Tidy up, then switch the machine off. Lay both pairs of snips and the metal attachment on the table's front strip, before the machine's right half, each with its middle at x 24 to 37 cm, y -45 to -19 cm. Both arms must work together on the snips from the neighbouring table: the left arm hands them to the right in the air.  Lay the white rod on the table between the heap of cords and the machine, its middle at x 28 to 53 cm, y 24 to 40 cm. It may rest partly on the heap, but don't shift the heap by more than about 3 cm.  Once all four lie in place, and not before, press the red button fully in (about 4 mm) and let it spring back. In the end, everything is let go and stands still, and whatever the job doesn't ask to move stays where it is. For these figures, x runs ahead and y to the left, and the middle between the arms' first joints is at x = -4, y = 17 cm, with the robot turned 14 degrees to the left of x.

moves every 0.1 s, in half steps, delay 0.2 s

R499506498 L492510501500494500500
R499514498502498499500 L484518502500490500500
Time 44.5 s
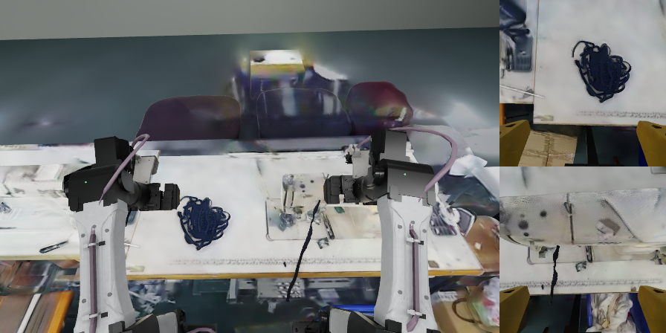C549 R559636343502587549600499498094 L432640340498588547600500505094

R500530496506498500500 L467534504500478500493
R498536494511496500500 L454542502503468501493
R497542486511496500493 L445548497503462501491
R496546489511494502493 L442550494503458501494
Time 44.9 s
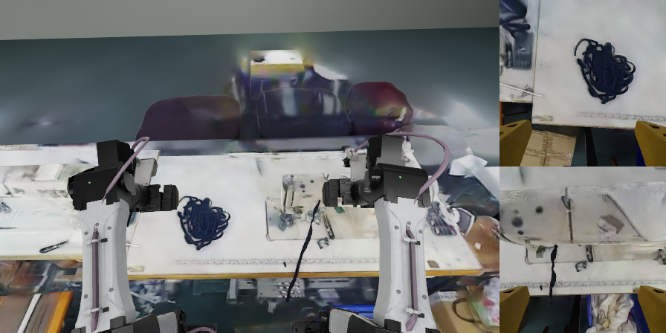C549 R559643343502587548600499498094 L428646342495589545599499512088

R496552489511494502495 L440550494503456501492
R495554491510492503500 L440550494503456501494
R493554492509492501500 L440552494503456501492
R493554494509492501500 L438550495503454501494
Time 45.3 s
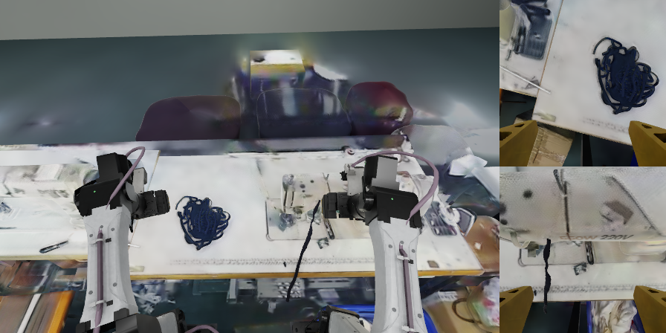C549 R559653341501585552600499499086 L419657342486589542595500532078

R495554491510492503495 L438552493501454502492
R495554491510492503495 L437554496501454502494
R493552494510492503500 L437560496498454501492
R492552495510492503500 L437564496498454501494
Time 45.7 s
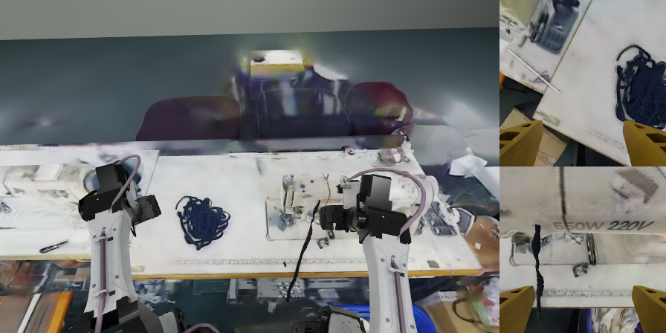C549 R559664339500584555600499501082 L410666342476589540586500551067

R493554494510492503500 L437564496498454501492
R493554494509492501500 L437564496498454501494
R494554496509492501494 L437564496498454501492
R494554496509494501494 L436564494498452501494
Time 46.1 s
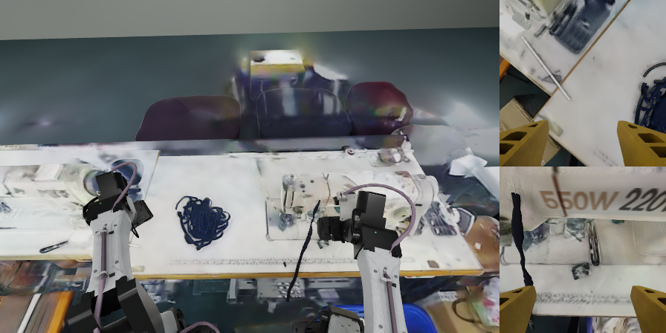C549 R558675338499582557600500503082 L401677343469589533573500568057

R494556496510494503495 L438564493498452501492
R493556494510494503500 L438564493498452501494
R493556494508492504500 L437564491498452501492
R494550496507492502500 L440560492498456501494
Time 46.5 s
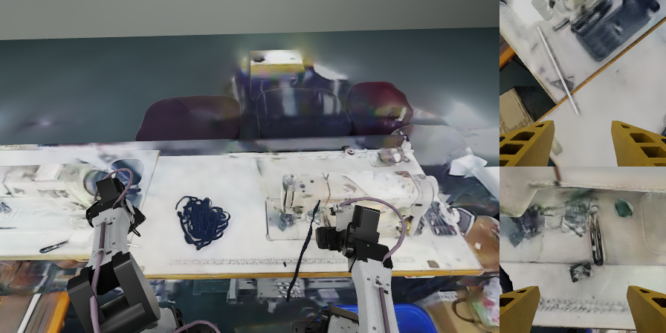C549 R558686337498580560600500504074 L392688344463589525556501583047

R493532498507492502500 L454542491498466501500
R494526500507494502500 L460534491499470503494
R494522502507494502500 L463524497501472504495
R496522500507494502500 L463524497501474504500
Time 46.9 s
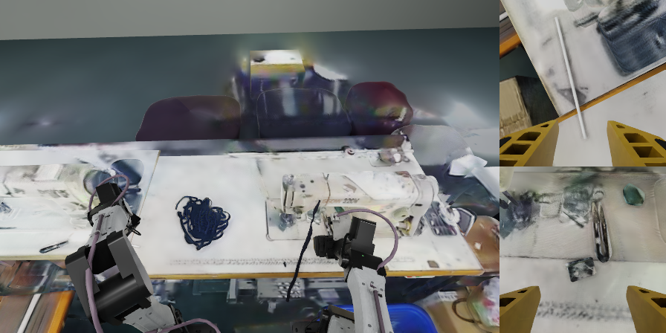C549 R558694336496579562600500505074 L386697343460590516541502591039

R496520500505494502500 L465520498501478504500
R496516501505496502500 L467510502504480505500
R496512501503496501495 L469506503502484506500
R496512501503496501495 L470504505502484506500
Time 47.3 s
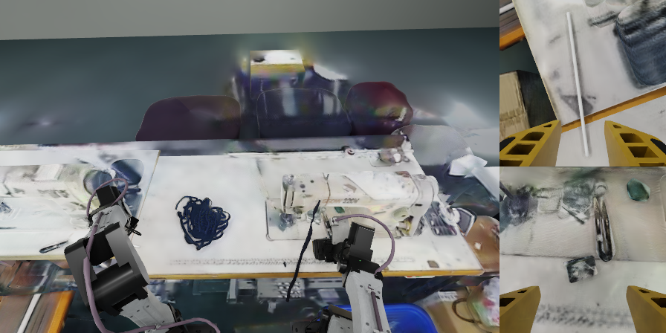C549 R558698336496577563600500506074 L383702343459591511532503595037

R497512503504496500500 L470500507504486505500
R496512501505496502500 L467498508505486507500
R496510501503496503500 L466494511505486507500
R496506501 L470490511505490507500
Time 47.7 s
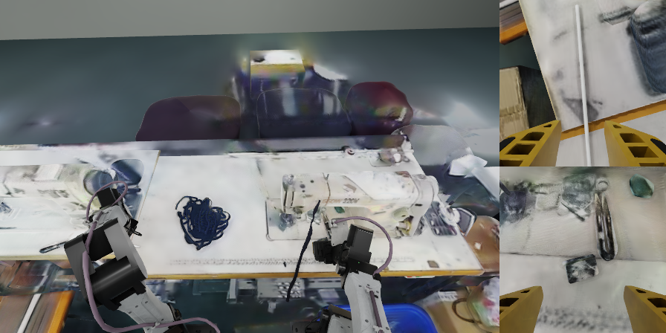C549 R558700336496577564600500506070 L381705342459591508527504596037

R497500503 L473484512505492507500
R497498503 L475480513507494508500
R497496503 L475480513507494508500
R497496503 L477482513505494507500
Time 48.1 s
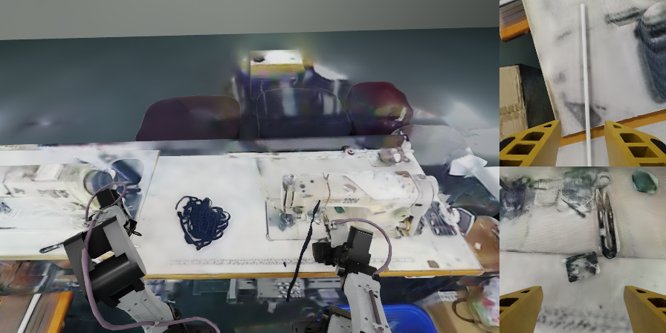C549 R558701335495577563600501507070 L380706341459591507525504597037

R498496505 L478482510505494507500
R497498503 L482486509504496505500
L491492503
L495496504
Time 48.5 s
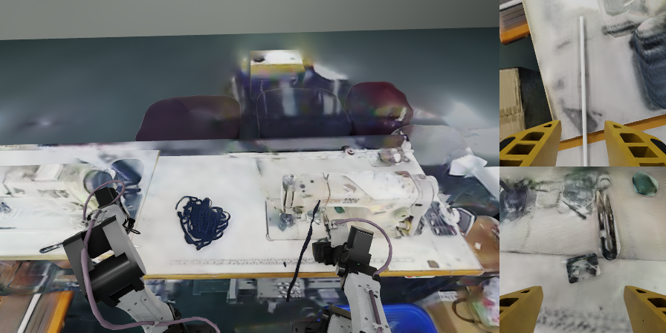C549 R558701336494576564600501508070 L378705343457590508523502597037

L497498503
hold
hold
hold
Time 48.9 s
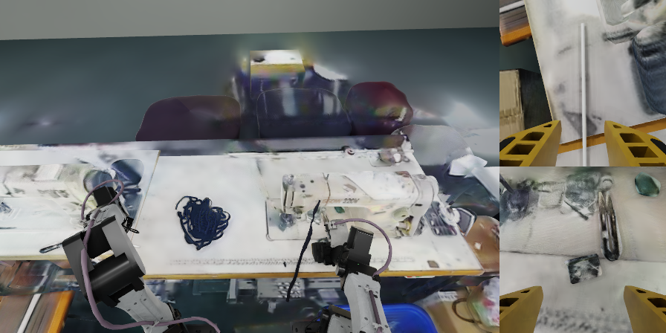C549 R557701336493576564600502508070 L378704343456590508522502598037

R501504504 L498504501
R501508508 L496510501
R499512509500502500500 L494514502
R498516507498504501500 L496518500
R498514505 L497516499
R498516505496506500500 L497516499
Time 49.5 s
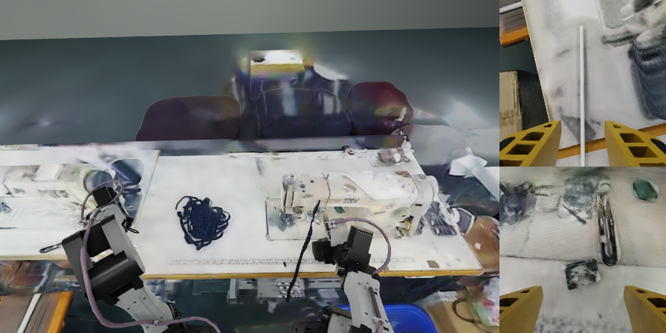C549 R558702338494575566600501508070 L376706344456589508521502598037

R500516506496506500500 L499518498
R501514504496508500500 L500518496497500499500
R501516504496508500500 L500520496
R500516506497508499500 L500522496
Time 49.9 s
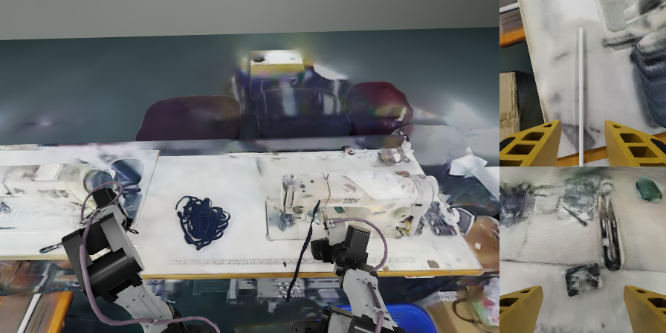C549 R557704339494575566600502508070 L375707344455589509521501598037

R502516506496508500500 L500522494
R501516504496508500500 L501522491
R503516508496508500500 L500522494
R502514506497508499500 L502522493
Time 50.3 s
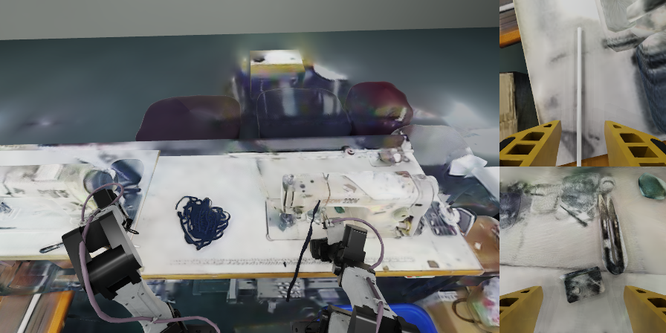C549 R557706341494575566600502506070 L374710345455589509520500598037

R501516504495508498500 L503524490
R502516506497508497500 L503522490
R503518503496508500500 L505524490
R504522499496506500500 L507530489494502496500
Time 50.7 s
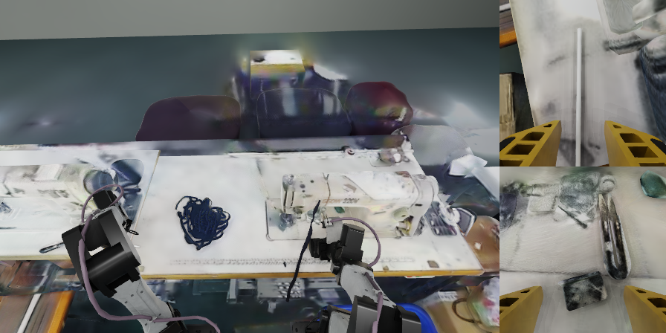C549 R557707342495575566600502506070 L372711345455589509520500598037

R503520497496506500500 L510530488494502496500
R501520497497504499500 L512532487494502496500
R501520497497504499500 L512530487494502496500
R503520497496504500500 L515532484494502496500
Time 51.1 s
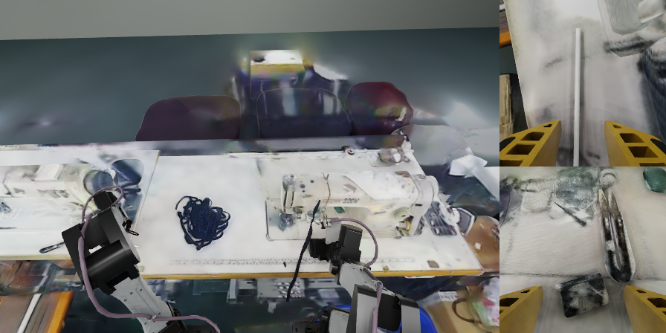C549 R557710343496575566600502505070 L372713346454588509519500598037

R502522495495504498500 L517536481493502494500
R503522497495504498500 L518538479492502495500
R502524493493506498500 L520540478492502495500
R500530487491504499500 L521542475492502495500
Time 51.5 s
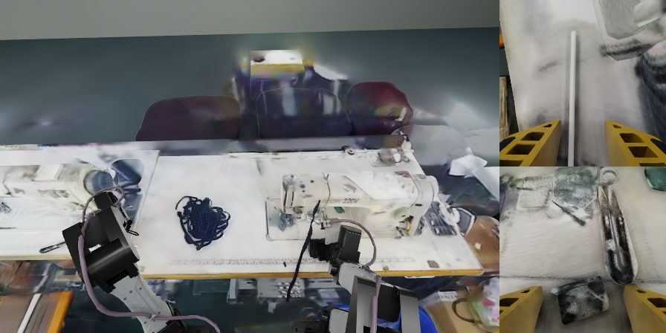C549 R557711344496574568600501505070 L371715347453588510519499598037

R499536485492504501500 L524548472490502491500
R500500500500500500500 L500500500500500500500
R500500500500500500500 L500500500
hold
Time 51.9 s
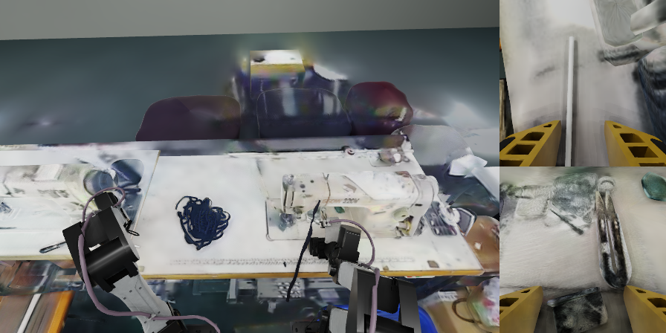C549 R557711345496571570600501505069 L370715348452587511519498598037

hold
R500504500 L503510497
R500508500 L503514497
R500508500 L503512497
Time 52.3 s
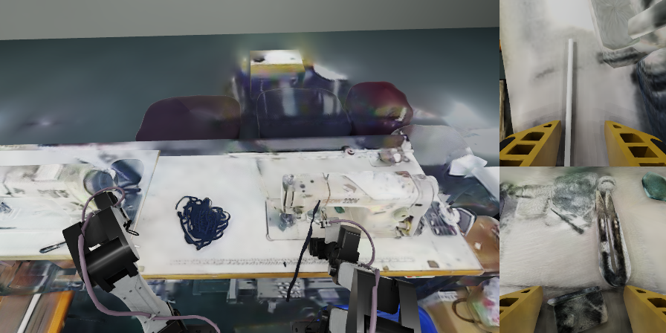C549 R557711345496571570600501505069 L370714348451587511519498598037

R499508498 L503512497
R499508496496500501460 L505512496499500498463
R499508496496500501460 L505512496499500498463
R497508497496500501460 L509512495499502496487
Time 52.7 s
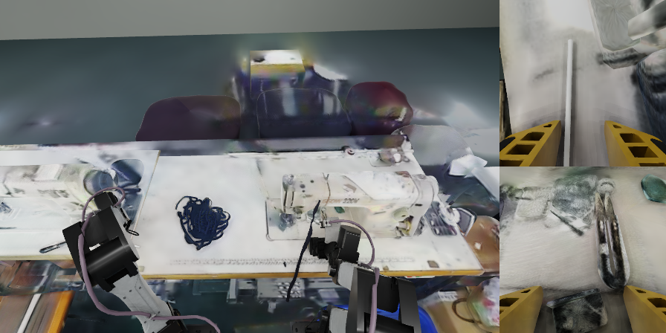C549 R558711346497570571600500505048 L369714348450586512519497598013

R497508497496500501460 L509512495
R499508496496500500460 L509512495
R499508496496500500460 L509512495
R500494489 L512496493
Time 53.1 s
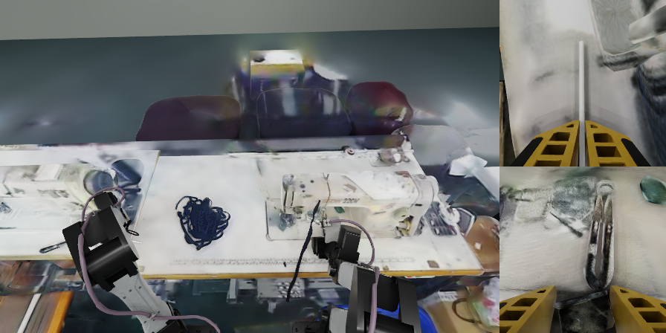C549 R558711346496570571600500505046 L369715348450586512519497598003

R500482483 L517482494
R501448474 L524448491
R505418473 L533414492
R509420497512502498490 L521418505
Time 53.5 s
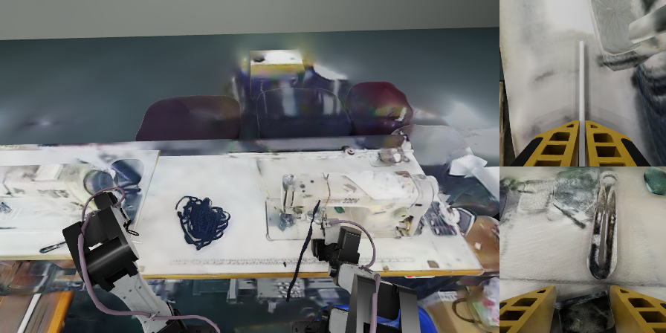C549 R556711341495575566600502505046 L370714346452587509518500598003

R513426529521500494490 L503428525514500508497
R509450531516498496490 L498444529514502508497
R506464521512498498490 L500454523511502507497
R506464523512500498490 L500456523509502507497
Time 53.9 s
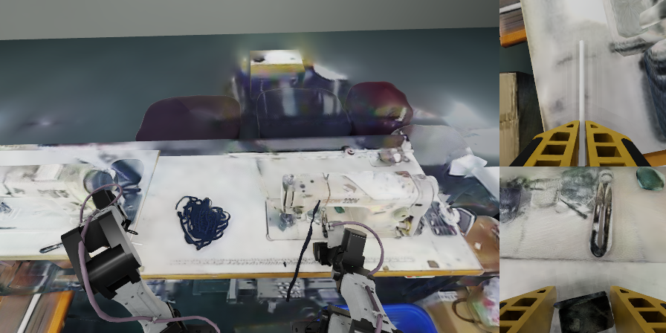C549 R557706337496575566600502504046 L373709344454589507518502598003

R506464523512500498490 L500456523509502507497
R507468519509500497490 L499460520509502507497
R504480511506500498490 L496472512507500506497
R502492506 L497488503
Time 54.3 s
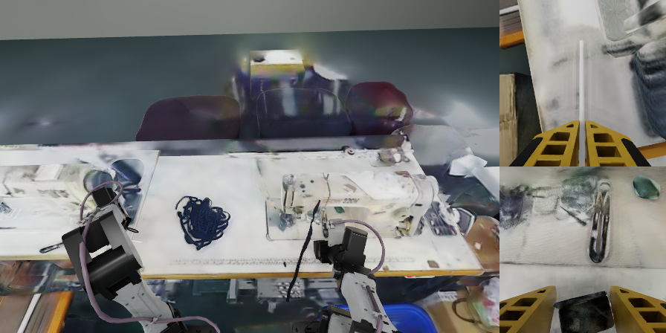C549 R557702340496573569600501505046 L373706346453588510519499598003

hold
hold
hold
R508500497 L502496489
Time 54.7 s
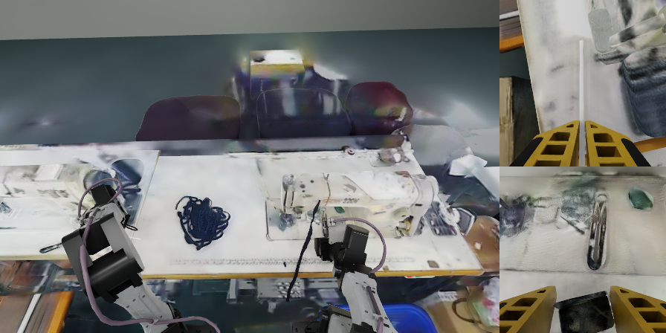C549 R557701340496572570600500505046 L373704347452587511519498598003

R515502494 L504492477
R533500490500504500490 L522482460498504501497
R545500488 L540480441497508499497
R553500487500502500490 L565492444494514496497
R555502486500500500490 L581504460492522495497
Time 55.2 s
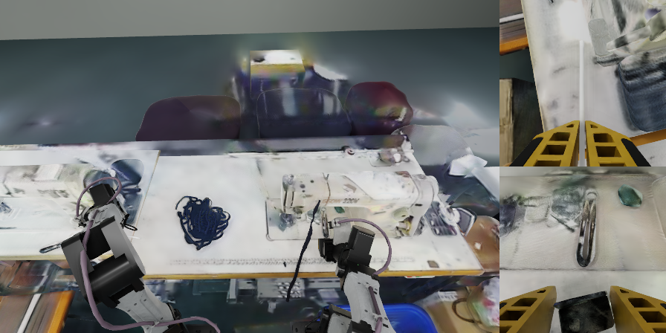C549 R563701339500572569600501500046 L375698344450585514519495598003

R552504485500498500490 L595518480491528493497
R552502485500498500490 L600524489491530493497
R553502487500498500490 L598526494491530493497
R553502489500498500490 L595526497491528493497
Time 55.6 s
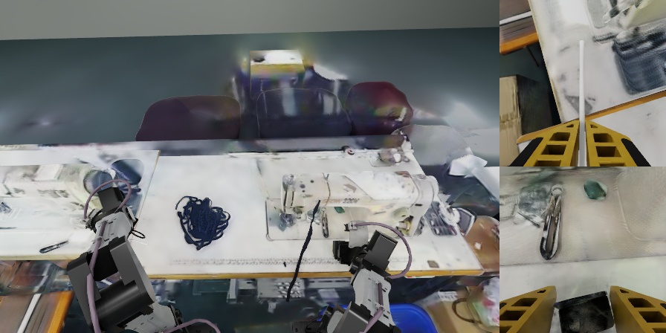C549 R575701336503573569600501494046 L387695342451585519531496595003

R554502491500500500490 L594528500489528493497
R554502491500500500490 L594528500490528495497
R555504493501502502490 L592530500492526495497
R555504493501502502490 L587530500492524495497
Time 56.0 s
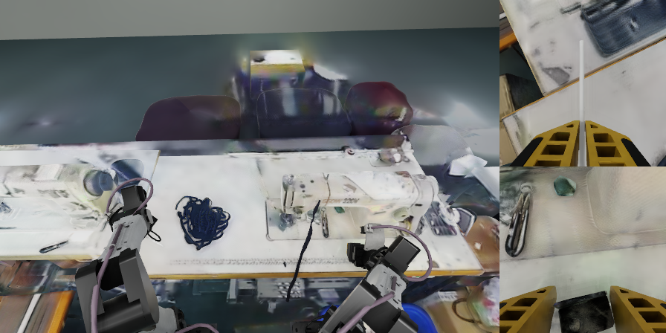C549 R586701334507573568599500490045 L403695345456586526547497588003

R555506493501502502490 L583530499490522497497
R557504494501504502490 L583530499490522497497
R557506494501504502490 L581530500489522500497
R557506494499506503490 L577532500489520500497
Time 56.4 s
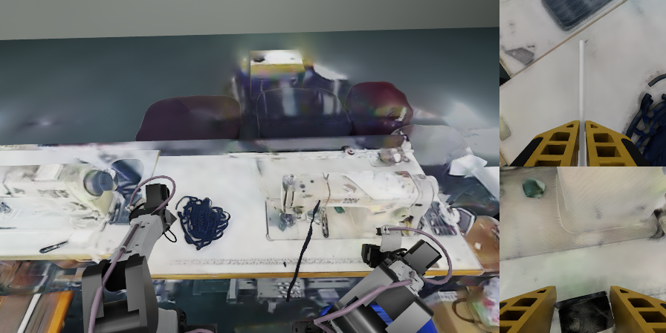C549 R598701332510573568599500485045 L418695350462586533560496580003

R557508494499506503490 L575532502489520500497
R558508496499508503490 L575534507487520500497
R558510496500508504490 L574534511488522502497
R559510498500510504490 L573528518490522502497
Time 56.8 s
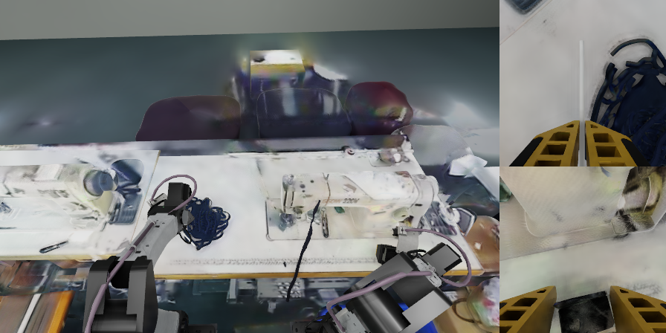C549 R609701331514573566598500479045 L432697352467587537571497570003

R559510498500510504490 L573520524494522502497
R559510498498510505490 L572518527494522502497
R561510499498512505490 L574522526492522503497
R561512499498514505490 L574522526492522503497
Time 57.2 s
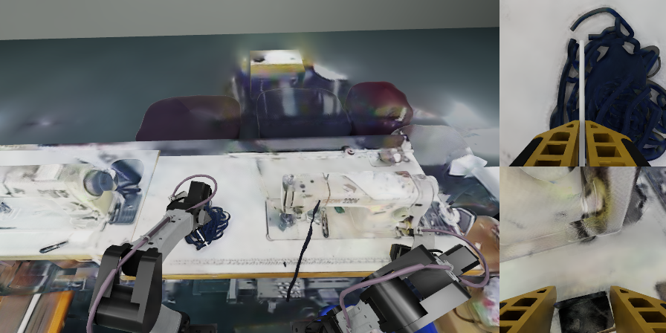C549 R621700331518573565596500473045 L446698356473588539581499559003

R563516496496516506490 L575524526492522503497
R564518494496518506490 L575524526493522505497
R566518493496518508490 L575526526493524505497
R565520491495520508490 L575526524493524505497
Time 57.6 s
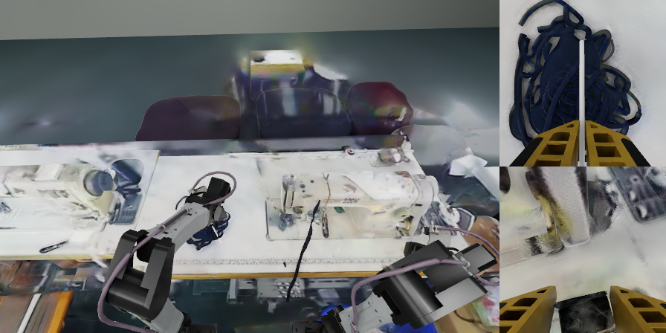C549 R632700332522573565595499468045 L460699361479588542588499547003

R565520491495520508490 L573526524493526505497
R565520491495520508490 L575526526493528505497
R566526493495520508490 L577528525491528505497
R562530494494518507490 L575530524491528503497
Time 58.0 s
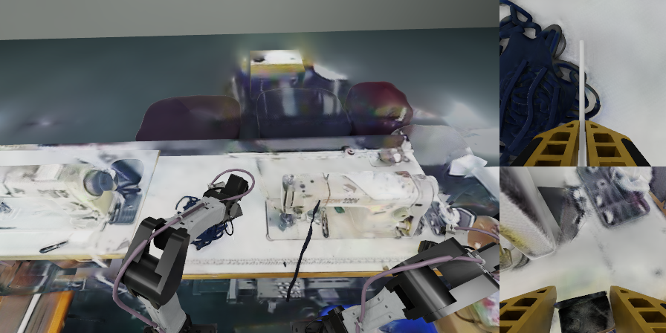C549 R644700332527574562592500461045 L473699366483588545593499536003

R540532494495514508490 L552532513491522503497
R526540495496512508490 L537544508491518503497
R518546498496510508490 L529554509491514503497
R517550500496510506490 L529558510491514503497
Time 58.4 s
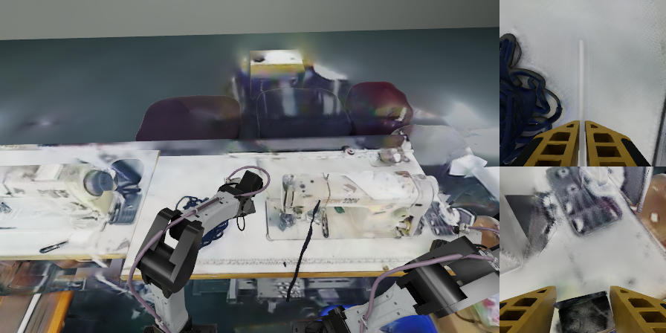C549 R652702332530574560590500456045 L483700370487588546597501525003

R515546499496508506490 L526554507490512502497
R511538500498508505490 L519548506492510501497
R507532502497506503490 L512546504494508500497
R503530501497506503490 L507546502494506500497
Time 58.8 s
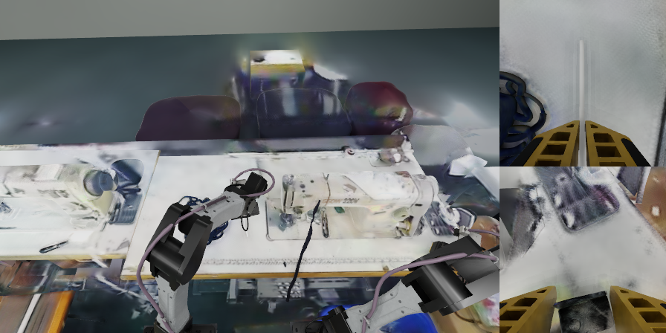C549 R654707333530575559589501454045 L486705372489588545598502521003

R501530502497504503490 L504548499492506503497
R501532502498504505490 L500552496491506503497
R498534501498504505490 L499554492491506503497
R499530503498504505490 L498548490491504503497
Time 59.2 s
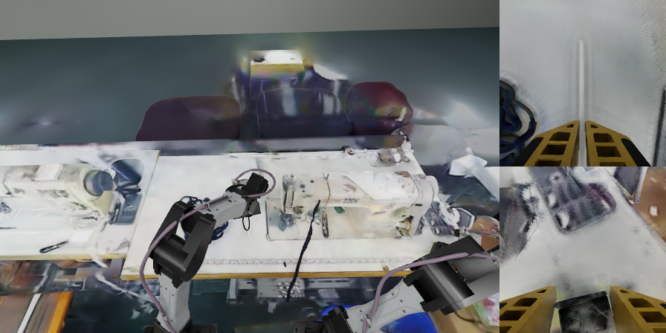C549 R655708333531575559588500453045 L487707374490588547598501521003

R498524501497504503490 L495544487489504504497
R497522499498504505526 L494544485489504504526
R497520499498504505526 L494542485489504504526
R496522501498504505521 L494542485489504504517
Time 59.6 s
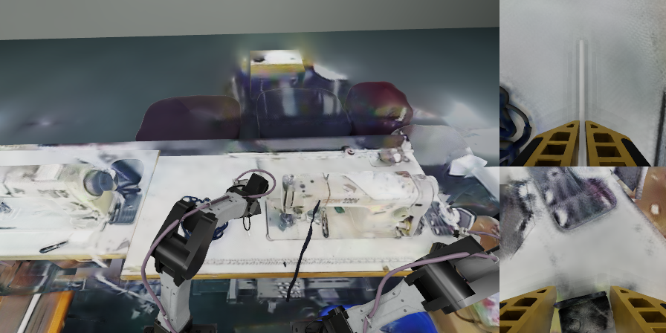C549 R656709333531575559588500453048 L488707375490587548598500520011

R496520501498504505500 L494542485489504504500
R497518499 L495536487490504502500
R496514500 L496524489492502501500
R496508501 L495514491
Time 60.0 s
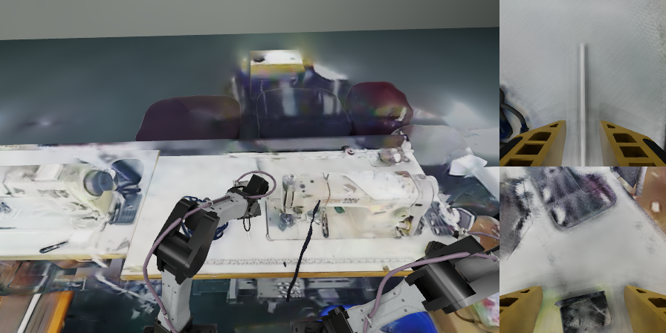C549 R656710333531575558588502452070 L488711374490589545598502519028

R496506501 L495508493
R494504502 L496506495
R494504502 L497504497
R496504501 L497502499
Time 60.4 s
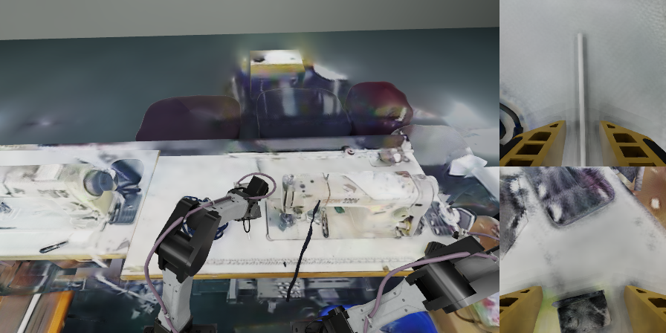C549 R656711333531576558587502451070 L488712373490589544598502518028

R496504500
R497502499
R497504499
R497502499
R497502499
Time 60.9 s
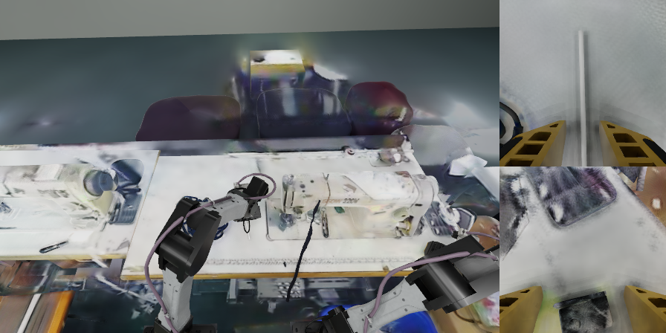C549 R656711333531576558587502451070 L488713372490590543598502518028

R497502499
R497502499
R497502499
R497502499
R497502499
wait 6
R497490497 L501480497
R495480493 L500462494
R487450488500498500500 L492430490504498499500
R480420482501496497500 L480400486508494497500
R467420486506488493500 L465398492515488494500
R462426495513480484500 L447412496521482492500
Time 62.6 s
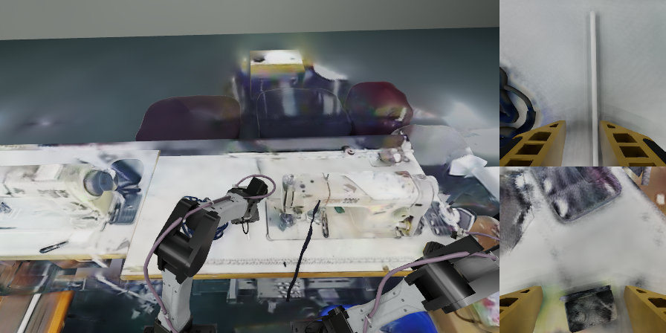C549 R652710332526579556587505452070 L484711367486592536598508518028

R446448499516474486495 L423440488516478496500
R437466502517470487495 L408466476508476499500
R439466508519470487500 L409468474509476501506
R442462511519472487500 L412464475509476501506
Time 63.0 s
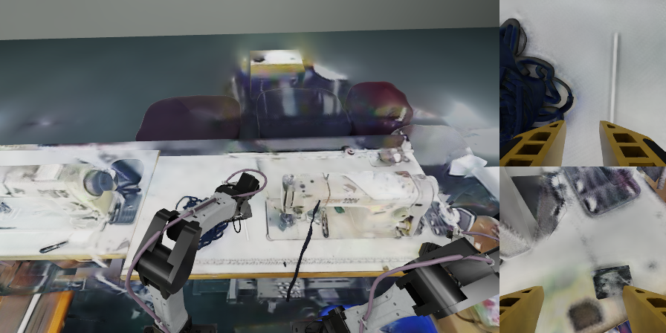C549 R643706330522576561592505461066 L475702365485591539596504526028

R443458514519476487500 L412462475511476500505
R442458515517478487500 L412464475509476501500
R439462518515480488495 L411468473510476503500
R437464521515480488495 L413468472510478503500
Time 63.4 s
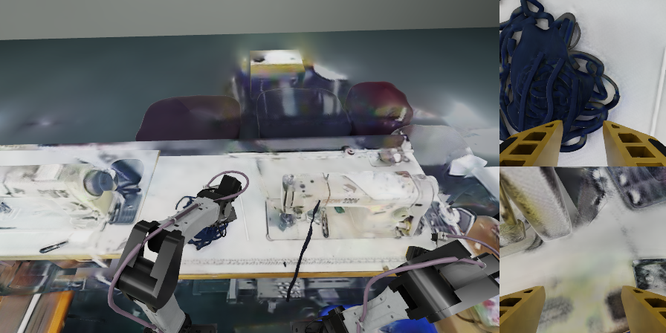C549 R632706330516572568595506471066 L462699360481591537593504538035

R436466523515480488500 L412468470508478504500
R436468523514482491500 L411468471508478504500
R436468523514482491500 L412470470508480504505
R436468523514484491500 L414474468507482506505
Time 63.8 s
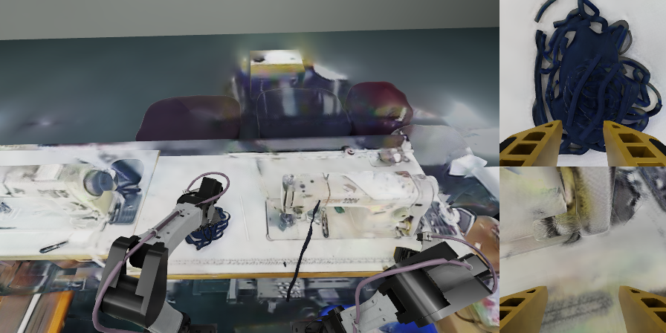C549 R621705332512569571598505479061 L448697355476590536587504550035

R436470523514484493500 L415474467506482504500
R435472522512486493500 L415476467504484505500
R435474522513486495500 L415476467504484505500
R435474522513488495500 L419476466504484505500
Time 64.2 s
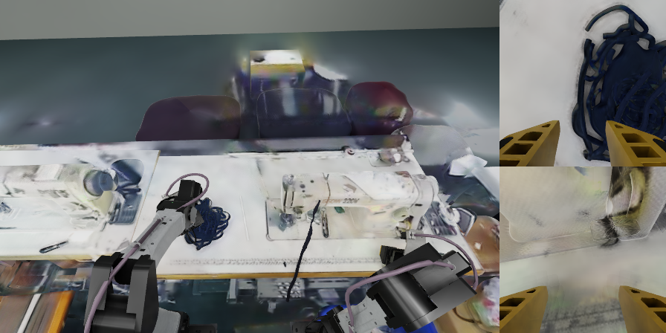C549 R610705334508567574599503487061 L434695350470590533580504560039

R435474522512490498495 L422478467503486503506
R434476522513490500495 L422478467505486502506
R435478522511490500500 L422480467505486502500
R437480519511492500500 L424482468505486502500
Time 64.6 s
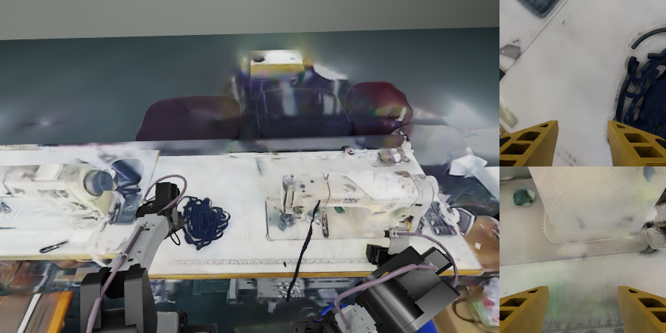C549 R599704337504564577600502494056 L419692345465589529572506569045

R437480519510492498500 L424482473503488503500
R439480518508494499500 L425482474505488502500
R440484518508494499500 L421480478505488502505
R444486516506496500500 L422478484505486502505
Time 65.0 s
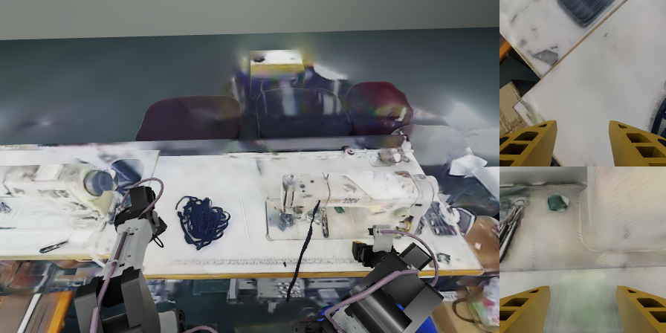C549 R587704339498561579600502501056 L406692338461589524563507577045

R444488516506498500500 L419476489508486504500
R444488516506498500500 L414474498508486505500
R446488516506500500500 L411472501508486505500
R445490514505500502500 L409472502508486505500
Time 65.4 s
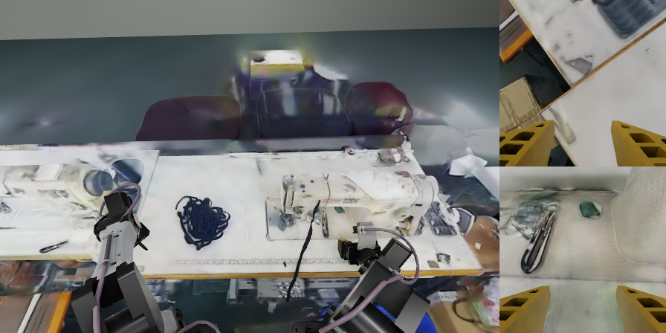C549 R576703342493559581600501507056 L393692333460590518554508584049

R457490511504502500495 L408472504509486507506
R470490511504504500495 L408474504509486507506
R490488508504506500500 L406476505507484508505
R502488506502506499500 L406478505507484508500
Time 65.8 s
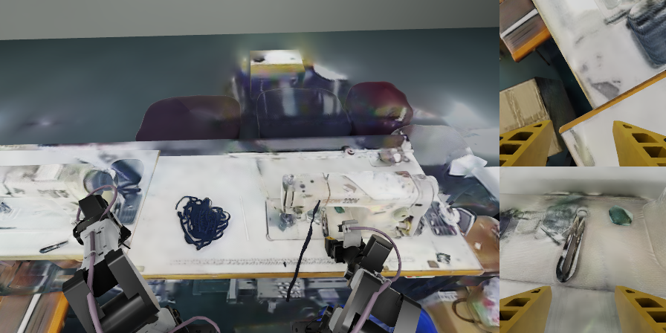C549 R566704344489557581599502512052 L379692330457589513545508589054

R507488506504506499500 L403478508507484508500
R507486506504504499500 L403480508507482508500
R506486504 L402482511507482508500
R506486504 L400486511505482509500
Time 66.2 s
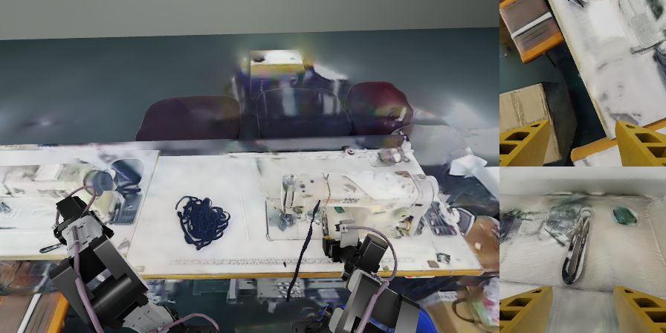C549 R565704344490558581599503510052 L366693329456590508535508593056

R506488504 L399488514506480511505
R503494503 L401490515506478511505
R503496503 L402492517504476511500
R501496504 L400494518504476511500
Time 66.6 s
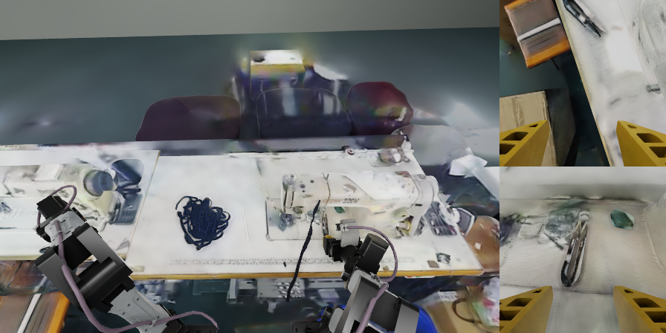C549 R566703344491557582600502509052 L352696331456589505527508596060

R501496502 L405500520503476509500
R501496504 L411502518502476510500
R501496502 L435496513502480510500
R501496502 L442492511502482510505
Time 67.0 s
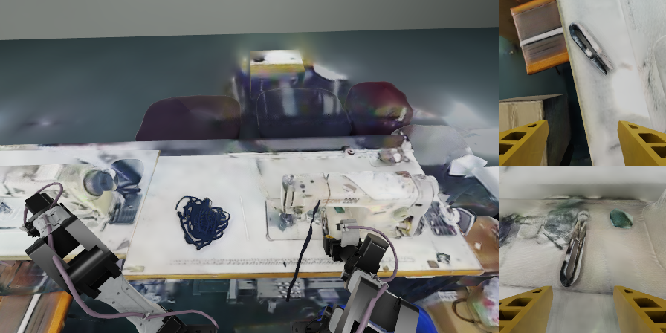C549 R566703344492557582600502509052 L338700335454589501517508598060

R501496502 L444488510503484509505
R501496504 L440488511503484509500
R501496504 L449492506501486508500
R501498504 L460490502501488508500
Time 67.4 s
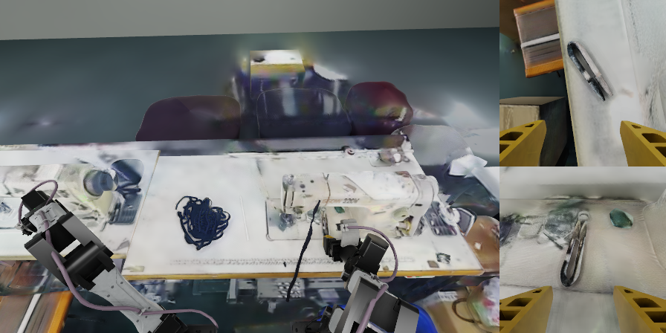C549 R566703344491557582600502509052 L332702338454589498511508599065

R501498504 L465486502501490508500
R501498504 L467484502501490508500
R501498504 L463484503502490510500
R501498504 L465486502501490508500
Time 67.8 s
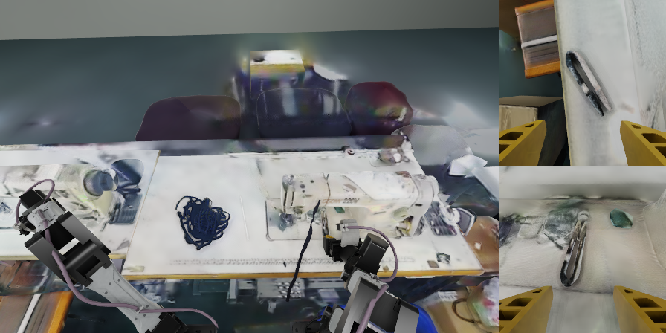C549 R566703344491557582600502509052 L328704339454588496508509599065

L467488502501490508500
L466488500503490508500
L471484498503492508500
L477482496501492508500
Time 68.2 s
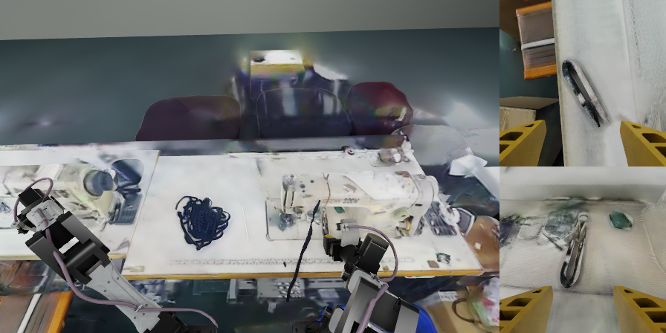C549 R566702344492556582600502509052 L326705341454588495506509599065

L479480495501494508500
L482482496501494508500
L482482496501494508500
L482482496501496508500
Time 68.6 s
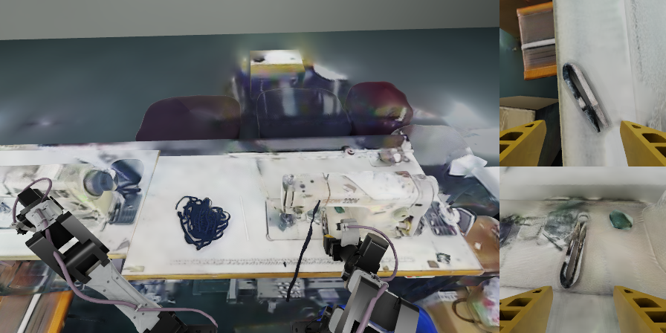C549 R566703344491557582600502509052 L325705340453588495505509599065

L484484497502496506500
L489490498
L493492498
L498500501
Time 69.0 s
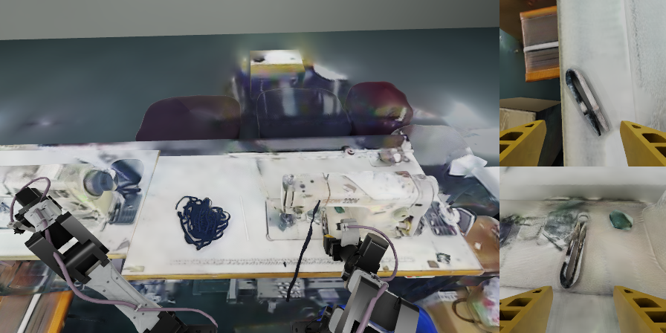C549 R566703344491557582600502509052 L323703340451587494503508600065

hold
hold
hold
hold
hold
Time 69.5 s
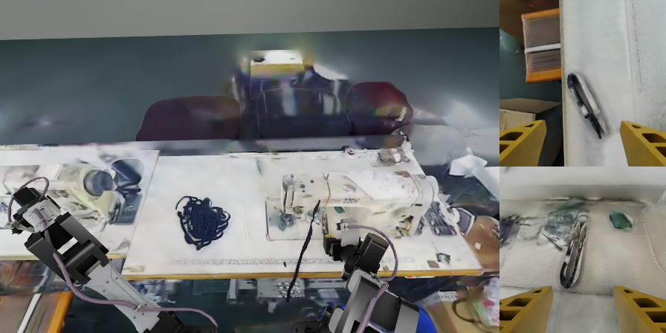C549 R566703344491557582600502509052 L323703340451587494502508600065

R495504508500502500500 L496510500500498500500
R489510517500504500500 L489520498
R484522525498508501500 L480534497500494500500
R484532525494512502500 L475540494500492500500
R486538520491516505500 L476538494500490500500
R495534508491516505500 L482524496501492502500
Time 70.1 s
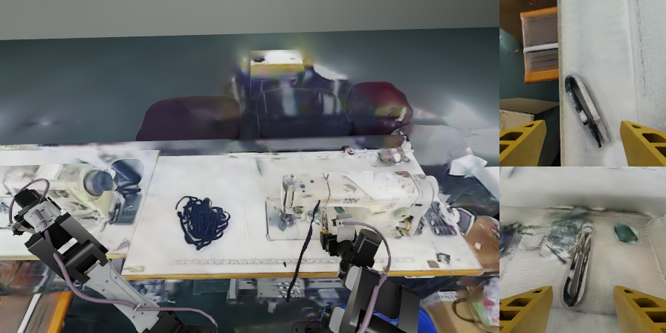C549 R563703350491553584599499511052 L321708340452587493500509600065

R501530504493514505500 L487516499
R505528502494512502500 L489510500
R502530499492510503500 L491510499
R501528497492508503500 L494514496
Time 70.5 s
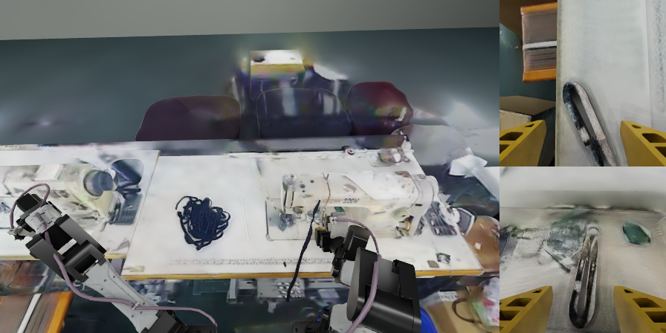C549 R561706353494554584600500507052 L318712340452587492498508600065

R502522499494506502500 L494516496
R502520499496506501500 L496518495
R503520501 L497518497
R504520499 L497516497
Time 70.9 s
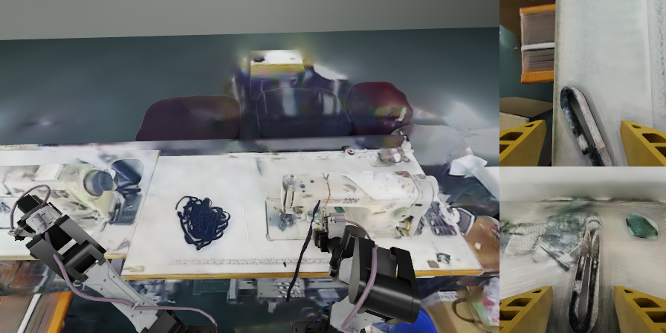C549 R561710354495556583600501505052 L318714339451587492497508600065

R502516495 L500514496
R502510495 L500512496
R502510493 L500512496
R502510493 L502512495
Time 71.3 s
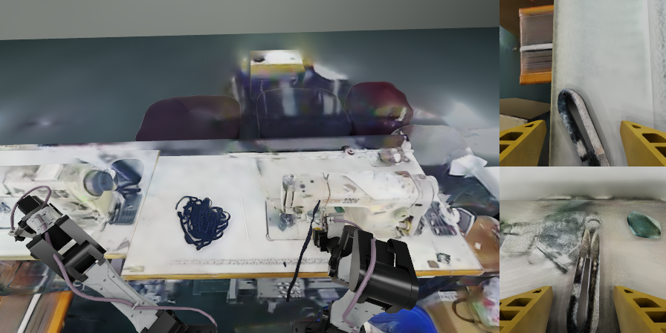C549 R561711355496555583600501505052 L317714340451587492497507600065

R502510493 L502512495
R502510493 L502512495
R502510493 L504512494
R502510493 L504512494
R502510493 L504512494
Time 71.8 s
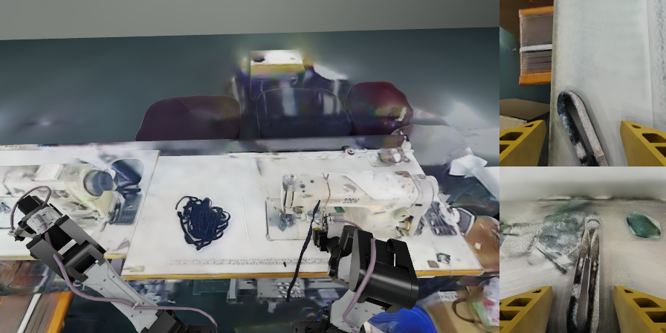C549 R561711355496555583600501504052 L317714340450586492497507600065

R502508493 L504512494
R502508493 L504512494
R502508493 L504510494
R502508493 L505510496
R502508493 L505510496
R502508493 L505510496
R502508493 L505510496
R502508493496500501460 L505510496497500497460
R502508493496500501460 L505510496497500497460
R500508494498500501469 L505508496497500497460
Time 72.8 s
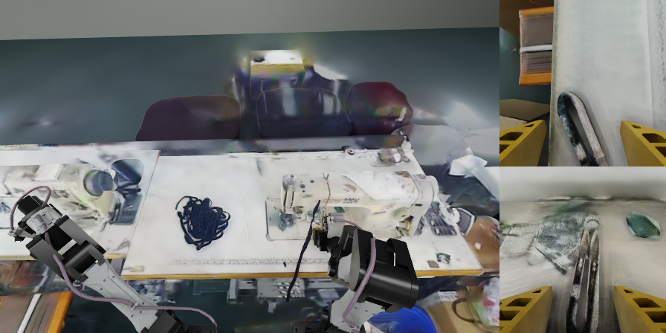C549 R561711355496555583600501504031 L316714340450586492497507600044

R495508493496498501474 L505508496497500497474
R497508492496498501474 L505506496499500496479
R497508492496498501475 L503506497499500498479
R497508492 L503506497499500498479
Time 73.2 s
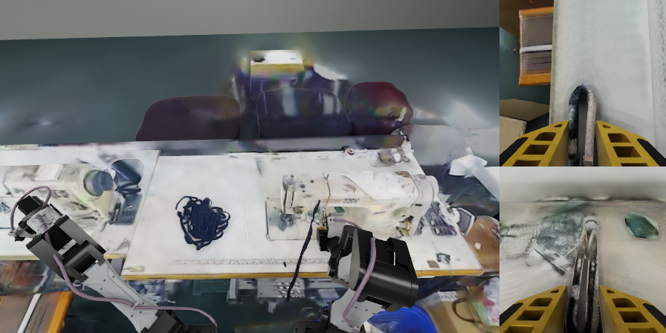C549 R561711355497555584600501503026 L316714340450586492497507600021

R497504491 L509490497
R496502489 L516472498
R495494487 L528446500501502497490
R496490484 L542422504503504497490
R497488486 L538412511507504502490
R496480482 L547408523518510504490
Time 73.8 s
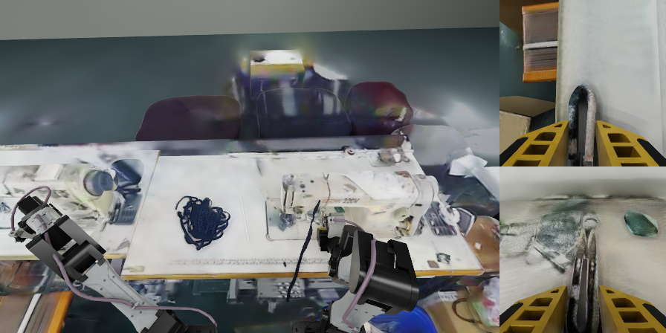C549 R561711354497557582600501503025 L320714337455588488497512599021

R497470480 L556402531527514505490
R501458474506498498490 L568398541533518503490
R505446473509496497490 L570392551539522503490
R523438470514498497490 L570390557542524504490
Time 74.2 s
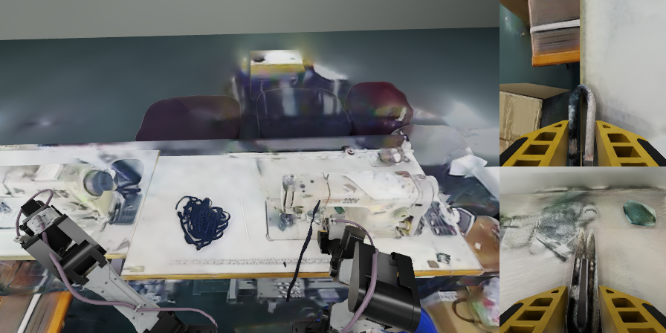C549 R561710350497561579600503501025 L331713332462592488499512599021

R536438465516500496490 L572390557542524504490
R544446463516500496490 L574394556541524502490
R544452464515498494490 L576398555541524502490
R545456466515496494490 L576400555543524501490
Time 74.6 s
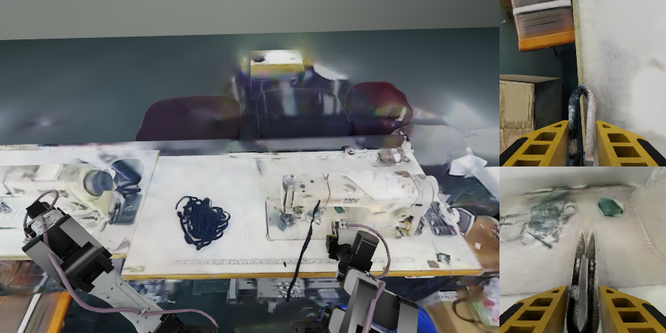C549 R569704343504562579600503492025 L345709333468595501506501600021

R548454468515494494490 L577402553543526501490
R552448474518494491490 L577402553543526501490
R558436483520494486490 L579404552542526499490
R564432487522496484490 L581406553542526499490
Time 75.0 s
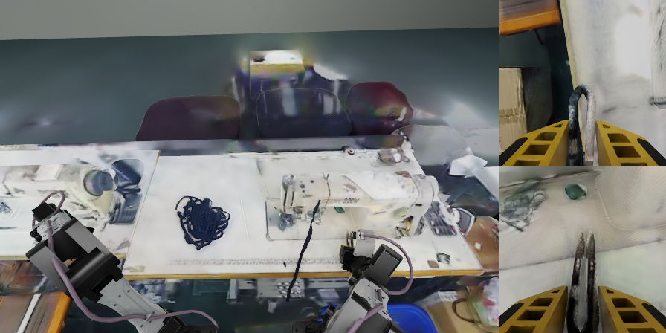C549 R579705332509565576598507482025 L358705333476596513513490599021

R567434486522500484490 L583408551542526497490
R571442485519504482490 L586410547542526497490
R573450484516508486490 L587412547541526496490
R575458485514514486490 L591414543541526496490
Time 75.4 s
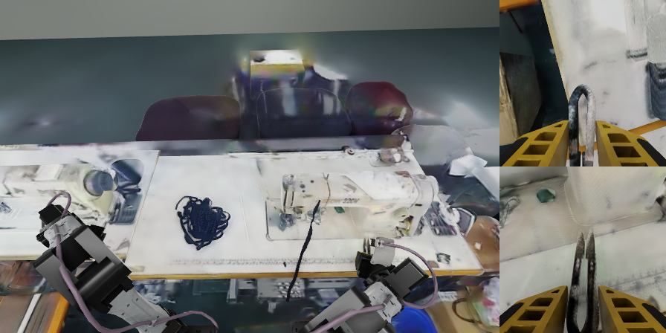C549 R590701326517562576596506474025 L371701335484595525520478596021

R580460486514518486490 L591414543542526493490
R585464488512524487490 L592416541542526493490
R589468488510530488490 L592416541541526491490
R593476487509538490490 L596418539541528491490
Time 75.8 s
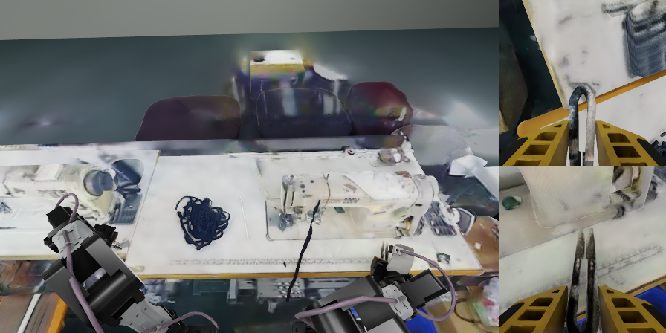C549 R601701322528561574592504461025 L384697336494593536524466591021

R596482482507546491490 L595420538541528491490
R598486483506550493490 L597420537541528489490
R600488482505552496490 L598420534541526489490
R590492507505546496490 L598420534541526489490
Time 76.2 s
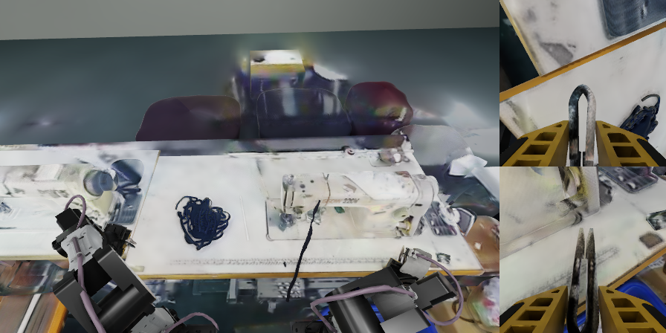C549 R614702319546559567582502442025 L398693336507589545528455585021

R576490527506538493490 L595422531538524488490
R552484532506524493490 L571428529533518492490
R539490530506516493490 L564434528531516493490
R535490532507510489490 L560436525531516493490
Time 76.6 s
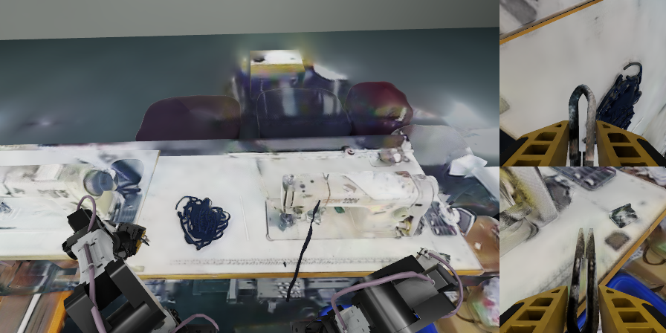C549 R624707321557561555568502427025 L411689338519584552532445577021

R530494536507504489490 L561436522531514491490
R525492533507502491490 L555436522530514493490
R523482528507500491490 L542440523526512497490
R522478526509498490490 L537442520525510497490
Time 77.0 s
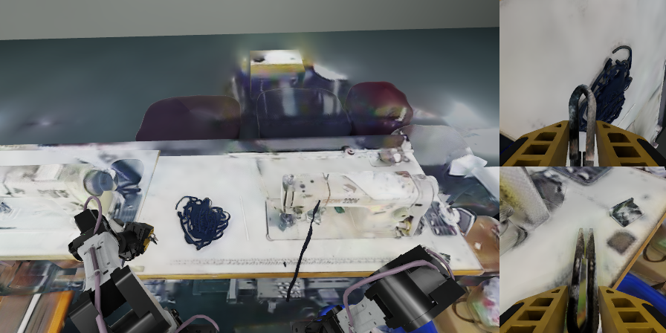C549 R626710324559561553566502424025 L417688338524580554532441574021

R520484520507498491490 L537442518525510497490
R518488521507498491490 L539442518525510497490
R516494520506498493490 L537442520525510499490
R513498519504498494490 L537444518525510497490
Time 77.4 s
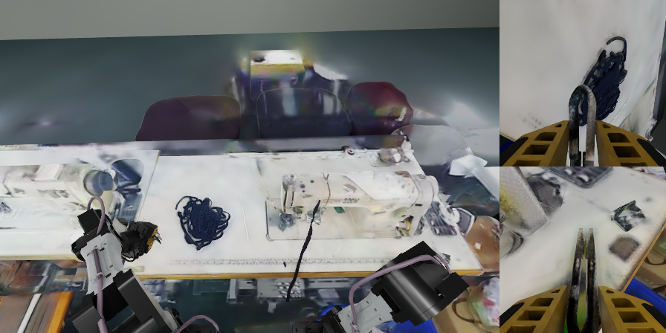C549 R628711326561559553565501424025 L420687339527579555531439572021

R510500516 L534444517525510497490
R504500511 L528446517525510499490
R501498508 L526446518524508502490
R501498508502496499517 L521448518522508502490
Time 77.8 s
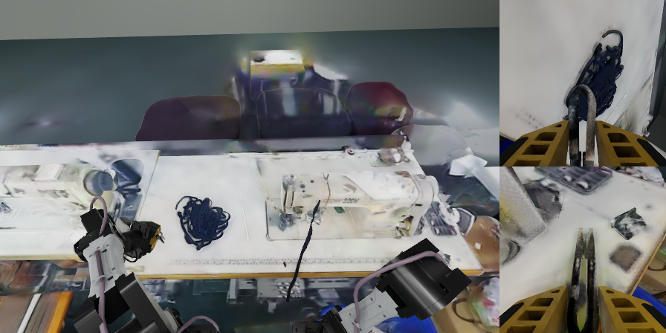C549 R629711327562557554565501424025 L422686339530577556530437571021

R501496508502496499517 L520446518522508502490
R501496508502496499514 L518448519523508504490
R501496504 L518448519523508504490
R501496504 L514454516520506503490
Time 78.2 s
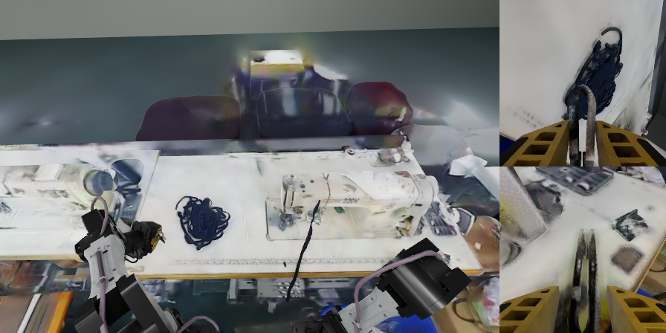C549 R629711328562557554565501424040 L423685339531577556531436570021

R501496504 L507468512513504501490
R501496504 L502480510507502502490
R501496504 L498488507
R501496504 L496488506
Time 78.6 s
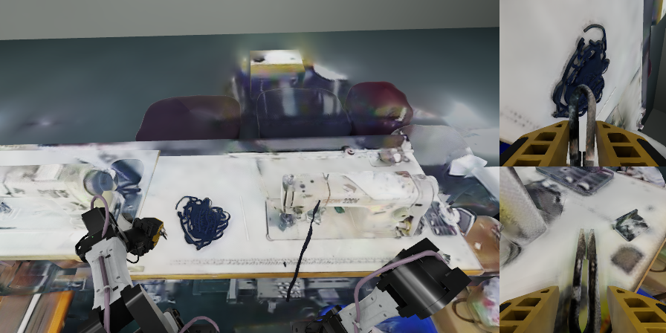C549 R629711328562557554565501424040 L425681340532573561533431565021

R500496504 L494490507
R500496504 L495490504
R500498504 L495492504
R500498504 L496496501
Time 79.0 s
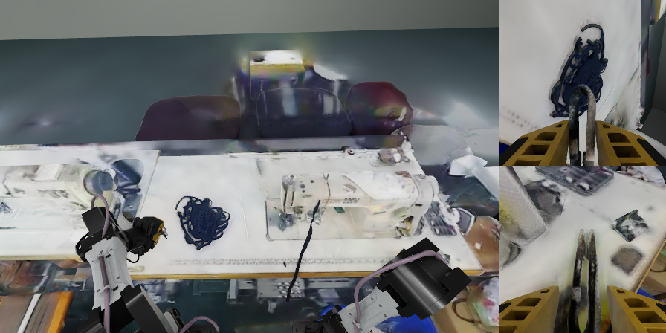C549 R629711328562557554565501424040 L425680341532572562533431564021

R501498502
hold
hold
hold
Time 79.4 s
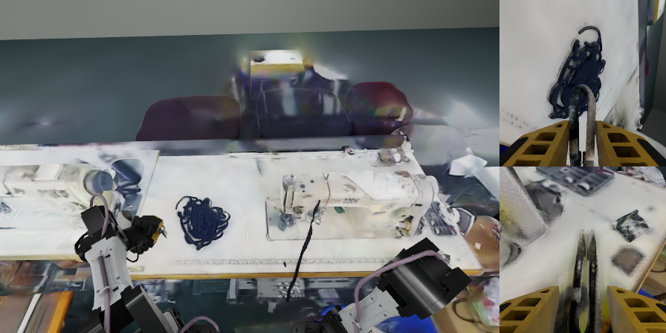C549 R630711328562557554565501424040 L425679341531572562534430564021

hold
R498492501 L508500499501502497490
R497486499 L517498500503504497490
R493464494 L533494498505506492490
R490442489 L546492498506508487490
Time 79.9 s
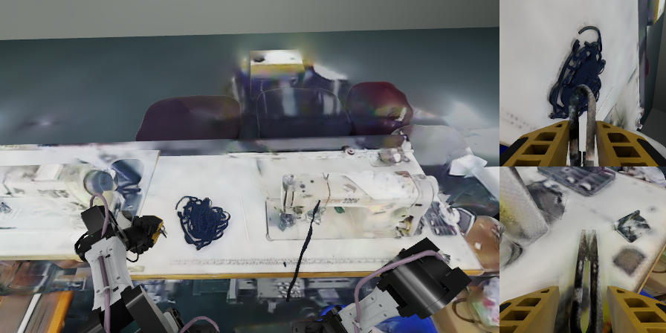C549 R629711328561557555566501425040 L425679341531572562534430563021

R480418499507500495500 L556496496505510483490
R476400509512498491500 L561504492503510480490
R475408513514500493500 L558510489501508478490
R464418524518498496500 L564512487500508477490
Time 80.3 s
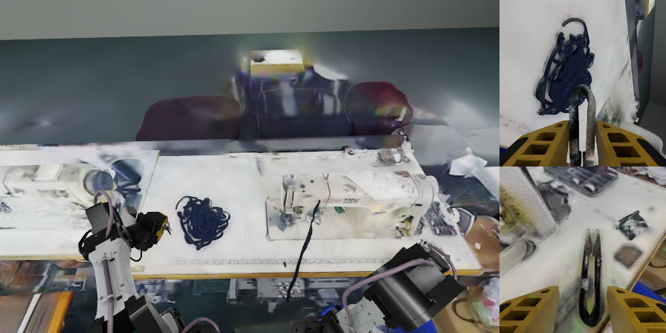C549 R626703327559559555567503426040 L431675343536567565536426557021

R458424530519498499500 L571510489499510475490
R450424531522498501500 L578508486500512472490
R449422529524498502500 L578508486499512473490
R447424524523498504500 L577508484498510471490
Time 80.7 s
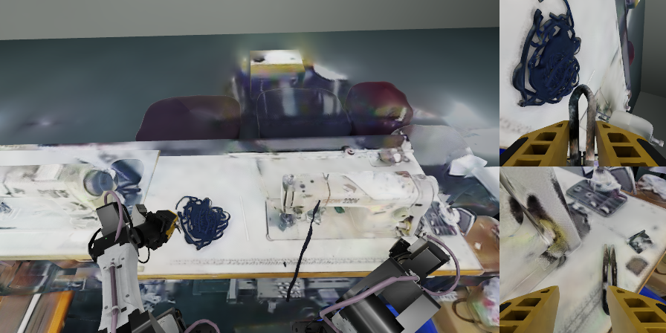C549 R618692332556555562570508429040 L441673343545561565534421551021

R444428521523498504500 L575508485496510472490
R441426520525498504500 L575510483493510470490
R440426516525498506500 L575512483493510469490
R438434510524498508500 L575514483491510469490
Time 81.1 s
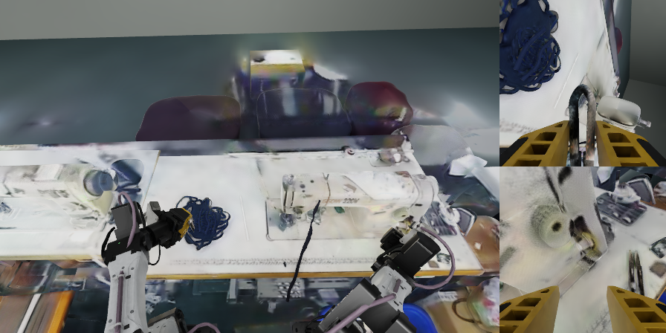C549 R608682336551551569573517434040 L452669343555552565530415543021

R436436506524498508500 L572516482489508470490
R432438506525496510500 L570516483487508471490
R431440504524496513500 L570518483485508471490
R429446503524496514500 L568520483483508472490
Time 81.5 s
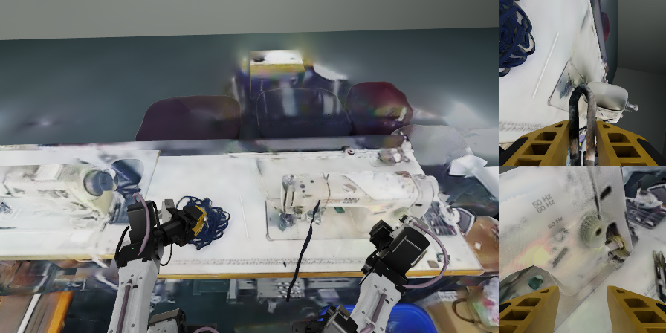C549 R596674338545546577575527440040 L464666343565542563524410536021

R429446503525496516500 L567522484484506474490
R429448503527494520500 L563522485482504475490
R430454502525494523500 L560526489481502477490
R428458501525494527505 L555528493479502478490
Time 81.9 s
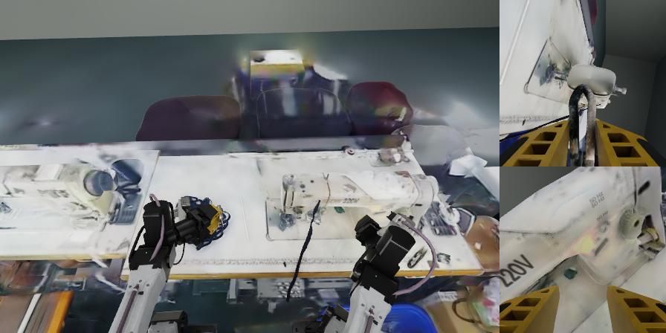C549 R582668339533542584577540450040 L477662342575532558515406531021

R426460502522492530505 L554530495480500480490
R425462500521492533500 L552536498478500480490
R427464499519492535500 L552540498477498483490
R429460498520492537500 L540542500476496487490
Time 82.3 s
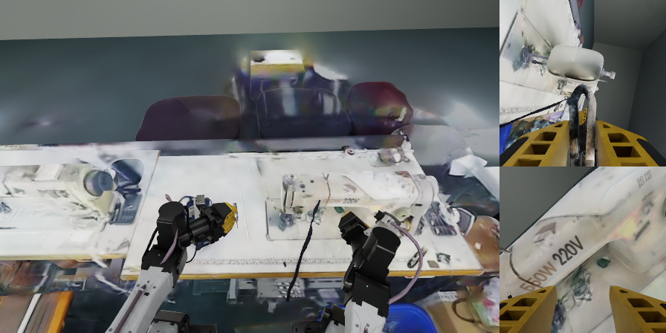C549 R568664339518539591574555462045 L488658341582521553506404528021

R430462496517492541500 L529544502477494489490
R430464494513492542500 L510544505479492495490
R428464495512490545500 L500548504480492499490
R430464494508490546500 L494548502484492502490
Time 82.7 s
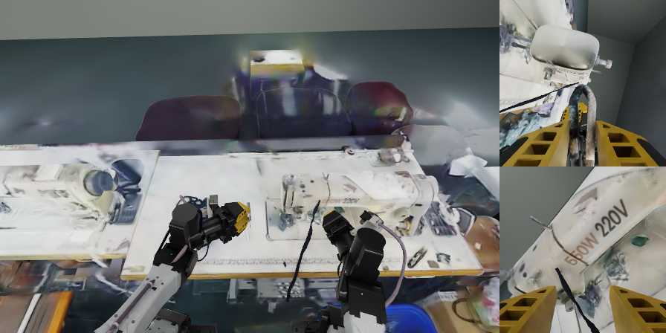C549 R553662339499536593565571474045 L496657341585516550500405531021

R431464491507490547500 L494546500486494503490
R430464490503490548505 L496546500486496503490
R429466488501490549505 L496544500487496505490
R431466487498490548500 L496536501491496503490
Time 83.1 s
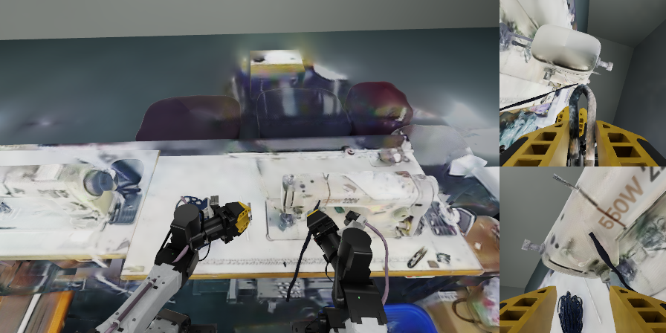C549 R539660338478534591550584481047 L496658341584517551499406534021

R431466487496490546500 L496520501494496502490
R431466485491490546500 L498512501
R431470485489490547500
R434472482487490545500
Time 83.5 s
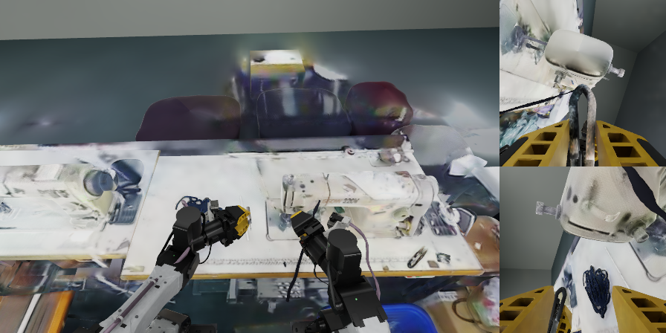C549 R524659335458533585533592481049 L495663341583520552499407538021

R439474480484492542500
R464478488488498530500
R471476490489500528500
R473470491493500526500
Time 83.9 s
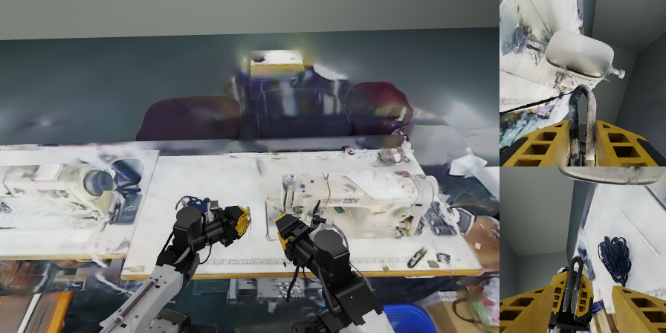C549 R512659331442532575518595473049 L495663341583521552499407538021

R472470489494498524500
R478472491495500521500
R486472497499502515500
R490472497500504513500
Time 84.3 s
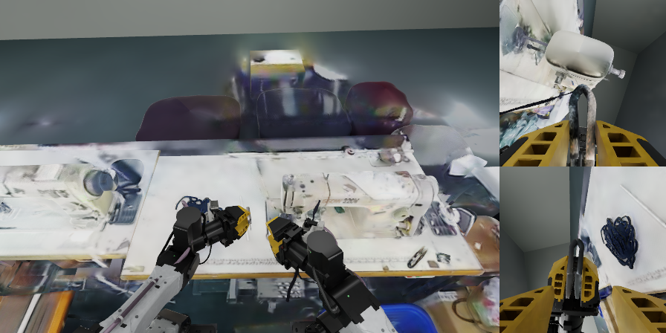C549 R507658328436532570510594467049 L495663341583521552499407538021

R493474498500504513500
R493472498500504513500
R494472500500504513500
R491472499500504513500
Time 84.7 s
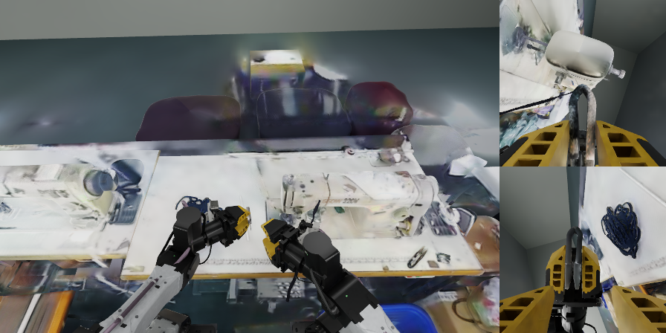C549 R504658327433531567507593464049 L495663341583521552499407538021

R491472499502504512500
R496472501503506509500
R505472507505508507500
R508472510507508506500
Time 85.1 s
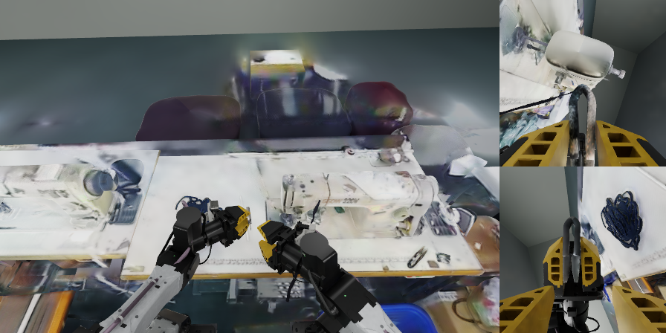C549 R502658325430531564505592461049 L495663341583521552499407538021

R510474509508508505500
R509474507508508504500
R507474508508508504500
R509476507506508504500
R507484506506506504500
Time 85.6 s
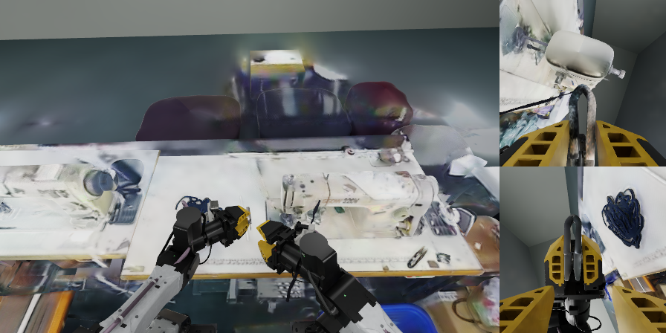C549 R502657326430530565504592462049 L495663341583521552499407538021

R505490502
hold
hold
R500504500
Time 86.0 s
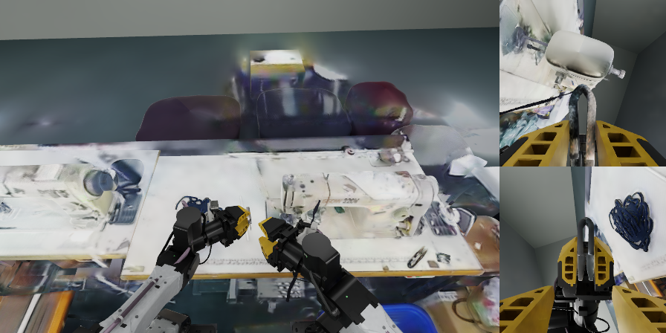C549 R503654326431527568501593464049 L495663341583521552499407538021

R499504498
R499504498
R499504498
R499506498
R499506498
R497506499
R497506499
R500506500
R500506500
R500506500
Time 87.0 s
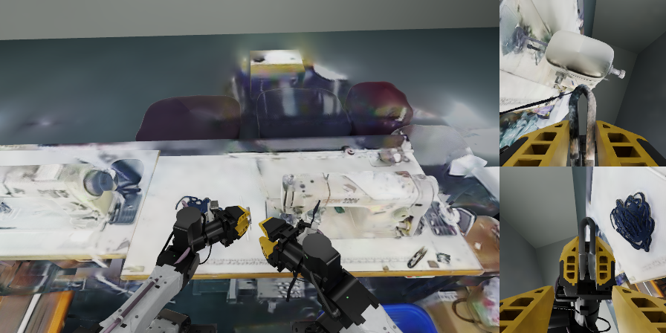C549 R503654326431526568501593465049 L495663341583521552499407538021

R500506500
R500506500
R500506500
R494508507
R488512513
R480518520
R476524522494500496500
R479526518494500496500
R483520517
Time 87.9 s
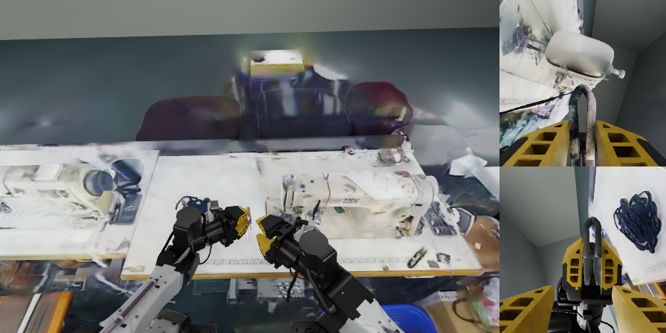C549 R500654329431525568500594465049 L495663341583521552499407538021

R489512510
R491512510
R491512510
R489512510
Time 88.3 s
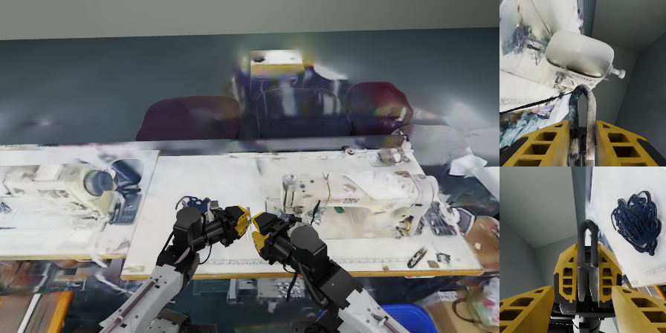C549 R497656331431527567501593464049 L495663341583521552499407538021

R489512510
R490510508
R496508506
R499504503
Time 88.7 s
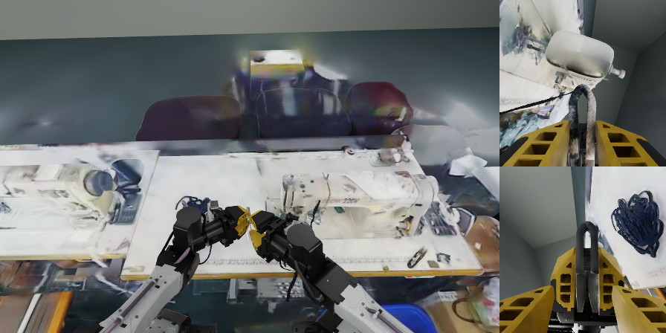C549 R495657333431527567501593464049 L495663341583521552499407538021

R498502501500500500460
R498502501500500500460
R501502502500500500471
R501500502500500500482
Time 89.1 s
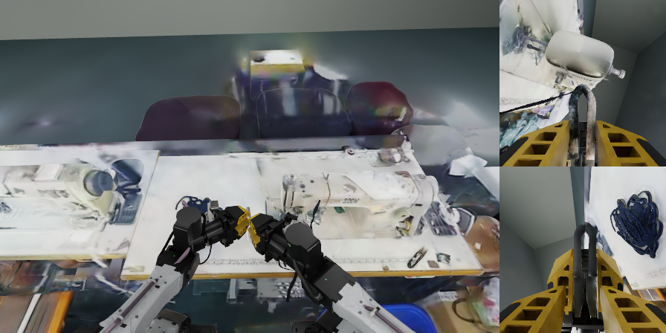C549 R495658333431528567502593463018 L495663341583520552499407537021

R501498502500500500482
R500498500500500500482
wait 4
L499500498500502500536
L499498498500502500536
L500498500502502499526
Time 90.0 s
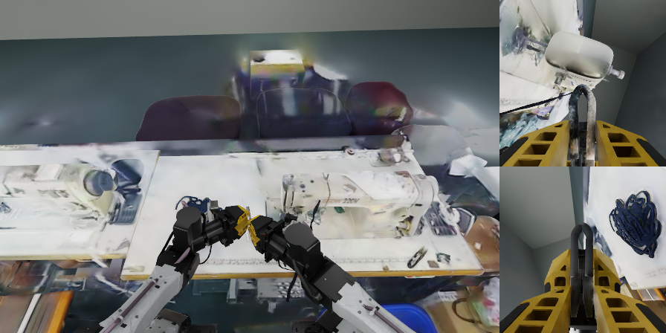C549 R495658333431528567502593463018 L495663341583521552499407538029

L500494500
R508496493 L499492498
R516492486 L496492495
R539488479505504496490 L490486491502502499505
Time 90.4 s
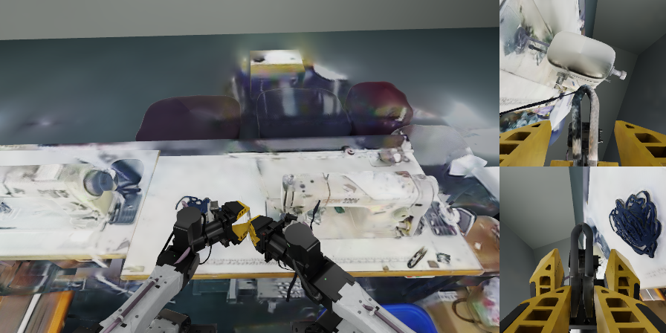C549 R495658333431529567502593462018 L495663341583521552499408539055

R559480476511506494490 L483480487502500499505
R574486492518514485490 L473470484506500498509
R576498508523516475490 L468460484508500499507
R577512518522518466490 L468458482508502499509
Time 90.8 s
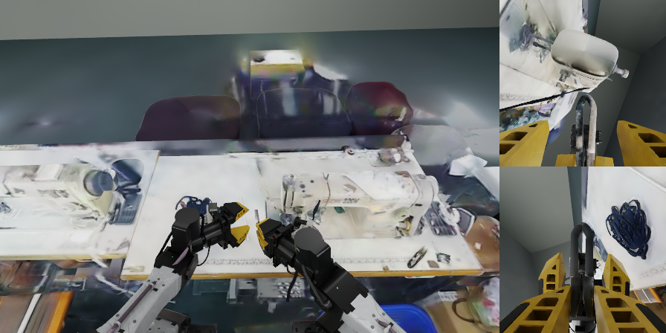C549 R504656330436528572502594465018 L493663339583522551500409540063

R580520522522520460490 L469452479510502498506
R581524517520520456490 L470444481512502498509
R582528515518520455490 L472438483514504497506
R585530511514522452490 L479438489514504497505
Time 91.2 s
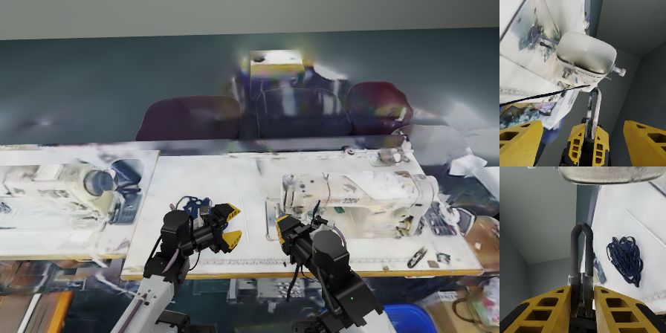C549 R517656333451529582514596475018 L487662335582525552500410543074

R588530506514522450490 L486444490515504499500
R588530502511522449490 L493454494515504499500
R587532498509522448490 L496458500515502499500
R586534496504522447490 L496462501512502498500
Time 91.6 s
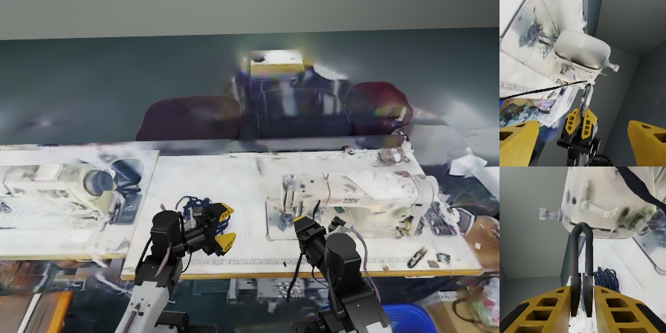C549 R532658335471531590531593478018 L484659333583523551499409542078

R585534494501522446490 L497464503510500498500
R586534492497522446490 L497464503510500498500
R585536492493522447490 L497464503511500500500
R585538492489520447490 L497470503508500499500
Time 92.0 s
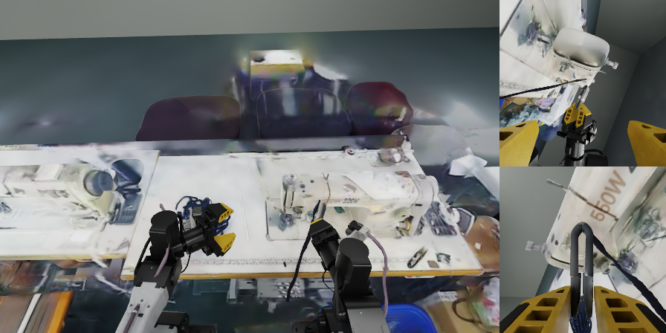C549 R546661334492534594549583474018 L484658333583522551499409541078

R585542492485520448490 L498484501
R584544490479520450490 L500496500
R583548493475518454490
R585550494471516457490
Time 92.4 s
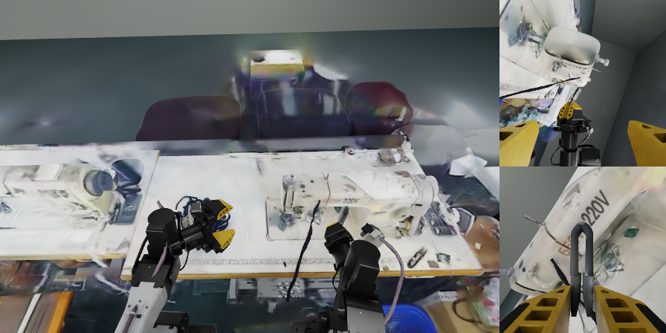C549 R559665333514537592564568463018 L484654334583520551499407538078

R584550497470516460490
R580552496470512464490
R576556498469510469490
R577562495467510474490
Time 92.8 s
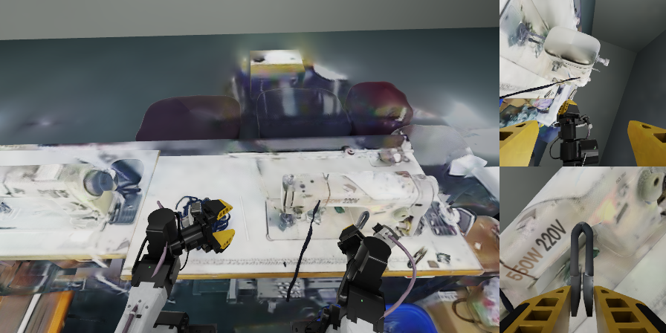C549 R573670333533544584570549447018 L484654334583520551499407538078

R573564495466508478490
R569568492468508482490
R567568490468506484490
R564572483469506486490
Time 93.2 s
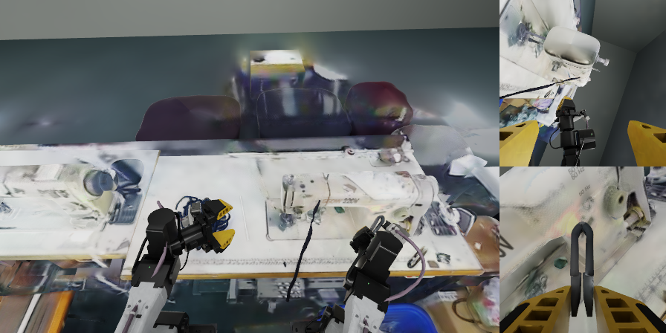C549 R587678334544550574570532436018 L484654334583520551499407538078

R563574479470506488490
R556576473469506490490
R554574472469504492490
R551576466471504491490
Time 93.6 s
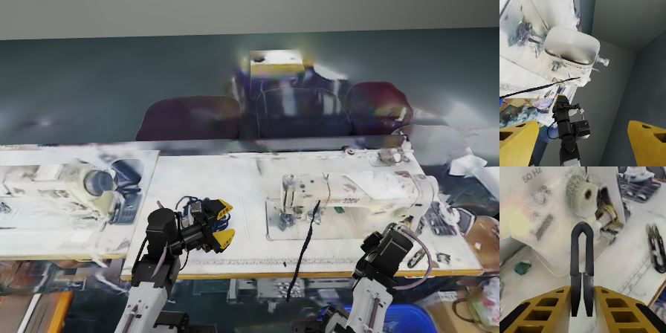C549 R598688333551558564568518429018 L484654334583520551499407538078

R547574466472504493490
R526560471478502498490
R518554479482500498490
R515548484489500498490
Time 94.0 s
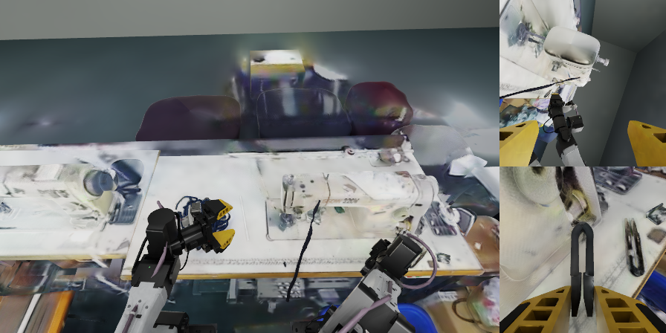C549 R607698330555564554566507426018 L484654334583520551499407538078

R513554483489502500490
R506552481488502502490
R501538485491500503490
R500532487492500503490
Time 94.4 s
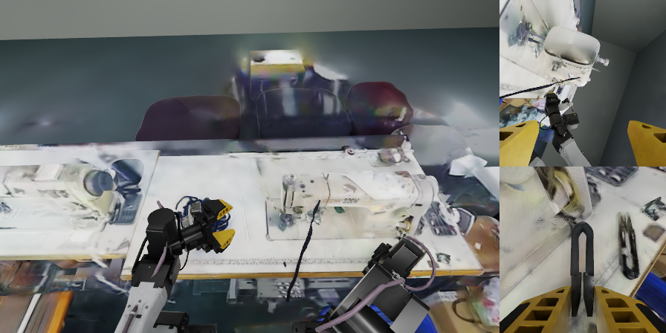C549 R610704329556564552566503425018 L484654334583520551499408538078

R498528490
R497530491
R496532489
R496532489
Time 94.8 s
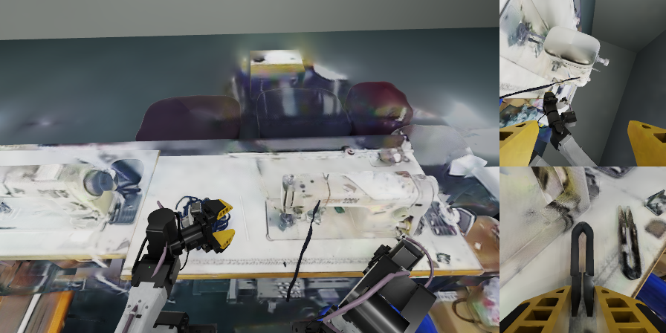C549 R611706329556565551567501425018 L484654334583520551499408538078

R494530489
R492524490
R491520488
R492514490499502503521
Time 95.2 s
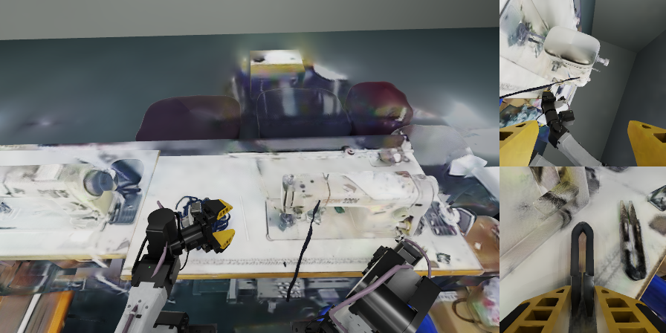C549 R612709329556565551567501425018 L484654334583520551499408538078

R492512490497502503521
R491512488497502503517
R491512488
R492512490
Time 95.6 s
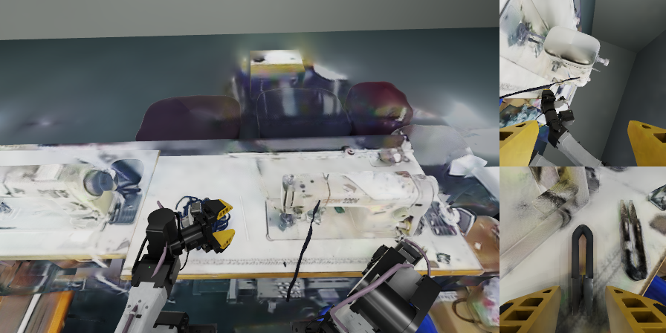C549 R612709330557565551566501425038 L484654334583520551499408538078

R491514488
R491514488
R492512490
R496506495
R499504496
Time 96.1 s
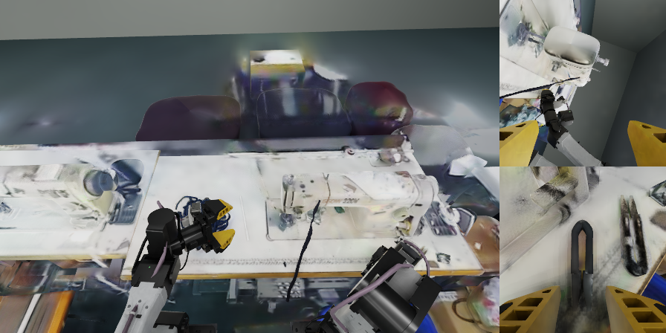C549 R611710329556566550566501425038 L484654334583520551499408538079

R499504496
hold
hold
hold
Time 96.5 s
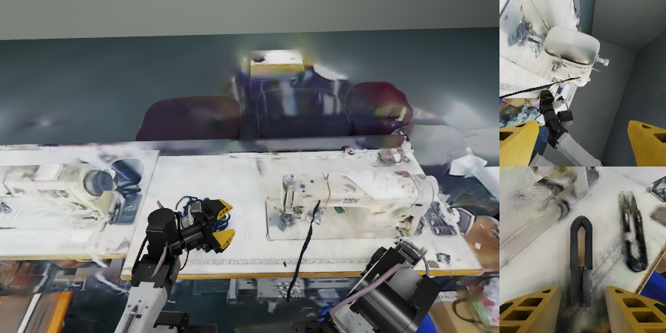C549 R611711328556566550566501425038 L484654334583520551499408538079

hold
R497484497
R493468494
R498440484505492496496
R509416478511484490500
R526428478517466483489
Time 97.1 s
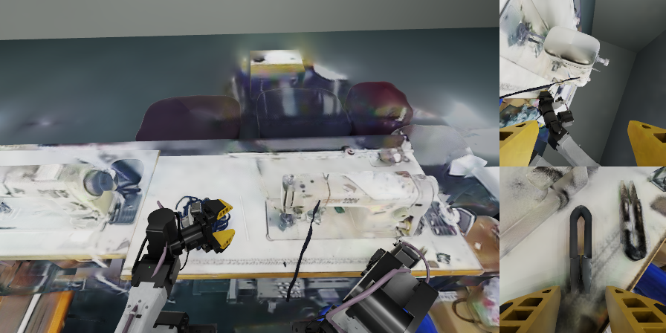C549 R609710325554570547565501424037 L484654334583520551499408538079

R532452484519450482491
R532478488519438482488
R531482497521430482491
R536482504527428475489
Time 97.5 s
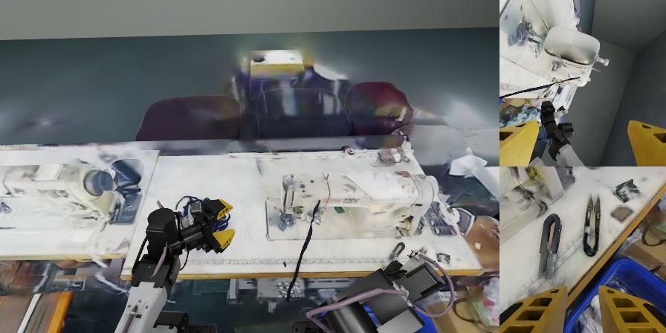C549 R614706314551567554570503429022 L484654334583520551499407538079

R539484507530426472493
R535500508533430473493
R535508508534432470500
R532518512534440470500
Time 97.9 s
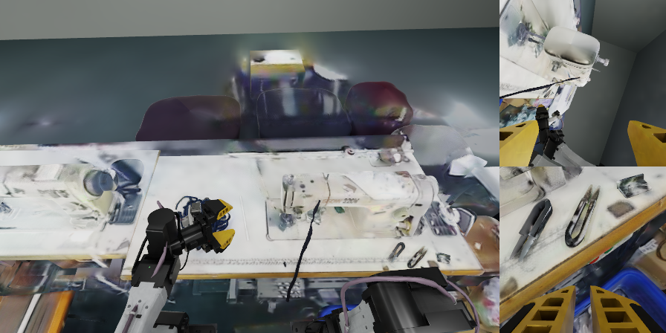C549 R620712309535560572586509450008 L484654334583520551499407538079

R533520514533448467500
R527502516527462469500
R524498513526470471500
R525498510523476476500
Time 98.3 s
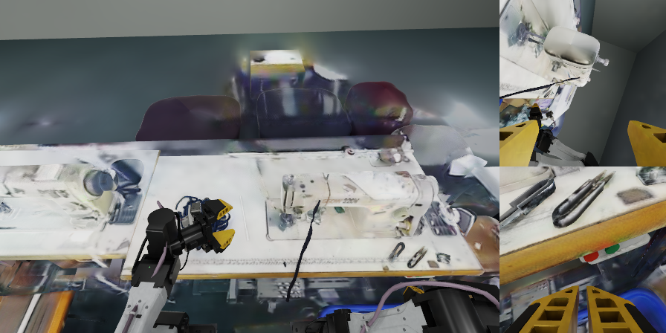C549 R624721308519550585595510472005 L484654334583520551499407538079

R526506507523478481500
R522504507519482482500
R522494509517486481500
R522490507515488484494
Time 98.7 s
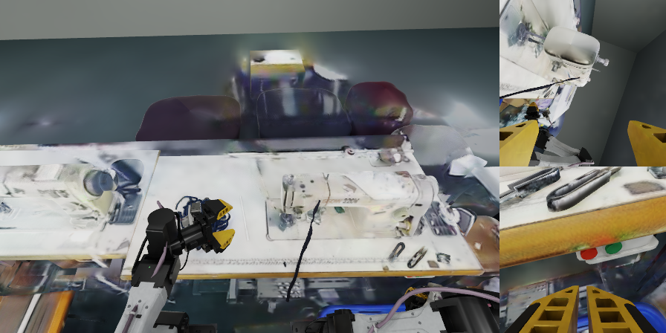C549 R626725308513544589598509482005 L484654334583520551499407538079

R519492506517490487494
R521496505517492487500
R519496506515492488500
R519496506516492490500
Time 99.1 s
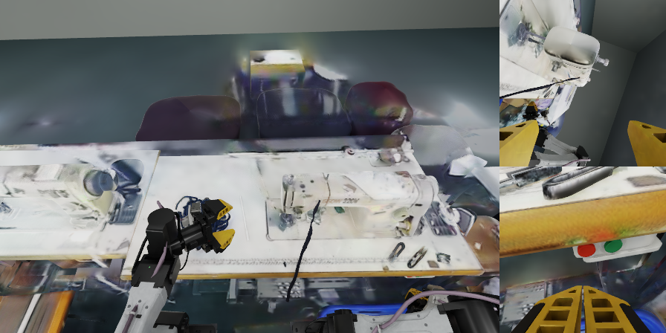C549 R627728308510541591599506486000 L484654334583520551499407538079

R519492506515492488500
R518488504513494489500
R517482505511496490500
R517482505511498490500
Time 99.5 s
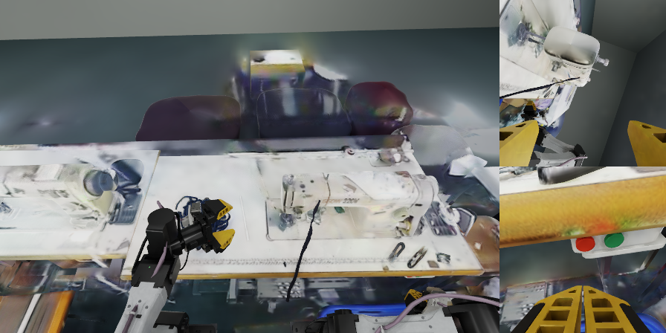C549 R627730308507539592599506490000 L484654334583520551499407538079

R517482505512500491500
R515482505512500493500
R512486504509500495500
R508490504505500496500
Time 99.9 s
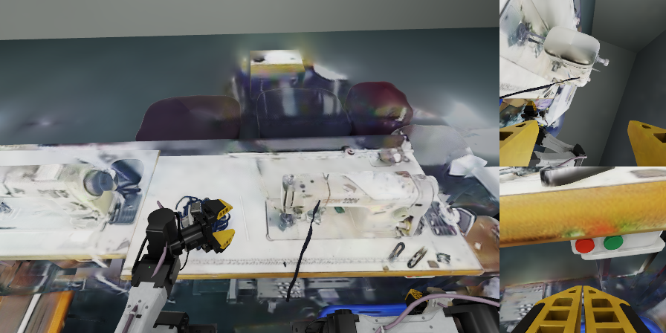C549 R628729308507537593599504491000 L484654334583520551499407538079

R503496503
hold
hold
hold
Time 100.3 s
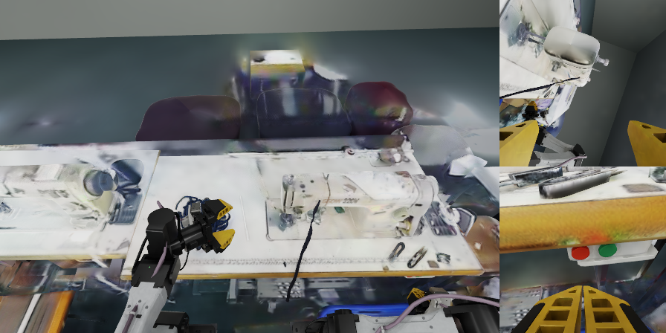C549 R629727308508534594600503491000 L484654334583520551499407538079

hold
R499500513
R499500526
R491502533501500508500
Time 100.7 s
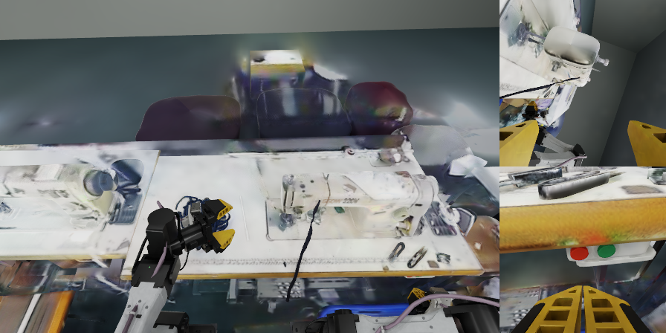C549 R630727308509534594600499490000 L484654334583520551499407538079

R478502540501500515500
R479500535501500515500
R479500531500502517500
R482498526499502515500
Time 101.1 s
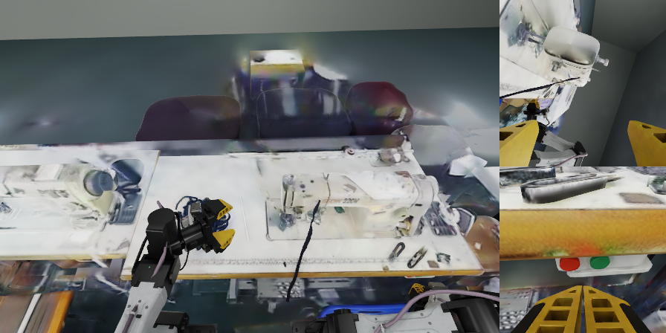C549 R631728313510533594600497491000 L484654334583520551499407538079

R481498524499502513500
R484498521498502511500
R483496519497502510500
R485496518496502508500
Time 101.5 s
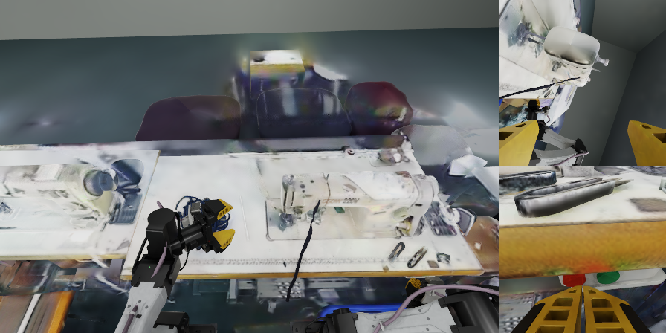C549 R630728317509532594600499491000 L484654334583520551499407538079

R482494521496500508500
R482494521496498508500
R483494517496498506500
R485494516495498504500
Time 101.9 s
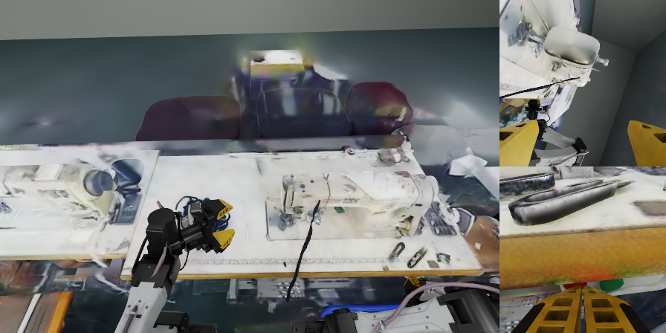C549 R630728318510532594599502489000 L484654334583520551499407538079

R485494516494498502500
R485494516494496502500
R485494516496496500500
R485494516496496500500
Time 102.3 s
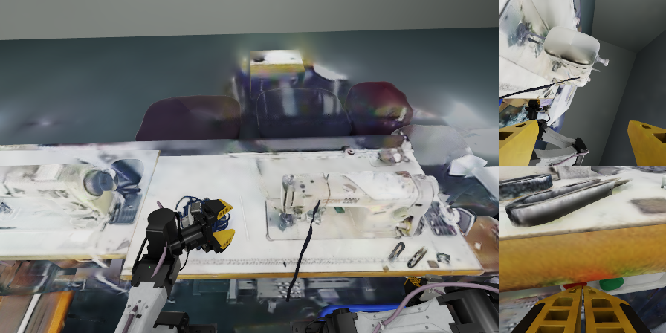C549 R630728318511532594599503488000 L484654334583520551499407538079

R485494516496496500500
R485494516496496501500
R485494501496496500500
R488494485496496500500
R496486465497496497514
R513470448497496486510
R525436442499496475540
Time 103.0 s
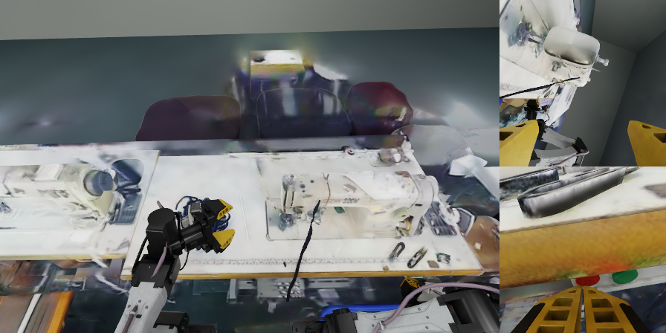C549 R626729316506534594598514489004 L484654334583520551499407538079

R528410443498496467540
R530408459499494462540
R527422469500494464522
R517452483499494473510
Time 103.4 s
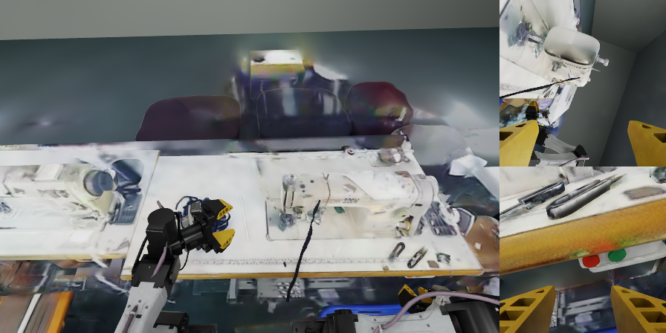C549 R627720307506534594598515488060 L484654334583520551499407538079

R512470491498496477500
R511478496498498482500
R509478497497498486500
R508478497498500488500
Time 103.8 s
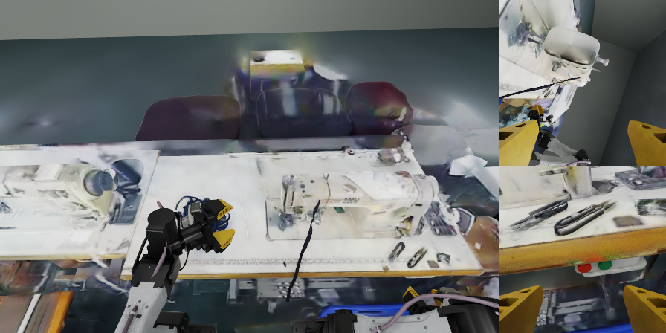C549 R628717306506533594599508490069 L484654334583520551499407538079

R509478497498500488500
R506484498497500492500
R499494498
hold
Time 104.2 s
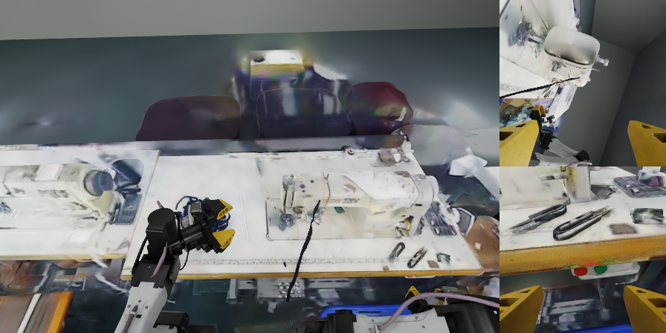C549 R630714305508534594600503491069 L484654334583520551499407538079

R497502499
R496502500
R496504500
R496504500
R496504500
R496504500
R497504499
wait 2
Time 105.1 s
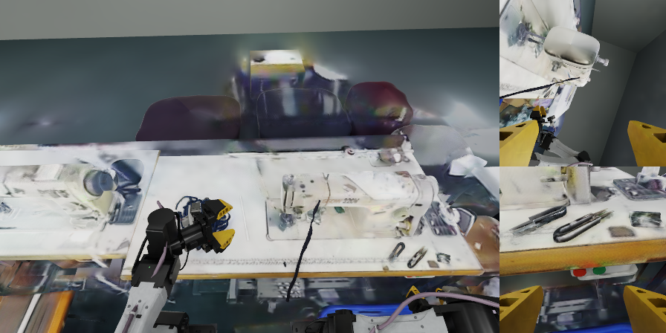C549 R629714305508534594600503491069 L484654334583520551499407538079

hold
hold
hold
hold
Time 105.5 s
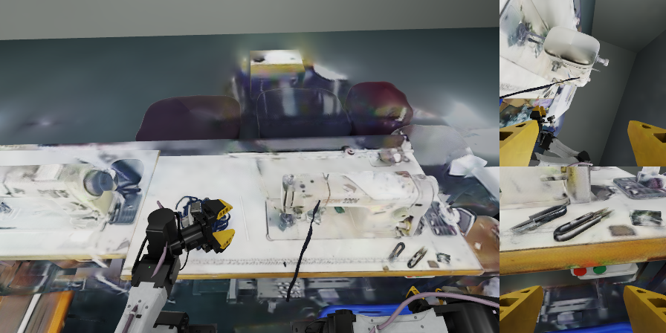C549 R629714305508534594600503491069 L484654334583520551499407538079

hold
hold
hold
hold
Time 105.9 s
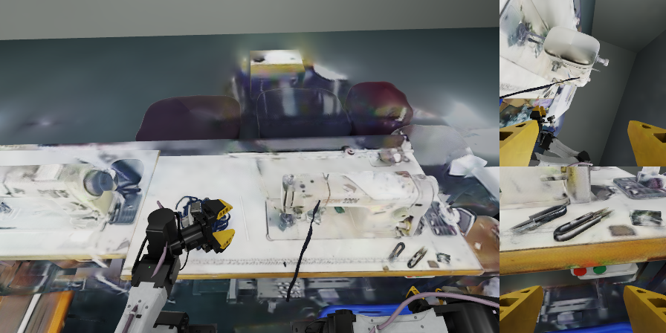C549 R629714305508534594600503491069 L484654334583520551499407538079

hold
hold
hold
hold
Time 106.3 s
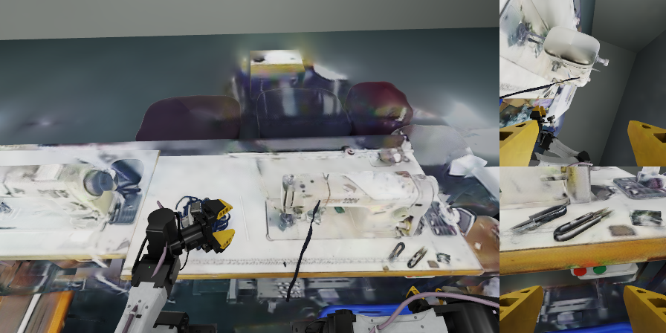C549 R629714305508534594600503491069 L484654334583520551499407538079

done
